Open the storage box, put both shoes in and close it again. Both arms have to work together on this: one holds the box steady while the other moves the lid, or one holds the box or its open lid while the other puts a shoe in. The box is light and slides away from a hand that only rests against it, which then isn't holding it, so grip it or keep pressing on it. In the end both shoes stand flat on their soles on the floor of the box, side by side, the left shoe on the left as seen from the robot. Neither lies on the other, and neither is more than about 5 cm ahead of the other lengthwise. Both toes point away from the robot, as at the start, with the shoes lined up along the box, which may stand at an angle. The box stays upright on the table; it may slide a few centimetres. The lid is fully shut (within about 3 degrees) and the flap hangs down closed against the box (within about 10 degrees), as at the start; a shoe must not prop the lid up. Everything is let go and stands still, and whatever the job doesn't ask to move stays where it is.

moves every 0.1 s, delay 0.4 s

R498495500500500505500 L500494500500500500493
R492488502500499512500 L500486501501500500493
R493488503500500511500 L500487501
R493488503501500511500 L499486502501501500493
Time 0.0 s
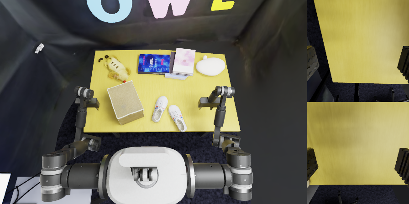C567 R600810369501600499600499501080e610790304 L386810368498600499600502500080e384790302

R492486502501500513500 L499484502500501501494
R493488502500500511500 L500486502e509495509
R493488503501499511500e501497505 L500486503501501500493e511495508
R492486502501500512500e501497505 L502484502501500499493
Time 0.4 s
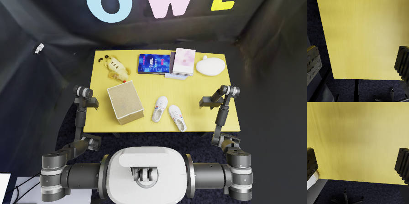C567 R599806369486599499599514501080e610789305 L385806367499600498600501500070e385789304

R494488502500500510500 L501485502
R493488502500500511500 L500486502501501500493
R493486502501500513500 L499484502501501500493
R493487503501499511500 L500486502
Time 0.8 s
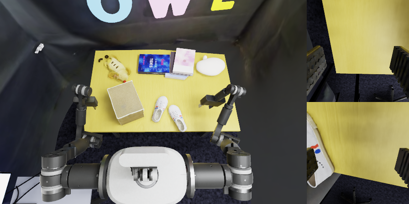C567 R597802369471596499596529501080e608788307 L385802367498600498600502500064e387788307

R493487503500499511500 L500486502501500501493
R492485502501500513500 L500484502501501501493e509493510
R493487502501500511500 L500485502e510493509
R493488502500500511500e500497504 L502486502501500499493
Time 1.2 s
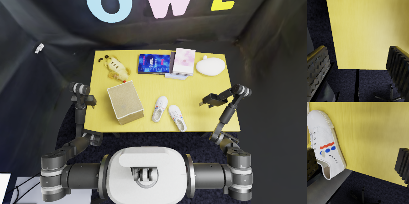C567 R595797370456590499590544500080e607787309 L385796367498600498600502500057e388786310

R492486502501500512500e500497504 L500484502501500500493
R494488502501499510500 L500485502
R493487502500499511500 L500486502501501500493
R492485502501499513500 L500485501500501500493
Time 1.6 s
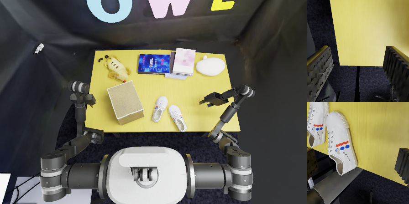C567 R593792370442581499581558500080e605786311 L385791366498600498600502500049e390783313

R493486502501500511500 L500485501
R494487502500500511500 L500485502501500500493
R493485502501500513500e498498503 L500484502501500500493
R493487502501500511500e500499502 L500486502
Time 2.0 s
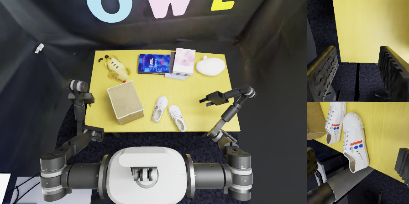C567 R591787370429571498571571500080e605785313 L385786366498600498600502500040e391781316

R496493501501499505500 L500492502e507495505
R498497501 L500496502e507498502
R498498501 L501497502
R498497500 L501498502
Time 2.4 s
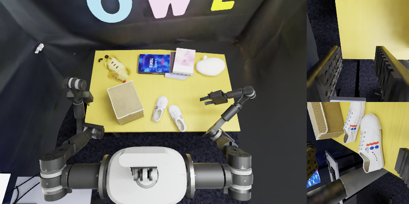C567 R588782371417556499556583500080e603784315 L384780366498600498600502500032e392778319

R498497500 L501498501
R498498501 L500498501
R498499500 L500498501
hold
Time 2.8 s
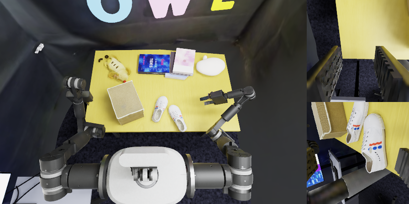C567 R588782371417556499556583500080e603784315 L385779366499600498600501500032e393777320

hold
hold
hold
R497499503e499499501
R488499510502499501500e498499502
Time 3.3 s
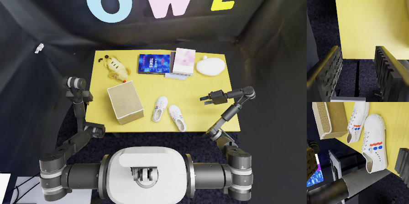C567 R588781371417555499555583501080e602784315 L385779366498600499600502500032e393777320

R475499519504498502500e495498502
R463498525505497504500e492498503
R451496530506496505500e490497504
R440495532506496506500e489496504
R430493531505496507500e487496504
R423493528504497508500e487495504
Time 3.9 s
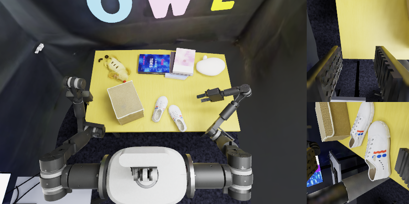C567 R581781377415553500553584506080e601783316 L385779366498600499600502500032e393777320

R418494524504498508500e487496503
R416496519502498508500e487495503
R416498513500498508500e487494504
R420501508498499507500e489494503
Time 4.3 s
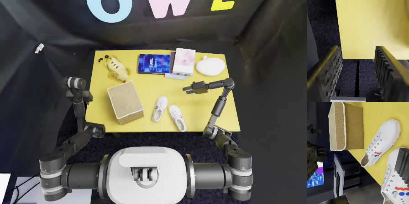C567 R549778393410543502542589516080e595782317 L385779366498600499600502500032e393777320

R426506504497501505500e490495503
R433510501497502504500e491496502
R442511498497501503500e492495502
R453513497497501501500e493495503
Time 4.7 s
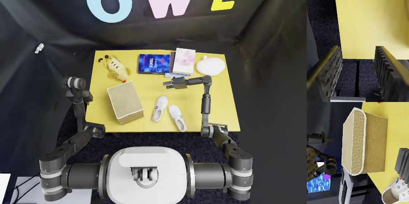C567 R514777401405531502531594518080e590780318 L385779366498600499600502500032e393777320

R463512498497502501500e495497502
R474510498497502500500e497498501
R486507497e498499500
R495502499e499500500
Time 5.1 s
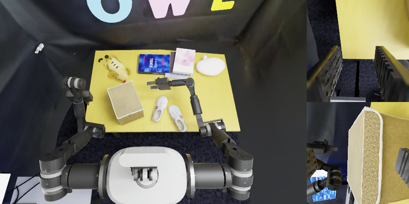C567 R491781402404526504527595513080e587778319 L385779366498600499600502500032e393777320

hold
hold
hold
hold
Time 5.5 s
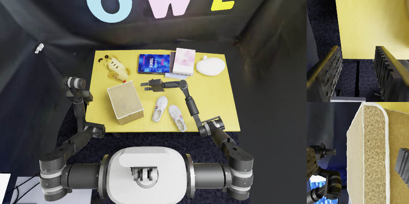C567 R482784401404526505527596509080e586777320 L385779366498600499600502500032e393777320

L502500501e500500500
L510500503501500501500e503500500
L520500506e507500501
L530500507501501501500e510499502
L540499507502501501500e513499502
L549499506503501501500e516499502
L556499504503501501500e518498502
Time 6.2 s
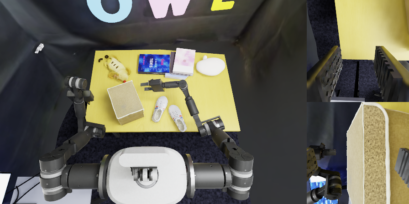C567 R482784401404526505527596509080e586777320 L388778368498600500600502501032e395777320

L562499501503501501500e521498502
L566499496504501501500e523497501
L570499490504502500500e524497501
L571499485503502499500e525496500
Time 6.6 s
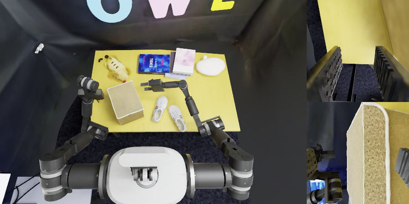C567 R482784401404526505527596509080e586777320 L409778371496600504600504501032e401776321

L570499480503501499500e525495500
L567499475504501499500e525495499
L563499470503502499500e525495498
L558500468503501499500e524495498
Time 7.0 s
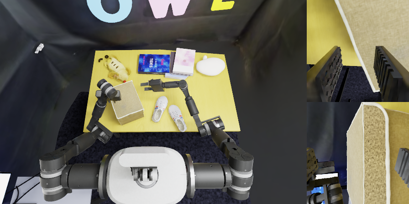C567 R482784401404526505527596509080e586777320 L434777368496600509600504501032e409775322

L551500468503501499500e522495498
L544500468502501499500e519495497
L536500471e517496497
L527501476501501499500e513497497
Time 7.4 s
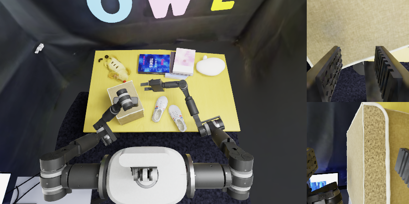C567 R482784401404526505527596509080e586777320 L462777358498599514600502502032e419773322

L519501482e509498498
L511500489e505499499
L504500496e502499499
hold
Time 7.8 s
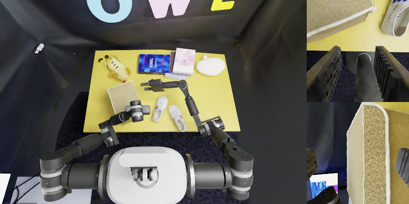C567 R482784401404526505527596509080e586777320 L481777344500599516600500501032e427771321

hold
hold
hold
R495504499
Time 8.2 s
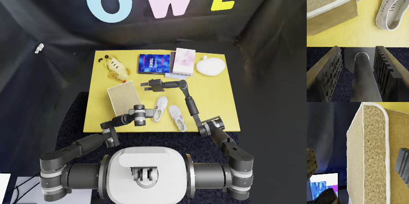C567 R482784401404526505527596509080e585777319 L484777341500599517600500501032e429770320

R491509498500500501500
R490510498
R490510498499499501500
R490510498
R492506499
R493506499499500501500
R491509498
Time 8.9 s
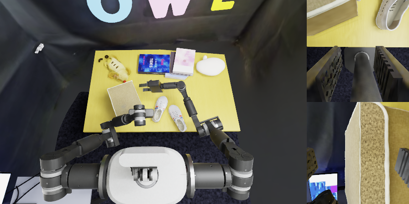C567 R478788400403525505526596510080e583777319 L484777341500599517600500501032e429770320

R490510498500499501500
R490509498
R489509498499500501500
R492506499
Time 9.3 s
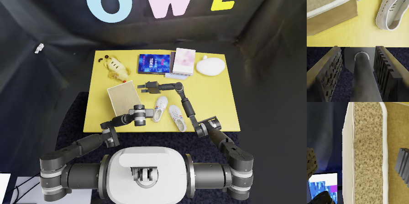C567 R475791400403525504525596509080e580777319 L484777341500599517600500501032e429770320

R492504497499500502500
R489504496
R487505495499500502500
R488504494499500502500
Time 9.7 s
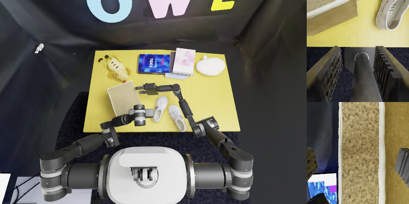C567 R471795399403523503523597509080e576776318 L484777341500599517600500501032e429770320

R493497496
R498489499
R501486501e507498505
R501486501e508497505
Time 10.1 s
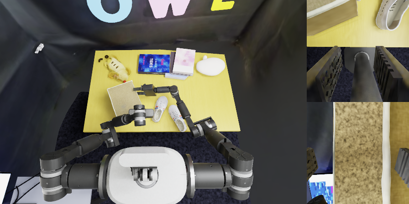C567 R466797397402520503521598508080e573776318 L484777341500599517600500501032e429770320

R502488500
R501487500
R500486500
R500486500
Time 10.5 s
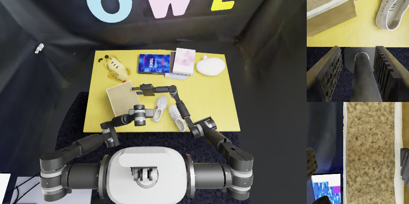C567 R465792397402520503520598507080e574776318 L484777341500599517600500501032e429770320

R500486500
R500486500
R500485501
R500485501
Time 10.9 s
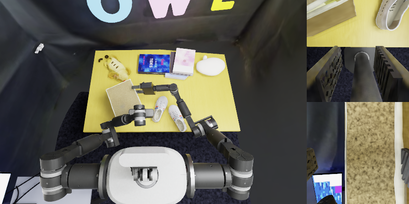C567 R465787397402520503520598508080e575776318 L484777341500599517600500501032e429770320

R500486500
R500491500
R499491499e505496505
R497488499e505496505
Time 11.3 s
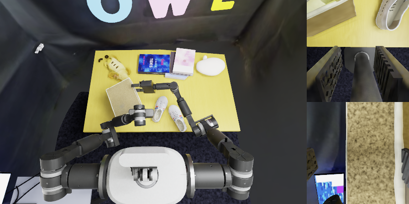C567 R465781397402520504520598508080e576775319 L484777341500599517600500501032e429770320

R496487498
R495486498
R495487498
R496487498
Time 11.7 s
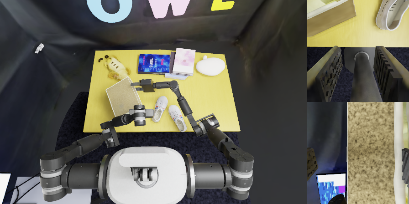C567 R465775397402520503520598508080e577774321 L484777341500599517600500501032e429770320

R496487498
R495486498
R496490499
R496491499
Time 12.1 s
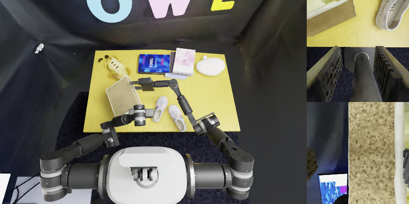C567 R463770396402520503520598507080e578773322 L484777341500599517600500501032e429770320

R495489498
R495486497
R494486497
R494487497
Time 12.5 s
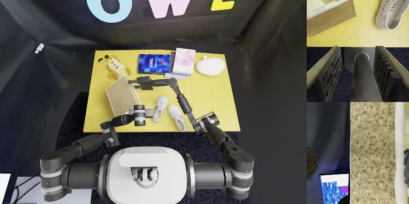C567 R462766396402520504520598507080e577772323 L484777341500599517600500501032e429770320

R494487498e503493506
R494486498e503492507
R495487498
R497491498
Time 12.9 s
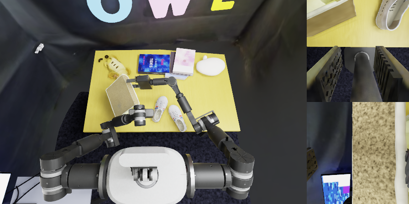C567 R460761395402520504520598507080e576770324 L484777341500599517600500501032e429770320

R495492498
R493490497
R492488496
R491488496
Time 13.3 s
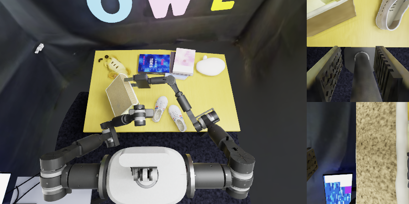C567 R457755394402519503520598508080e576768326 L484777341500599517600500501032e429770320

R491488496
R491488496
R492489496e501492506
R492489497e502491507
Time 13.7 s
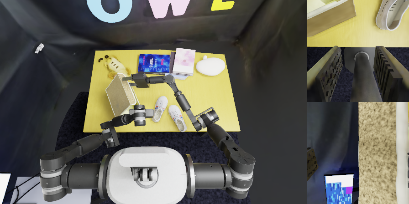C567 R454751393402520504520598507080e575766327 L484777341500599517600500501032e429770320

R495493498
R492495497
R489495495
R487494494
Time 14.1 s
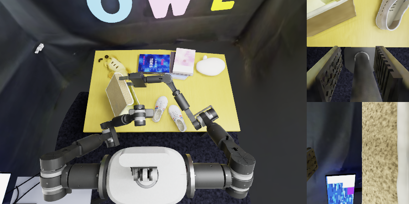C567 R450747391402520504520598508080e574764328 L484777341500599517600500501032e429770320

R487495494
R487495494
R488496494e498493504
R487495494e499492505
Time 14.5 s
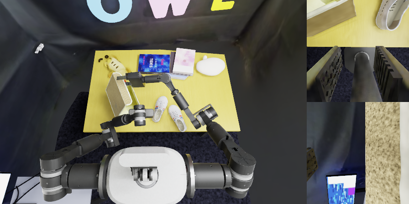C567 R447744390402520504520598508080e573762329 L484777341500599517600500501032e429770320

R488496495
R493497497
R492499496
R489500495
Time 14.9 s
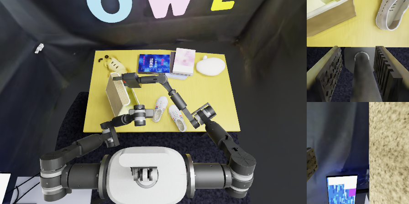C567 R442743388402520504520598508080e570760330 L484777341500599517600500501032e429770320

R487499494e496494503
R486499494e497493503
R487500494
R487500494
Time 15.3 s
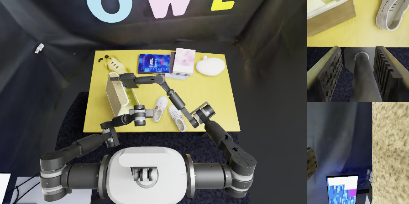C567 R438741386402519504520598508080e569759330 L484777341500599517600500501032e429770320

R486499494
R487499494
R491499495e500494504
R492500496e501493505
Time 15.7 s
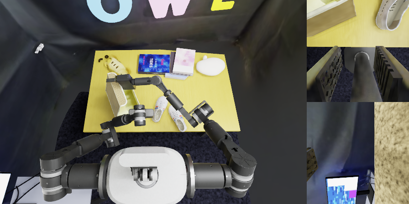C567 R432741383402519504520598508080e566757331 L484777341500599517600500501032e429770320

R491501496
R491500496
R491499496
R492500496
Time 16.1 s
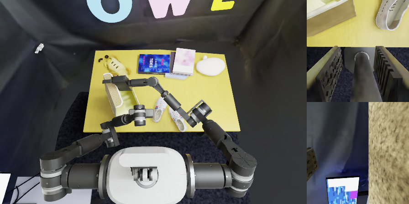C567 R427741381402519504520598508080e564755331 L484777341500599517600500501032e429770320

R493500496e500494503
R494500497e501493504
R495500498
R495500498
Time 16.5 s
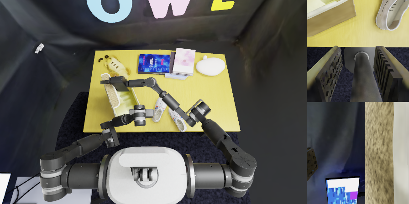C567 R424741380402519504520598508080e562754331 L484777341500599517600500501032e429770320

R495500498
R495500498
R496500498e502494504
R497500498e503493505
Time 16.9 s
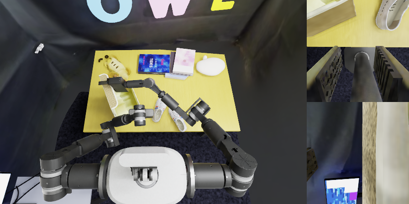C567 R422741379402520504520598508080e562752332 L484777341500599517600500501032e429770320

R498501499
R503495501
R507490502
R505493503
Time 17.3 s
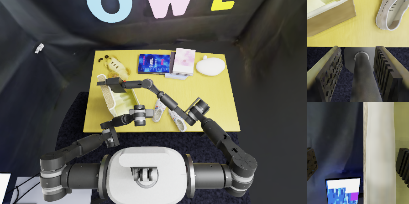C567 R419741378402519503519598508080e561751332 L484777341500599517600500501032e429770320

R501498502
hold
Re503497503
Re503497503
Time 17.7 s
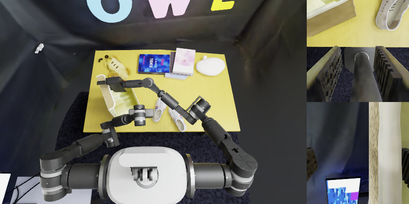C567 R420739378402519504520598508080e562749333 L484777341500599517600500501032e429770320

hold
hold
hold
R506502502498499500500e504501501
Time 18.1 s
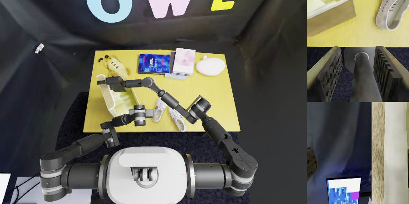C567 R420738378402519503519598508080e562748334 L484777341500599517600500501032e429770320

R522509508495499498500e516503504
R545517517491500496500e532506508
R567524523488500493500e548508509
R588528526485500491500e560507509
R605528524483500490500e571506506
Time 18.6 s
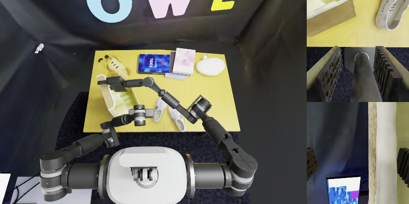C567 R423739379402520502520598506080e565749335 L484777341500599517600500501032e429770320

R618527518482501488500e579503502
R627524509481502486500e585499496
R632519500481502485500e586495490
R633514491482502484500e583490484
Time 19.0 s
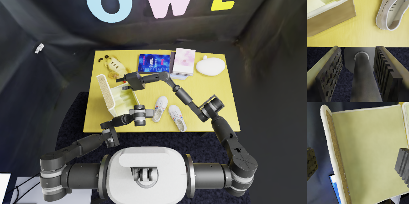C567 R459751387406533493533593483080e590751337 L484777341500599517600500501032e429770320

R628509483484503484500e579487479
R616504476486503484500e571485475
R602501473487503485500e560483475
R584498474489503487500e549484476
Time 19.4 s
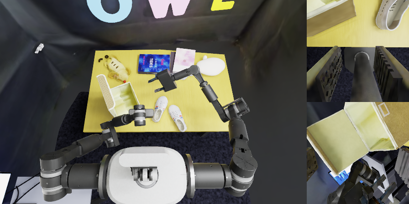C567 R513758385415549481552574457080e622749334 L484777341500599517600500501032e429770320

R562497479493502490500e535487481
R536497488496502494500e521492488
R514499496e508497495
R503500499
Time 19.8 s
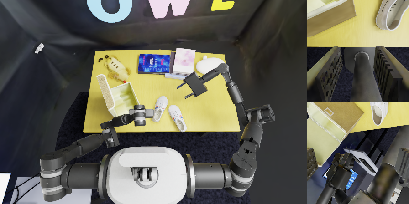C567 R552759375426561473564552443080e645745327 L484777341500599517600500501032e429770320

hold
hold
hold
L505503501501501499500e500501499
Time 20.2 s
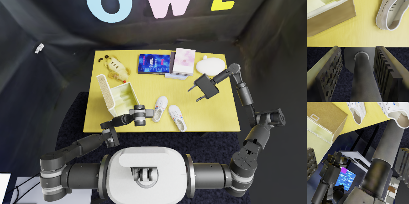C567 R566758371430565471566544439080e654742322 L484777341500599517600500501032e429771320

L517512506500504497500e501504496
L530523512499508496500e502507492
L538532517500510495500e503509489
L541539521502512495500e503511487
L541543524504514495500e503512486
L536543524505514496500e504512485
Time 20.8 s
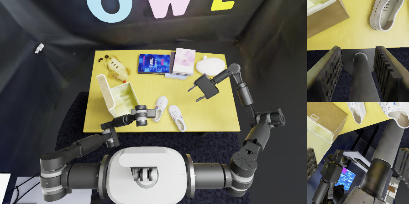C567 R565758371430565471566544439080e654742322 L490781343505598517600496495032e429772319

L529540521505512498500e504510487
L521532515504510499500e503507490
L511520508503506500500e501505494
L504508502e500502497
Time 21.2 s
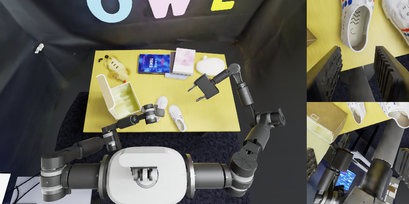C567 R565758371430565471566544439080e654742322 L508797354517596520596489474032e430776314

hold
hold
hold
hold
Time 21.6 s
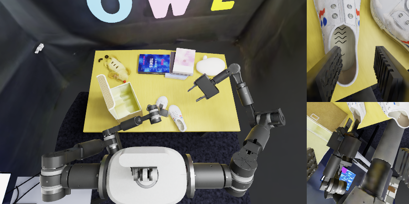C567 R565758371430565471566544439080e654742322 L516808360521595524592489462032e431779310

L501506501
L502511502
L502514501
L502514501
L501511501
L500512501
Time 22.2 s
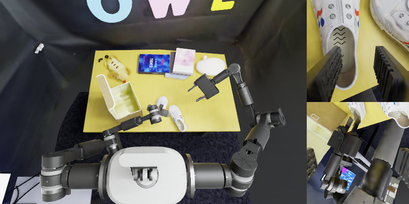C567 R565758371430565471566544439080e654742322 L517810360521595524592489462032e431779310

L500514500
L499515499
L499514500
L499515500
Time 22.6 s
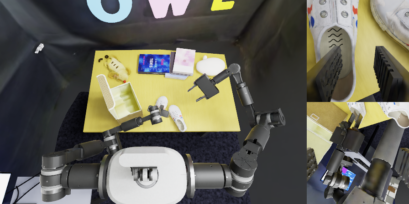C567 R565758371430565471566544439080e654742322 L518814360522595524592488462032e431780309

L499515499e501507490
L499515499e502507489
L499515498
L499509499
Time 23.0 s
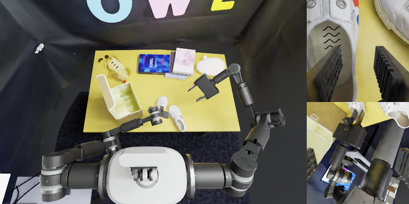C567 R565758371430565471566544439080e654742322 L518820361522595524592488462032e430782307

L499504500500499500468
L500501500500499500468
L500500500500500500485
L500500500500500500495
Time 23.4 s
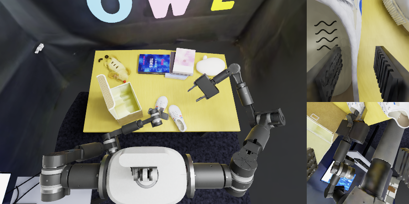C567 R565758371430565471566544439080e654742322 L518826360521595524592489462032e430784305

L500501500500500500495
L500500500500500500495
L500494500
L500488500
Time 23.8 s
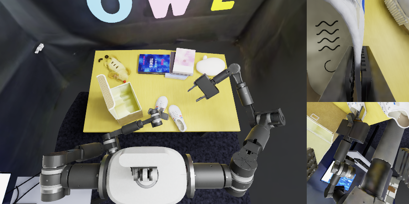C567 R565758371430565471566544439080e654742322 L518826360521595524592489462006e430784304

L500486500
L500486501
L501485501
L501484501
L501485501
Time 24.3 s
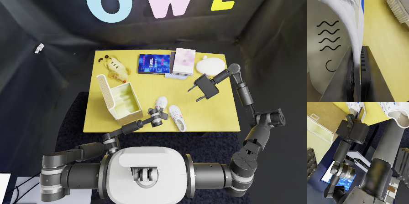C567 R565758371430565471566544439080e654742322 L517825359520595523592490463005e430783305

L501485500
L501490500
L501496501
hold
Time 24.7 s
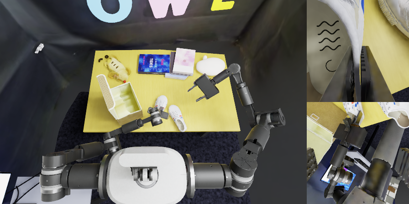C567 R565758371430565471566544439080e654742322 L517819360520595523592490463005e431782306

hold
hold
hold
L500494501500498499495e501498502
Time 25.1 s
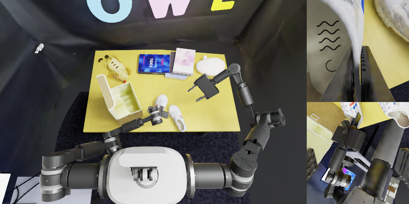C567 R565758371430565471566544439080e654742322 L517816360520595523592490462005e432781307

L497480504500493499495e501495506
L493464507502487498495e502489512
L491451508503483496495e501486516
L488445508503482495495e501483519
L487444506504482494495e501482519
L488449504504483495495e502483516
L489460502503487496495e502486513
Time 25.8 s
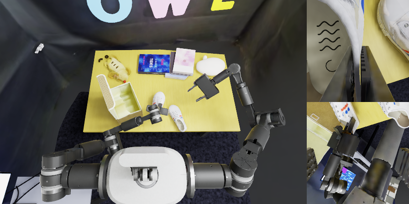C567 R565758371430565471566544439080e654742322 L514803362518594528597486481005e433777311

L494474501502493497495e501491508
L498490500e500497503
L500498500
hold
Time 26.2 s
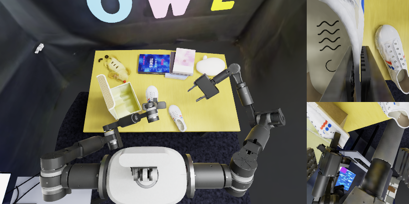C567 R565758371430565471566544439080e654742322 L508784364517592536598481504005e433772317

hold
hold
L489499505500498502495e498501500
L461497514500493506495e496504498
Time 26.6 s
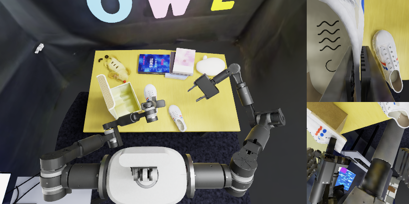C567 R565758371430565471566544439080e654742322 L508779364517591538597479508005e433770319

L431495519498488510495e493508496
L413496515495485513495e492509494
L410499505492484513496e492510494
L423500495491486510495e493509494
L452501494493491506496e496506496
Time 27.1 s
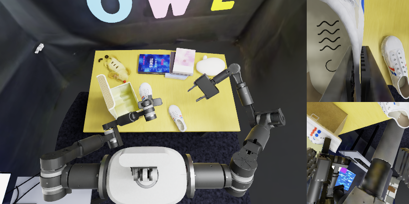C567 R565758371430565471566544439080e654742322 L496778367508592539598486515005e432771318

L483501497497496501496e498502498
L498500500
hold
hold
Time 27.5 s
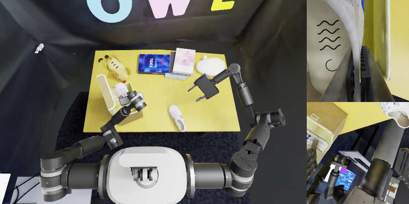C567 R565758371430565471566544439080e654742322 L461777369484595527593505535005e430774316

hold
R494503501499500500500e496502502
R477511504496503499500e485507508
R454520506492506497500e472512515
R433527505489508495500e458516520
R417531501487509494500e447518522
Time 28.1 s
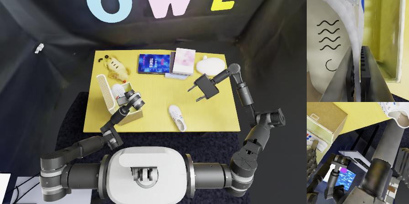C567 R565758371430565471566544439080e653742323 L459777368483595525593507537005e429774316

R404532494487510493500e438519521
R397531486488510492500e432517519
R395526479489509493500e430514515
R399521473491508494500e431510510
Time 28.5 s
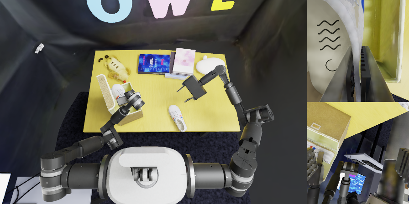C567 R544768374430565470560530426080e640747328 L459777368483595525593507537005e429774316

R408515470493507495500e436507506
R422509470495506496500e445504502
R442505474496504497500e458502500
R465502482e475500500
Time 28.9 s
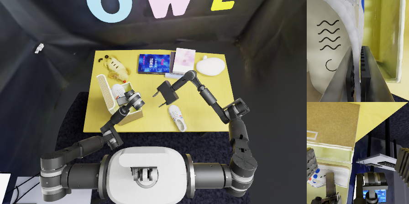C567 R497782367434569471546507411080e611753335 L459777368483595525593507537005e429774316

R486500493e491500500
R498500499
hold
hold
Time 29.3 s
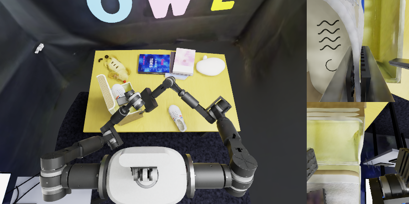C567 R473785358435570471540500408080e593755336 L459777368483595525593507537005e429774316

hold
R500509499e501505497
R500526497e502513492
R500529496e502514491
R500516496e502508495
R501504498
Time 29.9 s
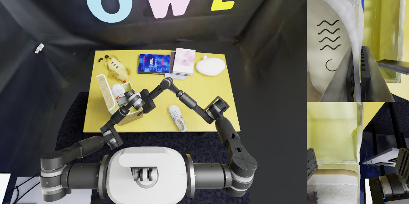C567 R471786357435570471540500408080e591756336 L459777368483595525593507537005e429774316

hold
hold
hold
hold
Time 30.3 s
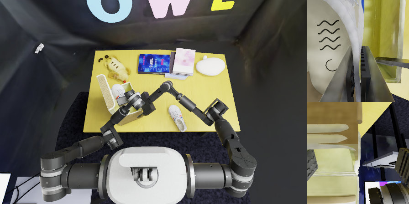C567 R471794356435570471540499408080e591759334 L459777368483595525593507537005e429774316

R500500500500501500460
R500500501500501500460
R500500500500500500460
R500500500500500500460
R500500500500500500468
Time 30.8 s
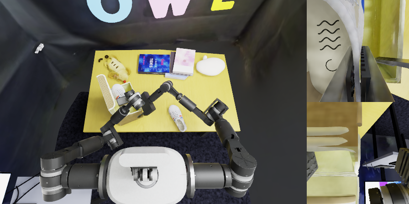C567 R471794356435570471540500408072e591759334 L459777368483595525593507537005e429774316

R500500500500500500488
hold
hold
hold
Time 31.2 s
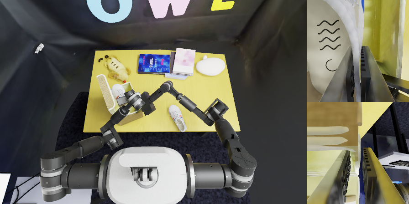C567 R471794356435570472540500408007e592759334 L459777368483595525593507537005e429774316

R497500498500502500499 L499500499500502500496
R496500497500504500499 L498500498500504500495
R496500496500504500499 L497500498500504501495e484500508
R497500496500504500499 L497500498500504500495e482498510
R497500496500503500499 L495499500501504501496
R497501497500503500499 L497500499501503501496
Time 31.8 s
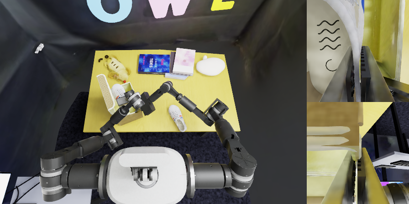C567 R470794356434570473538500407002e592759334 L458777368484595526593506536005e428775316

R497500498 L498500499500503500495
R498500497500502500499 L498500499500503500496e487498508
R497500498 L498500499500503500496e485497509
R498500498500502500499 L496499501
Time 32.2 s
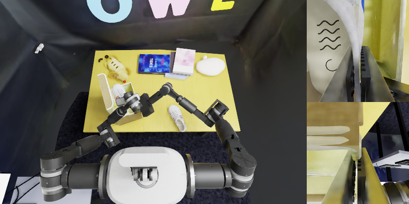C567 R469794354433570477533500405002e593761333 L457777367485595527595507531005e423775318

R498500498 L498499500500502500496
R498500498500501500499 L499500499
R498500499500502500499 L499500499500502500495e490498505
R498501498 L499500499e489497507
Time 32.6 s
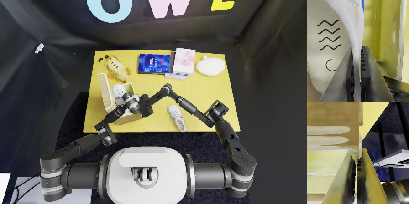C567 R468794353432570479529500404002e593761332 L457777366486595527596507527005e420774320

R498500498500501500499 L497499500501502500495
R498500498500502500499 L498500499500503500496
R498500498 L499500498
R499501498500502500499 L499500499500502500495
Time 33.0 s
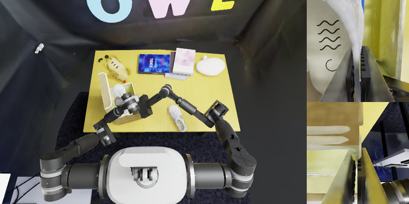C567 R467794353432570481527500404002e593762332 L456777366486595527597507525005e418774321

R498500499 L499501499
R498500499500501500499 L499501498500503500495e489497506
R498500498 L500501498e488496507
R500501499
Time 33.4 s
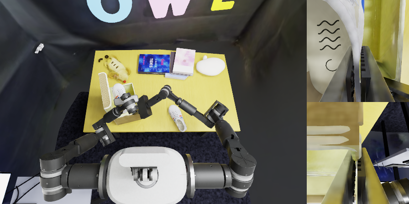C567 R466794352431570482525500403002e593762332 L456777366487595528597507523005e416774322

hold
hold
hold
hold
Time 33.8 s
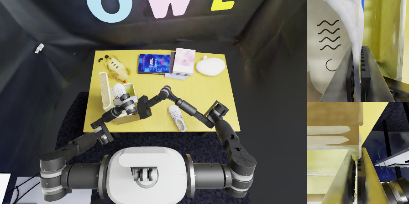C567 R466794352431570484523500403002e593763331 L455777366488595528598507520005e414773323

hold
hold
hold
L499500502498500500495e505501498
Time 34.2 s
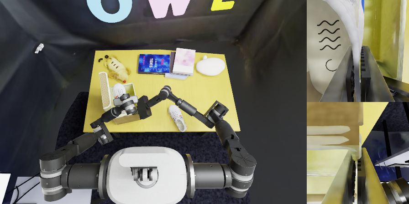C567 R466794352431570484523500403002e593763331 L455777366488595528598507520005e413773323

L498502506495499499495e517503492
L497506507490499499495e530505485
L497512502486500499495e537505481
L499516496485500498496e535504480
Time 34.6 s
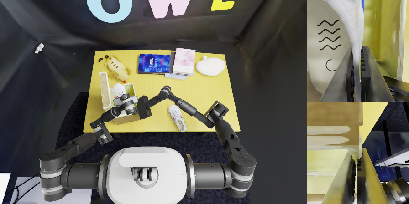C567 R466794352431570484523500403002e593763331 L455777366488595528598507519005e414773323

L501513494489500498496e524502486
L502506496496500499496e510501494
L501501498
hold
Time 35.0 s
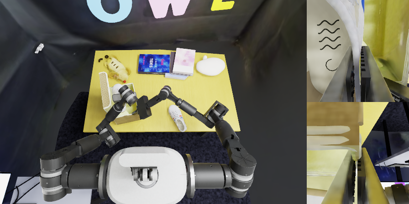C567 R466794352431570484523500403002e593763331 L453780368488598514598509518005e424774318

hold
hold
L498519501499500498496e495510492
L492560501498500495496e482531472
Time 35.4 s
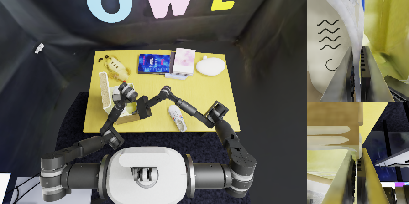C567 R466794352431570484523500403002e593763331 L453783367489599507598509518005e428777314

L483589495497499495496e473545455
L481576490497499497496e477536460
L489536491e489516480
L497508496
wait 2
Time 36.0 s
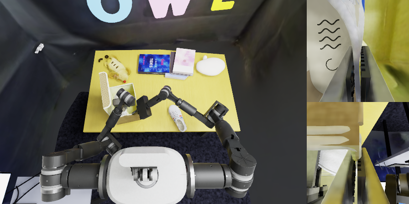C567 R466794352431570484523500403002e593763331 L450807367496600506598503517005e423786304

hold
L500506499502500501496
L499512498505500501496
L499515496506500501496e474512492
L499510497504500501496e473507501
L495509498504500502496
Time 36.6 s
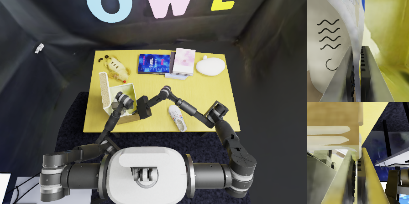C567 R466794352431570484523500403002e593763331 L448813366496600505598503518005e419790299

L497512498506500501496
L499515496506500501496e477509491
L499510496503500501496e480504499
L496504499501501501514
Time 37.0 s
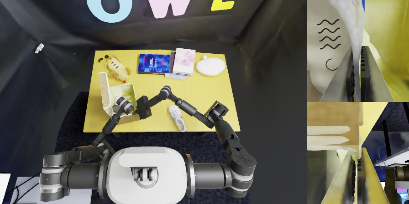C567 R466794352431570484523500403002e593763331 L448817365495599513598503518005e412794296

L499501500500500500510
R500499500500501500515 L499495500500500500506
R500498500500501500515 L500488500e494495512
R501498501500500500506 L501485500e493493514
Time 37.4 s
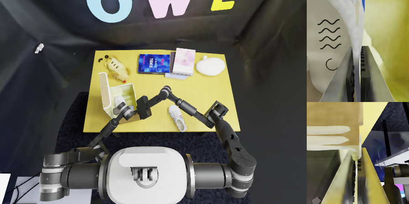C567 R466794352431570484523500403002e593763331 L447822364494598520598502519013e405796294

R501498501 L499485502
R501498502 L500486502
R501498501 L500486501
R501498501 L500487501
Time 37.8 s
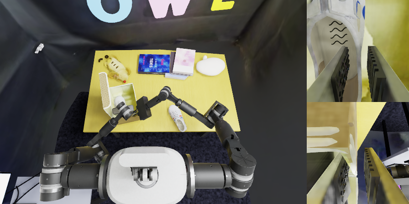C567 R466794351431570483523499403015e593763331 L447819364494598519598502520018e404795296

L501490501e495495510
R503494501500500500511 L502490501500500500515e495493512
R506489501500500500511 L501487502500500501515
R507487501 L503486501
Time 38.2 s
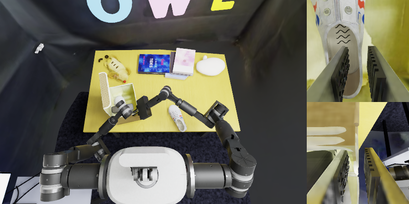C567 R466794351431571484523500403016e594763331 L447813364493598520598503519018e404793300

R507487502 L504486501
R508487502 L504486502
R508487501 L504486502e499492512
R507488502 L504486501e498492512
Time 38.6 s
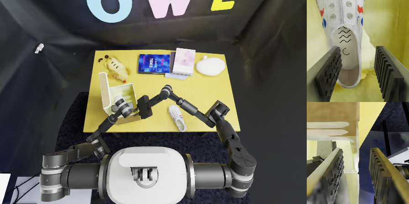C567 R468791352431571484523500403026e595762332 L447808364493598519598503519033e404791304

R504492502 L501490502
R502497501 L500497501
hold
hold
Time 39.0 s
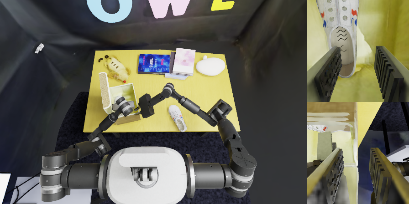C567 R471786352431571484523500403026e597760333 L450803364494598519598503519033e406788307

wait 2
R501500500e501500500
R505502499503497500500e503500500
R511505498506494498500e507499500
R516508497509491497500e509498500
R521509496512488497500e512498500
R526511495513486496500e515497500
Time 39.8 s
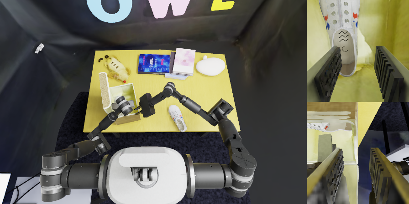C567 R472784352431571484523501403026e599759334 L449801365493598519598503519033e406787309

R530512494514483495500e517496500
R533513494516481494500e518495500
R536514494516480494500e520495500
R540514494516478493500e522495499
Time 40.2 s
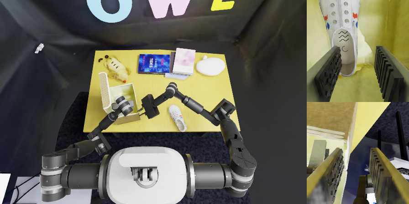C567 R479787350436576484539514409026e603758334 L449801365493598519598503519033e406787309

R543514494516477492500e522494499
R543513494515476492500e523494498
R544512494514475492500e523493497
R544511494513475492500e524493497
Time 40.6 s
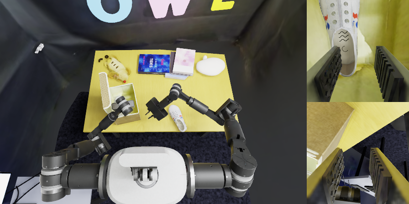C567 R494793347448584486566530431026e611756334 L449801365493598519598503519033e406787309

R544510494512475492500e523493496
R544508494511476492500e523493496
R542507494509478492500e521493496
R539506494507479492500e519493496
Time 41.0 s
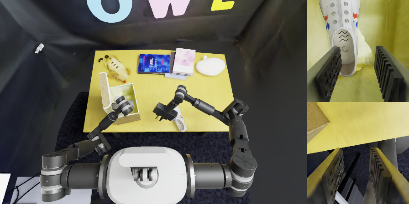C567 R513799344463592489590532470026e620754333 L449801365493598519598503519033e406787309

R535505495506480493500e517494496
R531503495506483494500e515494496
R527502496505486494500e513495497
R522502497503488495500e509496497
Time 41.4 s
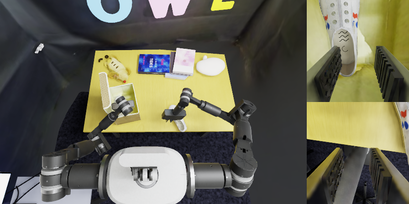C567 R531802341478597493597523510026e629751332 L449801365493598519598503519033e406787309

R515501497501492497500e507497498
R509500498501496498500e504498499
R504500500e501499500
hold
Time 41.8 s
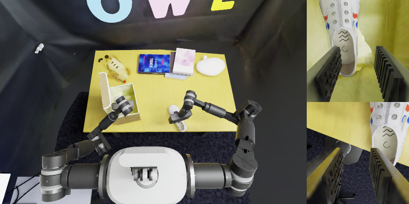C567 R543803339488599497593512536026e635749330 L449801365493598519598503519033e406787309

hold
hold
hold
L508486504e513492507
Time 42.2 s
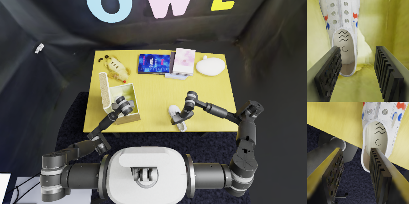C567 R547804339491600498591509541026e636748330 L449801365493598519598503519033e408786310

L525455510501498502500e543473522
L539429511502497503500e564455530
L537437506501498502500e554458524
L520469503e525479510
L506492501
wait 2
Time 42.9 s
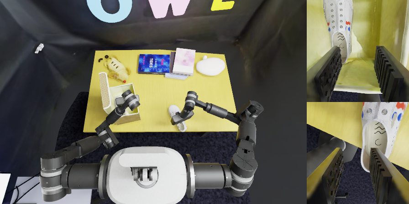C567 R547804339491600498591509541026e637748330 L461778368489597520597507521033e422776317

hold
R501506500501499498500
R501512500502499496500
R501514500502499496500
R501514499503499496500e495496504
R501514499503499496500e495494506
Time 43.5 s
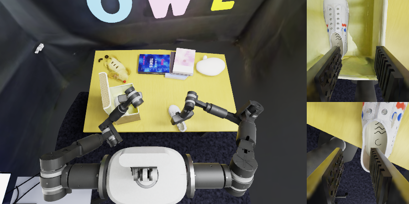C567 R548805339492600499591508542026e636748330 L463777368489597521597507522033e427772320

R501513501503499496500
R501513500502499496500
R500510499501499497500
R500511499
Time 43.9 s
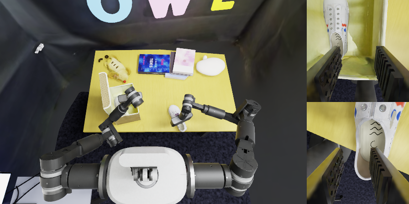C567 R548810339498600502590501543026e634748331 L463777368489597521597507522033e427772320

R500513499e500496502
R500514499e501495502
R501513501
R500513500
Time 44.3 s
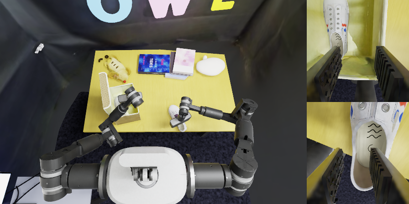C567 R549815340503600505590495544026e632748332 L463777368489597521597507522033e427772320

R500512499
R500510499
R500509499e500497502
R500509499e500495503
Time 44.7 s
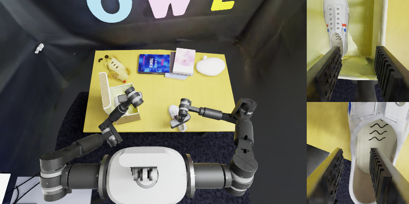C567 R549821340503600505590495544026e632748332 L463777368489597521597507522033e427772320

R501507501
R500506500
R500503499500500500474
R500500499500500500474
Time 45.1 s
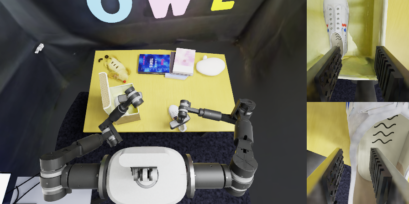C567 R549826340503600506590495544026e632749331 L463777368489597521597507522033e427772320

R500500500500500500490
hold
R500500500500500500495
R500500500500500500495
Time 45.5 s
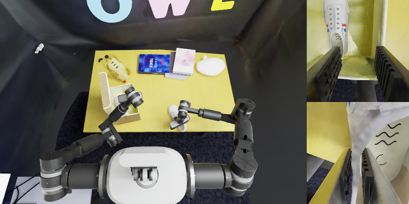C567 R549827339503600505590495544008e632749331 L463777368489597521597507522033e427772320

R500494500
R500488500
R500486501
R499486501e500485507
R499491501e499486507
R501496503
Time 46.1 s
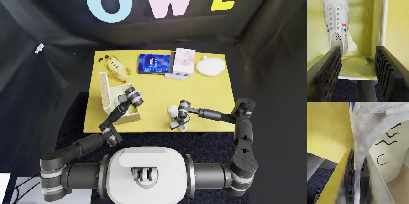C567 R549826339503600505589495544006e632748332 L463777368489597521597507522033e427772320

R500498501
R500499500
hold
hold
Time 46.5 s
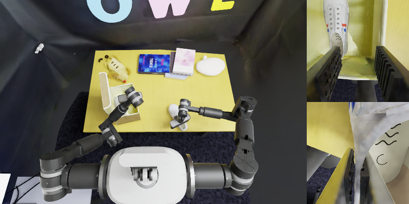C567 R549821340503600506590495544006e632744334 L463777368489597521597507522033e427772320

R495501506500504500496e494500503
R480504521500513500496e478501509
R464506535500522500496e459502514
R452505541501527500496e447501516
R449503538500527500496e443499514
R455501529500522501496e451497510
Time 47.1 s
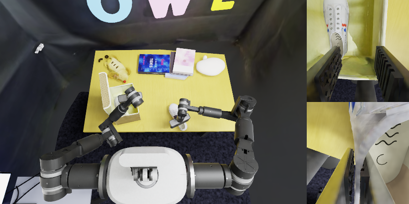C567 R547822341504600505592495539006e629744335 L463777368489597521597507522033e427772320

R470500517500514501496e468497506
R487499506500505500496e486499502
R497499501
hold
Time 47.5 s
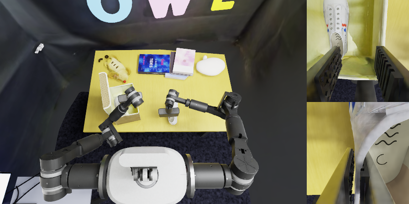C567 R529824358506600504600494500006e610744340 L463777368489597521597507522033e427772320

hold
hold
R500506500
R500511500
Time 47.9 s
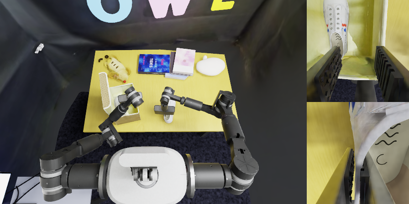C567 R524824360506600503600495492006e603744341 L463777368489597521597507522033e427772320

R500508499
R500503499500500500518
R500501500500500500518
R500500500500500500507
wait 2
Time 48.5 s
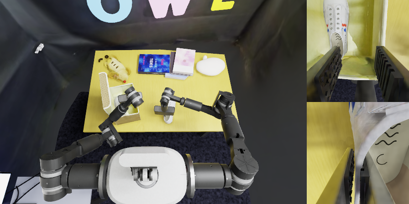C567 R523826360505600503599495491015e603745341 L463777368489597521597507522033e427772320

hold
R500494500500500500508
R500488500500500500508
R500486501
R500486501
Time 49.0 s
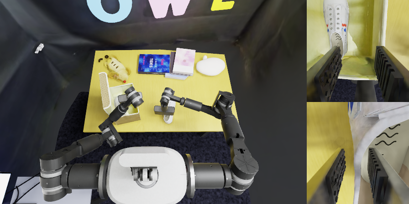C567 R523826360505600503599495491023e603745341 L463777368489597521597507522033e427772320

R500486501
R500486501
R500486500
R500485500
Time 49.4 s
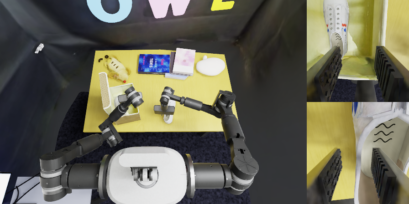C567 R523822360506600504600495492030e603743342 L463777368489597521597507522033e427772320

R500490501
R500497501
hold
hold
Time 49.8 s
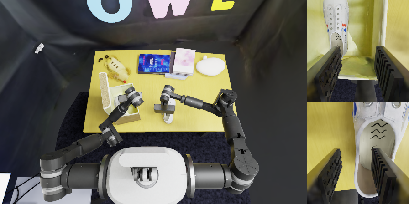C567 R523816360505600504600495492030e603740343 L463777368489597521597507522033e427772320

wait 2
R500498500498500503500e506502499
R501491501494500511500e525507494
R507479506491500521500e548512487
R517464516493501528500e567513478
R530449528498503532500e578511469
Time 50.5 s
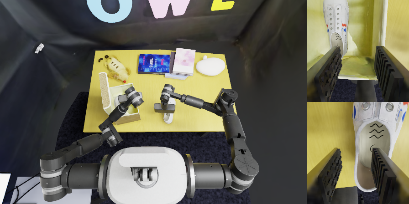C567 R523814360505600503600496492030e606740343 L463777368489597521597507522033e427772320

R544436537505504533500e582506461
R557430541511505529500e578500456
R562432537514506522500e567494458
R554444526514505515500e550491464
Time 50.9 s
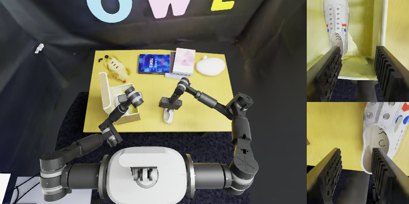C567 R525801364470595493595530493030e625743336 L463777368489597521597507522033e427772320

R536467514509503507500e530493477
R517489506503501502500e511496491
R503498501
hold
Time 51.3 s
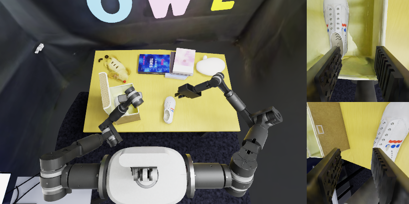C567 R548769380433573511573568499030e655743321 L463777368489597521597507522033e427772320

hold
hold
L504503502501501499500e499502499
L517510504502503497500e499504497
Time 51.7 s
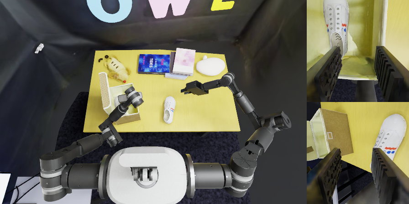C567 R552766382431571514572569500030e660742316 L463777368489597521597507522033e427772319

L533518506504505495500e500506495
L547526505505507493500e501508492
L558533502505508492500e501510490
L564537496504509490500e502511489
L567538490503509489500e502511487
L565537484503509489500e502511487
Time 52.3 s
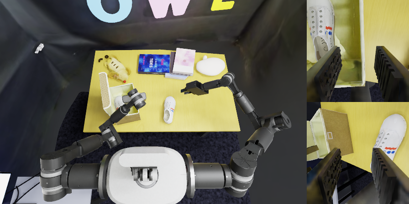C567 R552766382431571514572569500030e660742316 L477783371499596527599497515033e428774317

L560534480502509490500e501510488
L550530478500507491500e501508490
L537522481500505493500e501507492
L520514488500503496500e500504495
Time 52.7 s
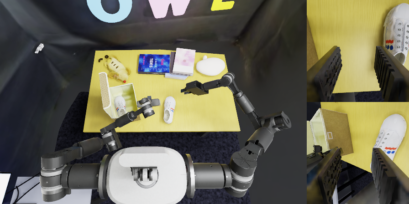C567 R552766382431571514572569500030e660742316 L503796369517593532598481503033e428778313

L507506495e500502498
hold
hold
hold
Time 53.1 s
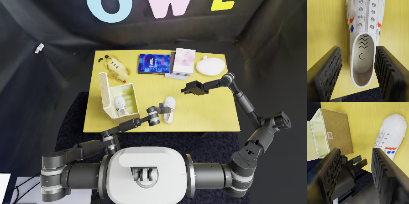C567 R552766382431571514572569500030e660742316 L522806362532590531595469493033e429781309

hold
L500506501
L501512501
L501514501
L501514501
L500513501e504507489
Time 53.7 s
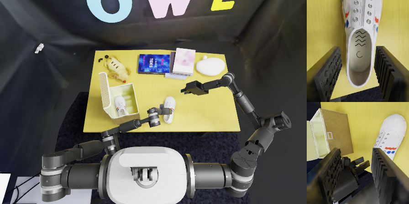C567 R552766382431571514572569500030e660742316 L524808361533589531594468492033e429781309

L500513500e505507487
L501514498
L500514499
L499515500
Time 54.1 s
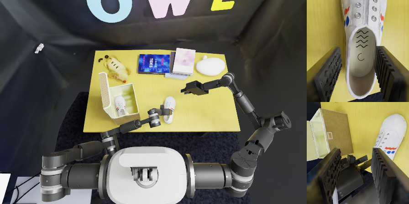C567 R552766382431571514572569500030e660742316 L524814362532589531595468493033e428783307

L499515500
L499514500e503506489
L499514499e504507487
L501515497
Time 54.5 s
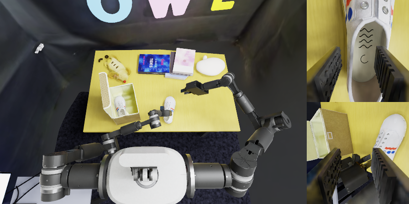C567 R552766382431571514572569500030e660742316 L525819361533589531594468493033e429785304

L501510499
L500503500500500500467
L499500500500500500467
L500500500500500500484
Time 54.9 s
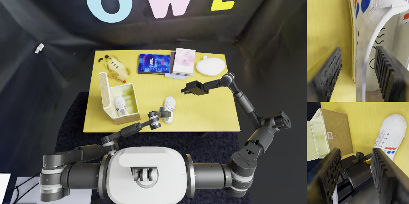C567 R552766382431571514572569500030e660742316 L524826361532589531595468493033e428787300

L500500500500500500495
L500500500500500500495
L500500500500500500495
L500494500
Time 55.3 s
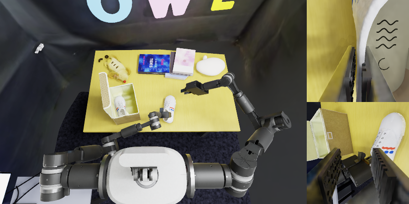C567 R552766382431571514572569500030e660742316 L524827361532590531595468493006e428788300

L500488500
L500486500
L501485501
L501485501e506497500
L501485501e506497500
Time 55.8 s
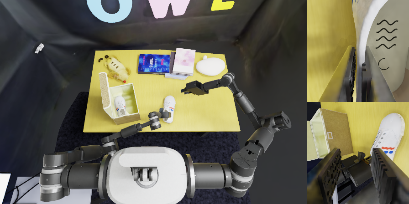C567 R552766382431571514572569500030e660742316 L523827361531590530595469494006e428788300

L502485500
L501485500
L501489500
L501496500
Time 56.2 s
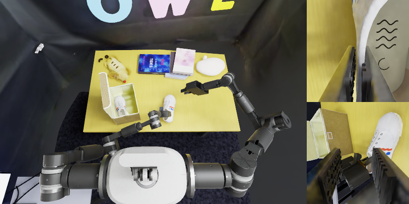C567 R552766382431571514572569500030e660742316 L523821361531590530595469494006e430787300

hold
hold
hold
L497494501e500498503
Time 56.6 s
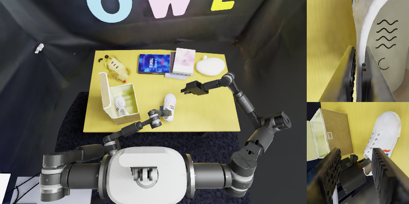C567 R552766382431571514572569500030e660742316 L523817361531590530595469494006e431785301

L487479504500498502495e500496507
L473461507501495503495e499492512
L463447507501494503495e497490516
L455439505501494504495e497487519
L450437501501493504495e497485520
L449441497502493503495e497485519
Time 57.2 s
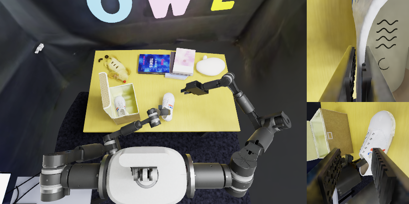C567 R552766382431571514572569500030e660742316 L519810361529591530596471496006e431784303

L453449496502494503495e497487517
L463462495501495502495e498489514
L478476497501497501495e498493508
L492491499e499498503
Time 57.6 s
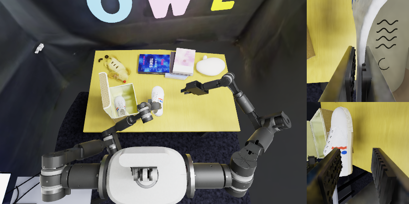C567 R552766382431571514572569500030e660742316 L498785362519592533597478505006e430779310

hold
hold
hold
hold
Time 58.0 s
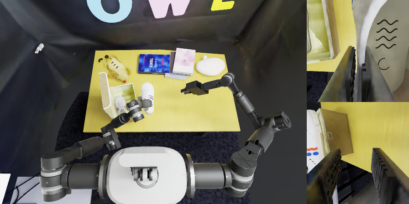C567 R552766382431571514572569500030e660742316 L485772360514593535598482511006e430775315

L489501505500499504495e499499501
L462501515499497513495e500495504
L437499518495494523495e502491508
L428496511490492526495e503488510
L438492502489493522495e503489509
L461493497491495513495e502493505
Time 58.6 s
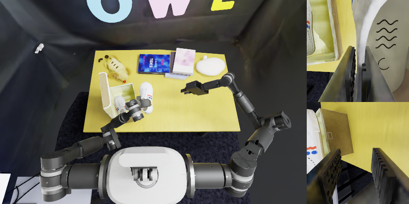C567 R552766382431571514572569500030e660742316 L480772361508593535598487512006e430774316

L487497499496498504495e501497502
hold
hold
hold
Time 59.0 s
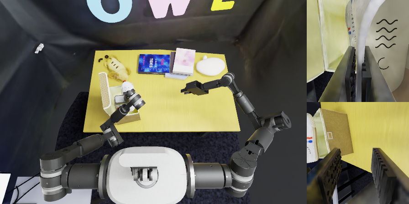C567 R552766382431571514572569500030e660742316 L452771364473594521595523520006e430771319

hold
L500515504495499498495e499504497
L501545509484498492495e497510491
L500551506482498490495e496512489
L498526501491498495495e498507494
L499506500
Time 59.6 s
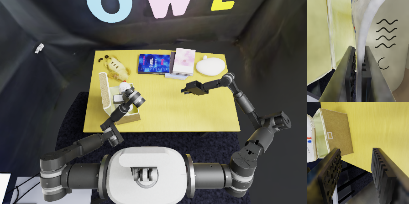C567 R552766382431571514572569500030e660742316 L450771365472594518595525520006e430771319

hold
hold
hold
L501517500501499497495e495510492
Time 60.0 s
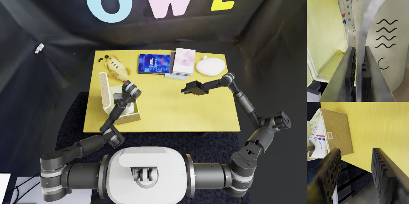C567 R552766382431571514572569500030e660742316 L450786367481598500596519518006e429774316

L502554500502498490495e483532472
L499579495502496486495e474546455
L495566491501496490495e478537460
L495531492499498496495e490517480
L498507497
hold
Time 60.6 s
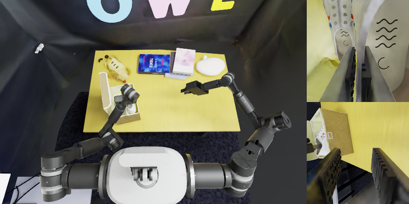C567 R552766382431571514572569500030e660742316 L453803368494600505597505522006e425781309

hold
hold
L500506498503500501495
L500512498506500501495
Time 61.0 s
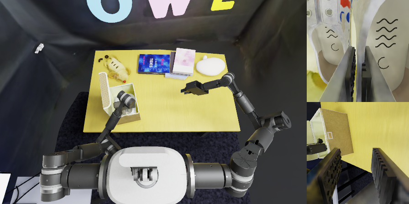C567 R552766382431571514572569500030e660742316 L451811366498600504597501523006e420789301

L500515496506500501495e474512493
L499513496505500501495e471508499
L496513498506501502495
L498514498507500502495
L499514496506500501495e479508493
L500512496505500501495e478505497
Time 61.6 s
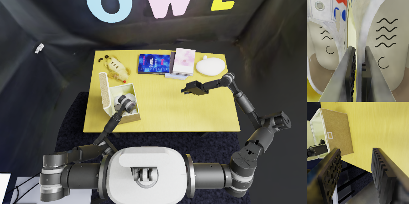C567 R552766382431571514572569500030e660742316 L452816366497599513597500524006e414793298

L498507499503501502514
L501503500500501501509
L501495500500500500505
L500488500
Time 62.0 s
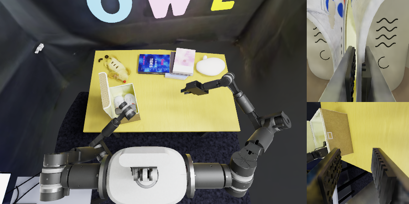C567 R552766382431571514572569500030e660742316 L452821365496598521597499525006e408795295

L500487501e496494512
L501486501e495493514
L499485502
L500485501
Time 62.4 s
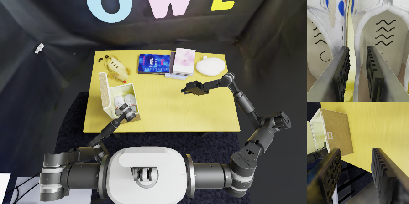C567 R552766382431571514572569500030e660742316 L451820364494597522597500525018e405795296

L501485500
L501490501
L501497501
Le496498504
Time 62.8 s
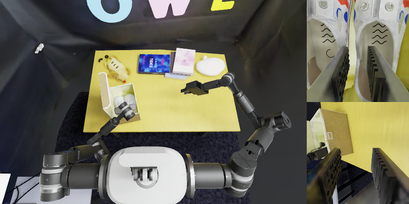C567 R552766382431571514572569500030e660742316 L451815364494597523597500525018e405793300

Le496498504
hold
hold
hold
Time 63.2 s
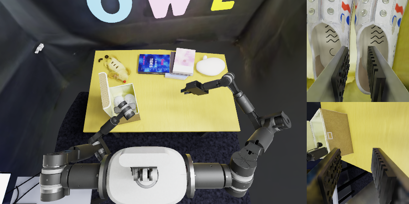C567 R552766382431571514572569500030e660742316 L452812364495597523597500525018e406792301

L504483504499500501500e512492511
L513445510498500504500e539472530
L523416510498501505500e558455541
L523426506500502503500e549459532
L513464503e522480514
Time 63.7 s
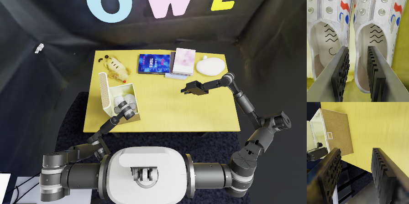C567 R552766382431571514572569500030e660742316 L452809364493597522597501525018e410788305

L505492501
hold
hold
hold
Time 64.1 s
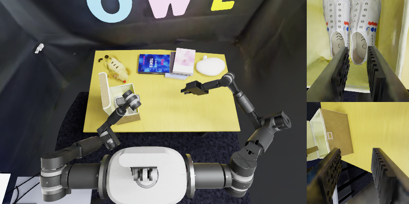C567 R552766382431571514572569500030e660742316 L459784367489597521597507523018e423778315

L509499494500501499500e502499500
L532495476499506496500e509498499
L552491456498512495500e517496497
L557490443497514495500e520494496
L547491444498513496500e518495496
L528494462499509498500e513496497
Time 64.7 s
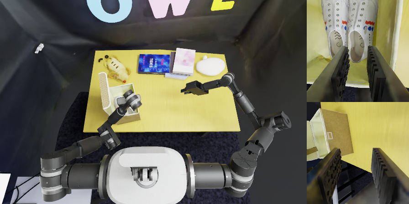C567 R552766382431571514572569500030e660742316 L464782363491598520598505520018e426776316

L511498485499504500500e506498499
L502499497
hold
hold
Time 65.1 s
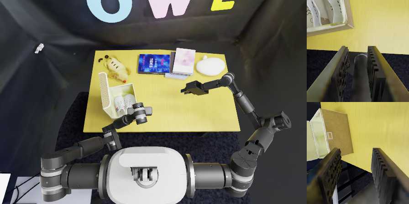C567 R552766382431571514572569500030e660742316 L484779342500598517600500502018e432774315

hold
R494499502500500501500e497501502
R477497507500499505500e487506509
R455493513501498510500e474512517
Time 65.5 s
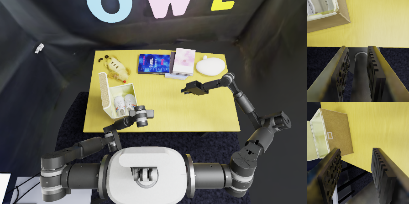C567 R552766382431571514572569500030e660742317 L484779341500599517600500501018e433774314

R434488516501497514500e460517523
R417484517500497517500e447519528
R403481515500497519500e437519529
R394477510500496519500e428517528
R390475505499497518500e421514524
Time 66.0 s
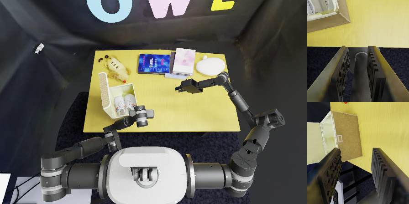C567 R539764386424563514564577502030e652745321 L484779341500599517600500501018e433774314

R389474499499497517500e419510519
R392474492499497516500e419505513
R400475486498499514500e424502507
R412477482498499511500e432499502
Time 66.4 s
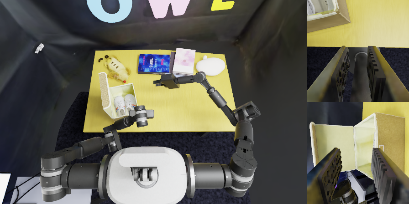C567 R493754394408537511538593504030e622753332 L484779341500599517600500501018e433774314

R427480480499499508500e443496499
R446485483499499506500e458496497
R468491488500499503500e475497498
R488496495e490499499
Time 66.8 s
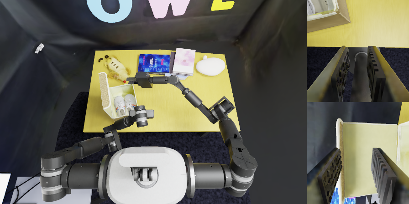C567 R456745391402519510520598503030e595755336 L484779341500599517600500501018e433774314

R498498499
hold
hold
hold
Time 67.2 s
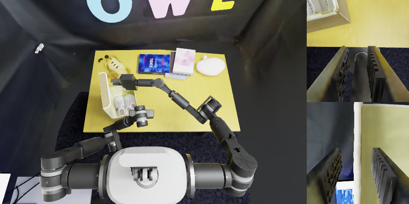C567 R436739385401512509512599503030e579754336 L484779341500599517600500501018e433774314

R494501498
R488501496
R486501495
R486501495
R486501495
R486501495
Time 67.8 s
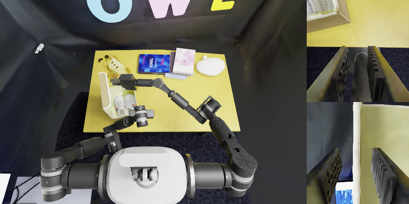C567 R435740385401512509512599502030e577753336 L484779341500599517600500501018e433774314

R486501494
R489501495
R495501497500500500470
R499500499500500500470
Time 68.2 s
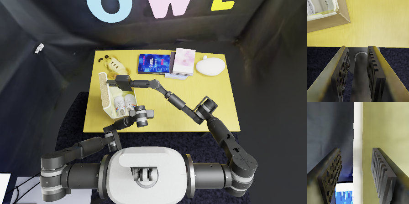C567 R430740384401512509512599502030e573753335 L484779341500599517600500501018e433774314

R500499500500500500487
hold
hold
hold
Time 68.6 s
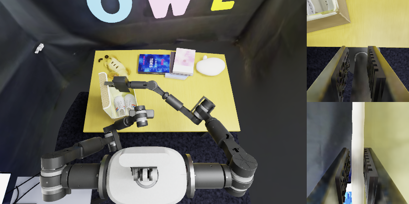C567 R426741383401512509513599503008e570753334 L484779341500599517600500501018e433774314

R505501501
R511501502
R514501504
R515502504
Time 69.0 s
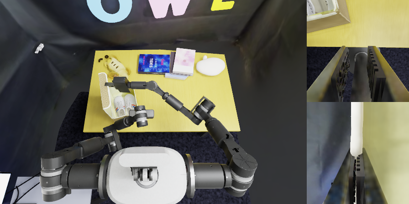C567 R426742382401513509513599503001e571753334 L484779341500599517600500501018e433774314

R515502504
R514501504e515498504
R514501504e515498504
R512502504
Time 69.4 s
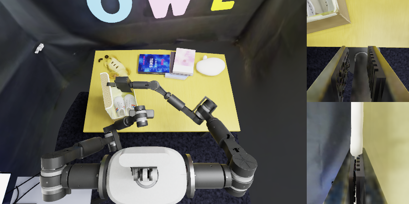C567 R430742383401513509513599503001e574754335 L484779341500599517600500501018e433774314

R512503504
R513504504
R513505504
R513505504
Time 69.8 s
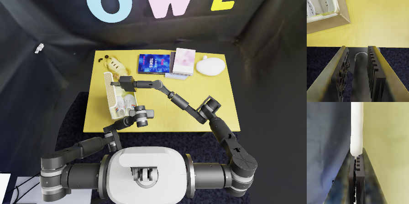C567 R436742384401512509513599503001e579754336 L484779341500599517600500501018e433774314

R514505504
R514506504
R513506504
R512505503
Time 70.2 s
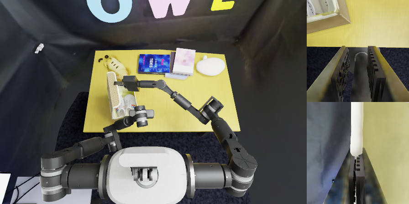C567 R441743385401512509513599503001e583755335 L484779341500599517600500501018e433774314

R512506503500500500514
R512508503500500500513
R512508503
R512509503
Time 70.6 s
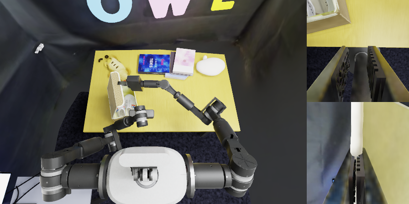C567 R447745387401512509513599503001e588757335 L484779341500599517600500501018e433774314

R512508504
R513508504
R513508503
R509507502
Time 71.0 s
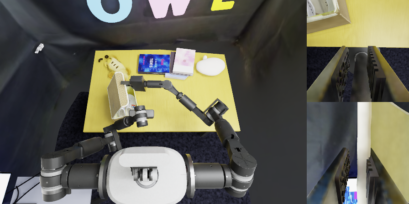C567 R451748388401512509512599502014e591759334 L484779341500599517600500501018e433774314

R508508502
R509509503
R510510503
R511511503
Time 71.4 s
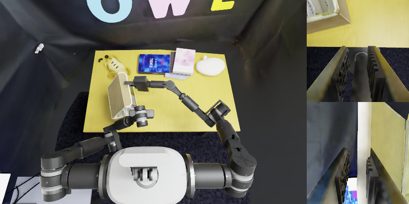C567 R456751389401512509512599502014e595761333 L484779341500599517600500501018e433774314

R511511503
R510511502
R510511502
R509509502
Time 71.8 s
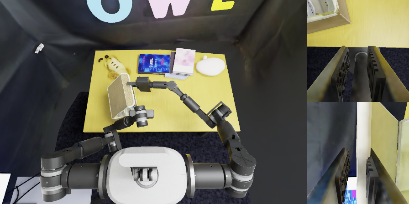C567 R459754390401512509512599502014e597763331 L484779341500599517600500501018e433774314

R508510502
R507511502
R508513502
R508513502
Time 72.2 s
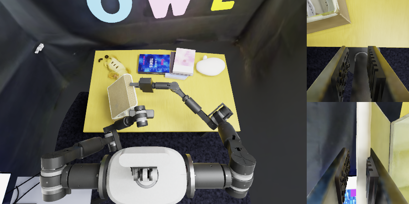C567 R464758391401512509512599502014e599766329 L484779341500599517600500501018e433774314

R508513503
R508513502
R508513502
R506510502
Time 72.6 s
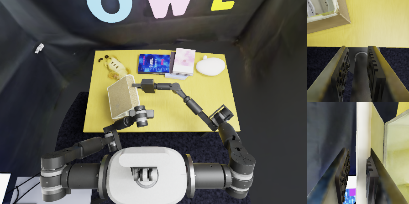C567 R467763391401512509512599502014e601768327 L484779341500599517600500501018e433774314

R505511502
R505513501
R505514501
R505514501
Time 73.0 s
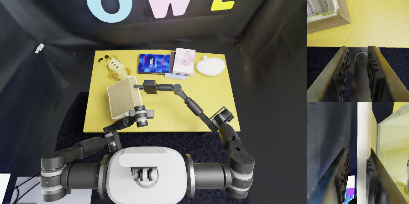C567 R470768392401512509512599502014e602770326 L484779341500599517600500501018e433774314

R505515501
R504515501
R505514501
R505513501
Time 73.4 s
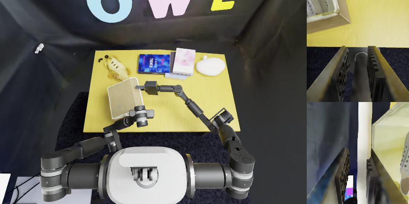C567 R472773393401512509512599502014e602772324 L484779341500599517600500501018e433774314

R503514501500500500510
R502515500500500500510
R502515500
R501514500
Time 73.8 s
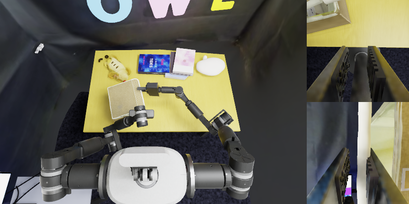C567 R474778393401512509512599502014e601774322 L484779341500599517600500501018e433774314

R502514501
R502515500
R501515500
R501513500
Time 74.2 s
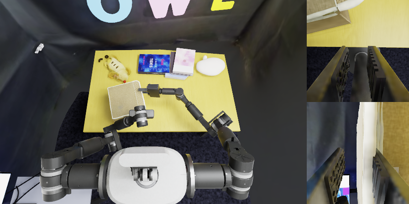C567 R476785394401512509513599502024e600776320 L484779341500599517600500501018e433774314

R501513499501500497500
R502515499501500494500
R502515499501500494500
R502514499502500494500
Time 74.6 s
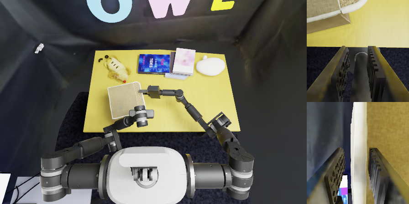C567 R476791394401512509513599502024e599777319 L484779341500599517600500501018e433774314

R502514499502500494500
R502512499502499494500
R496508498502499493500
R489505498502500493500
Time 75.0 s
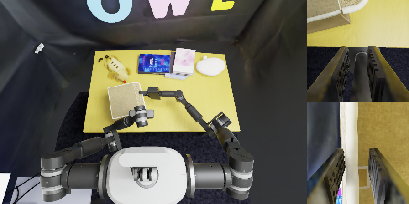C567 R476797393402520509520598504024e600776320 L484779341500599517600500501018e433774314

R487503497502500493500
R488503497502500492500
R497497499502499494500
R506491501502499497500
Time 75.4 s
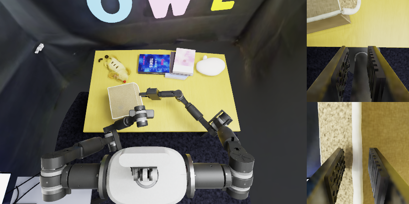C567 R476801393405528510529596506024e601774322 L484779341500599517600500501018e433774314

R509489502501500497500
R511491503501500497500
R511490503502500497500
R511491503501500497500
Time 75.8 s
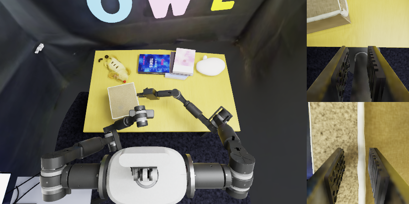C567 R473800392408537510538592508024e602770326 L484779341500599517600500501018e433774314

R511490503501499497500
R509492503501500497500
R507490503502500497500
R507489501502500496500
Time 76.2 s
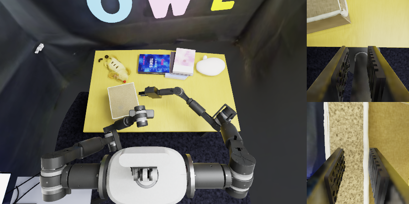C567 R477796393409540511541591508024e607766328 L484779341500599517600500501018e433774314

R507487502501500496500
R507487502501499496500
R504492502
R504491502502500498500
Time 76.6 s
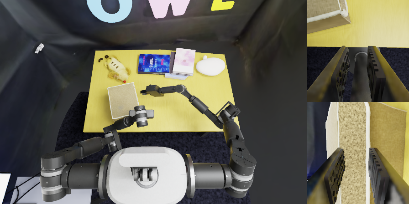C567 R480792394411545511546588510024e611761331 L484779341500599517600500501018e433774314

R506489501501500496500
R507487502501500496500
R507487503502500496500
R504492502502500497500
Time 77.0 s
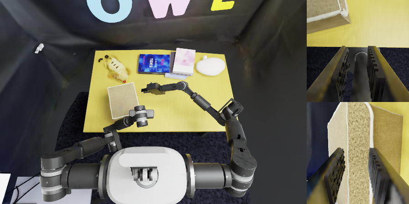C567 R482788394413548511549586511024e613756334 L484779341500599517600500501018e433774314

R501497501
hold
hold
hold
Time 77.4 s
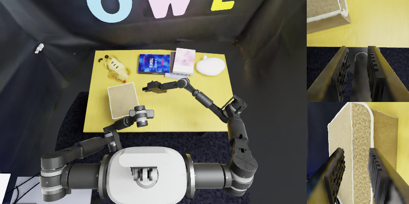C567 R485783395416553513554583512024e615751336 L484779341500599517600500501018e433774314

hold
hold
hold
hold
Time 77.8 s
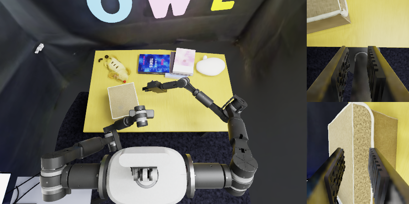C567 R485783395416553512554583512024e616750337 L484779341500599517600500501018e433774314

hold
hold
hold
hold
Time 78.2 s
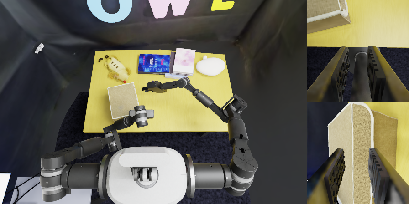C567 R485783395416553512555583512024e616750337 L484779341500599517600500501018e433774314

hold
hold
hold
hold
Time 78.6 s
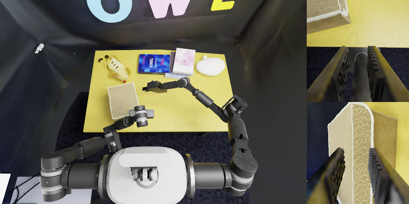C567 R485783395416553512555583512024e616750337 L484779341500599517600500501018e433774314

done
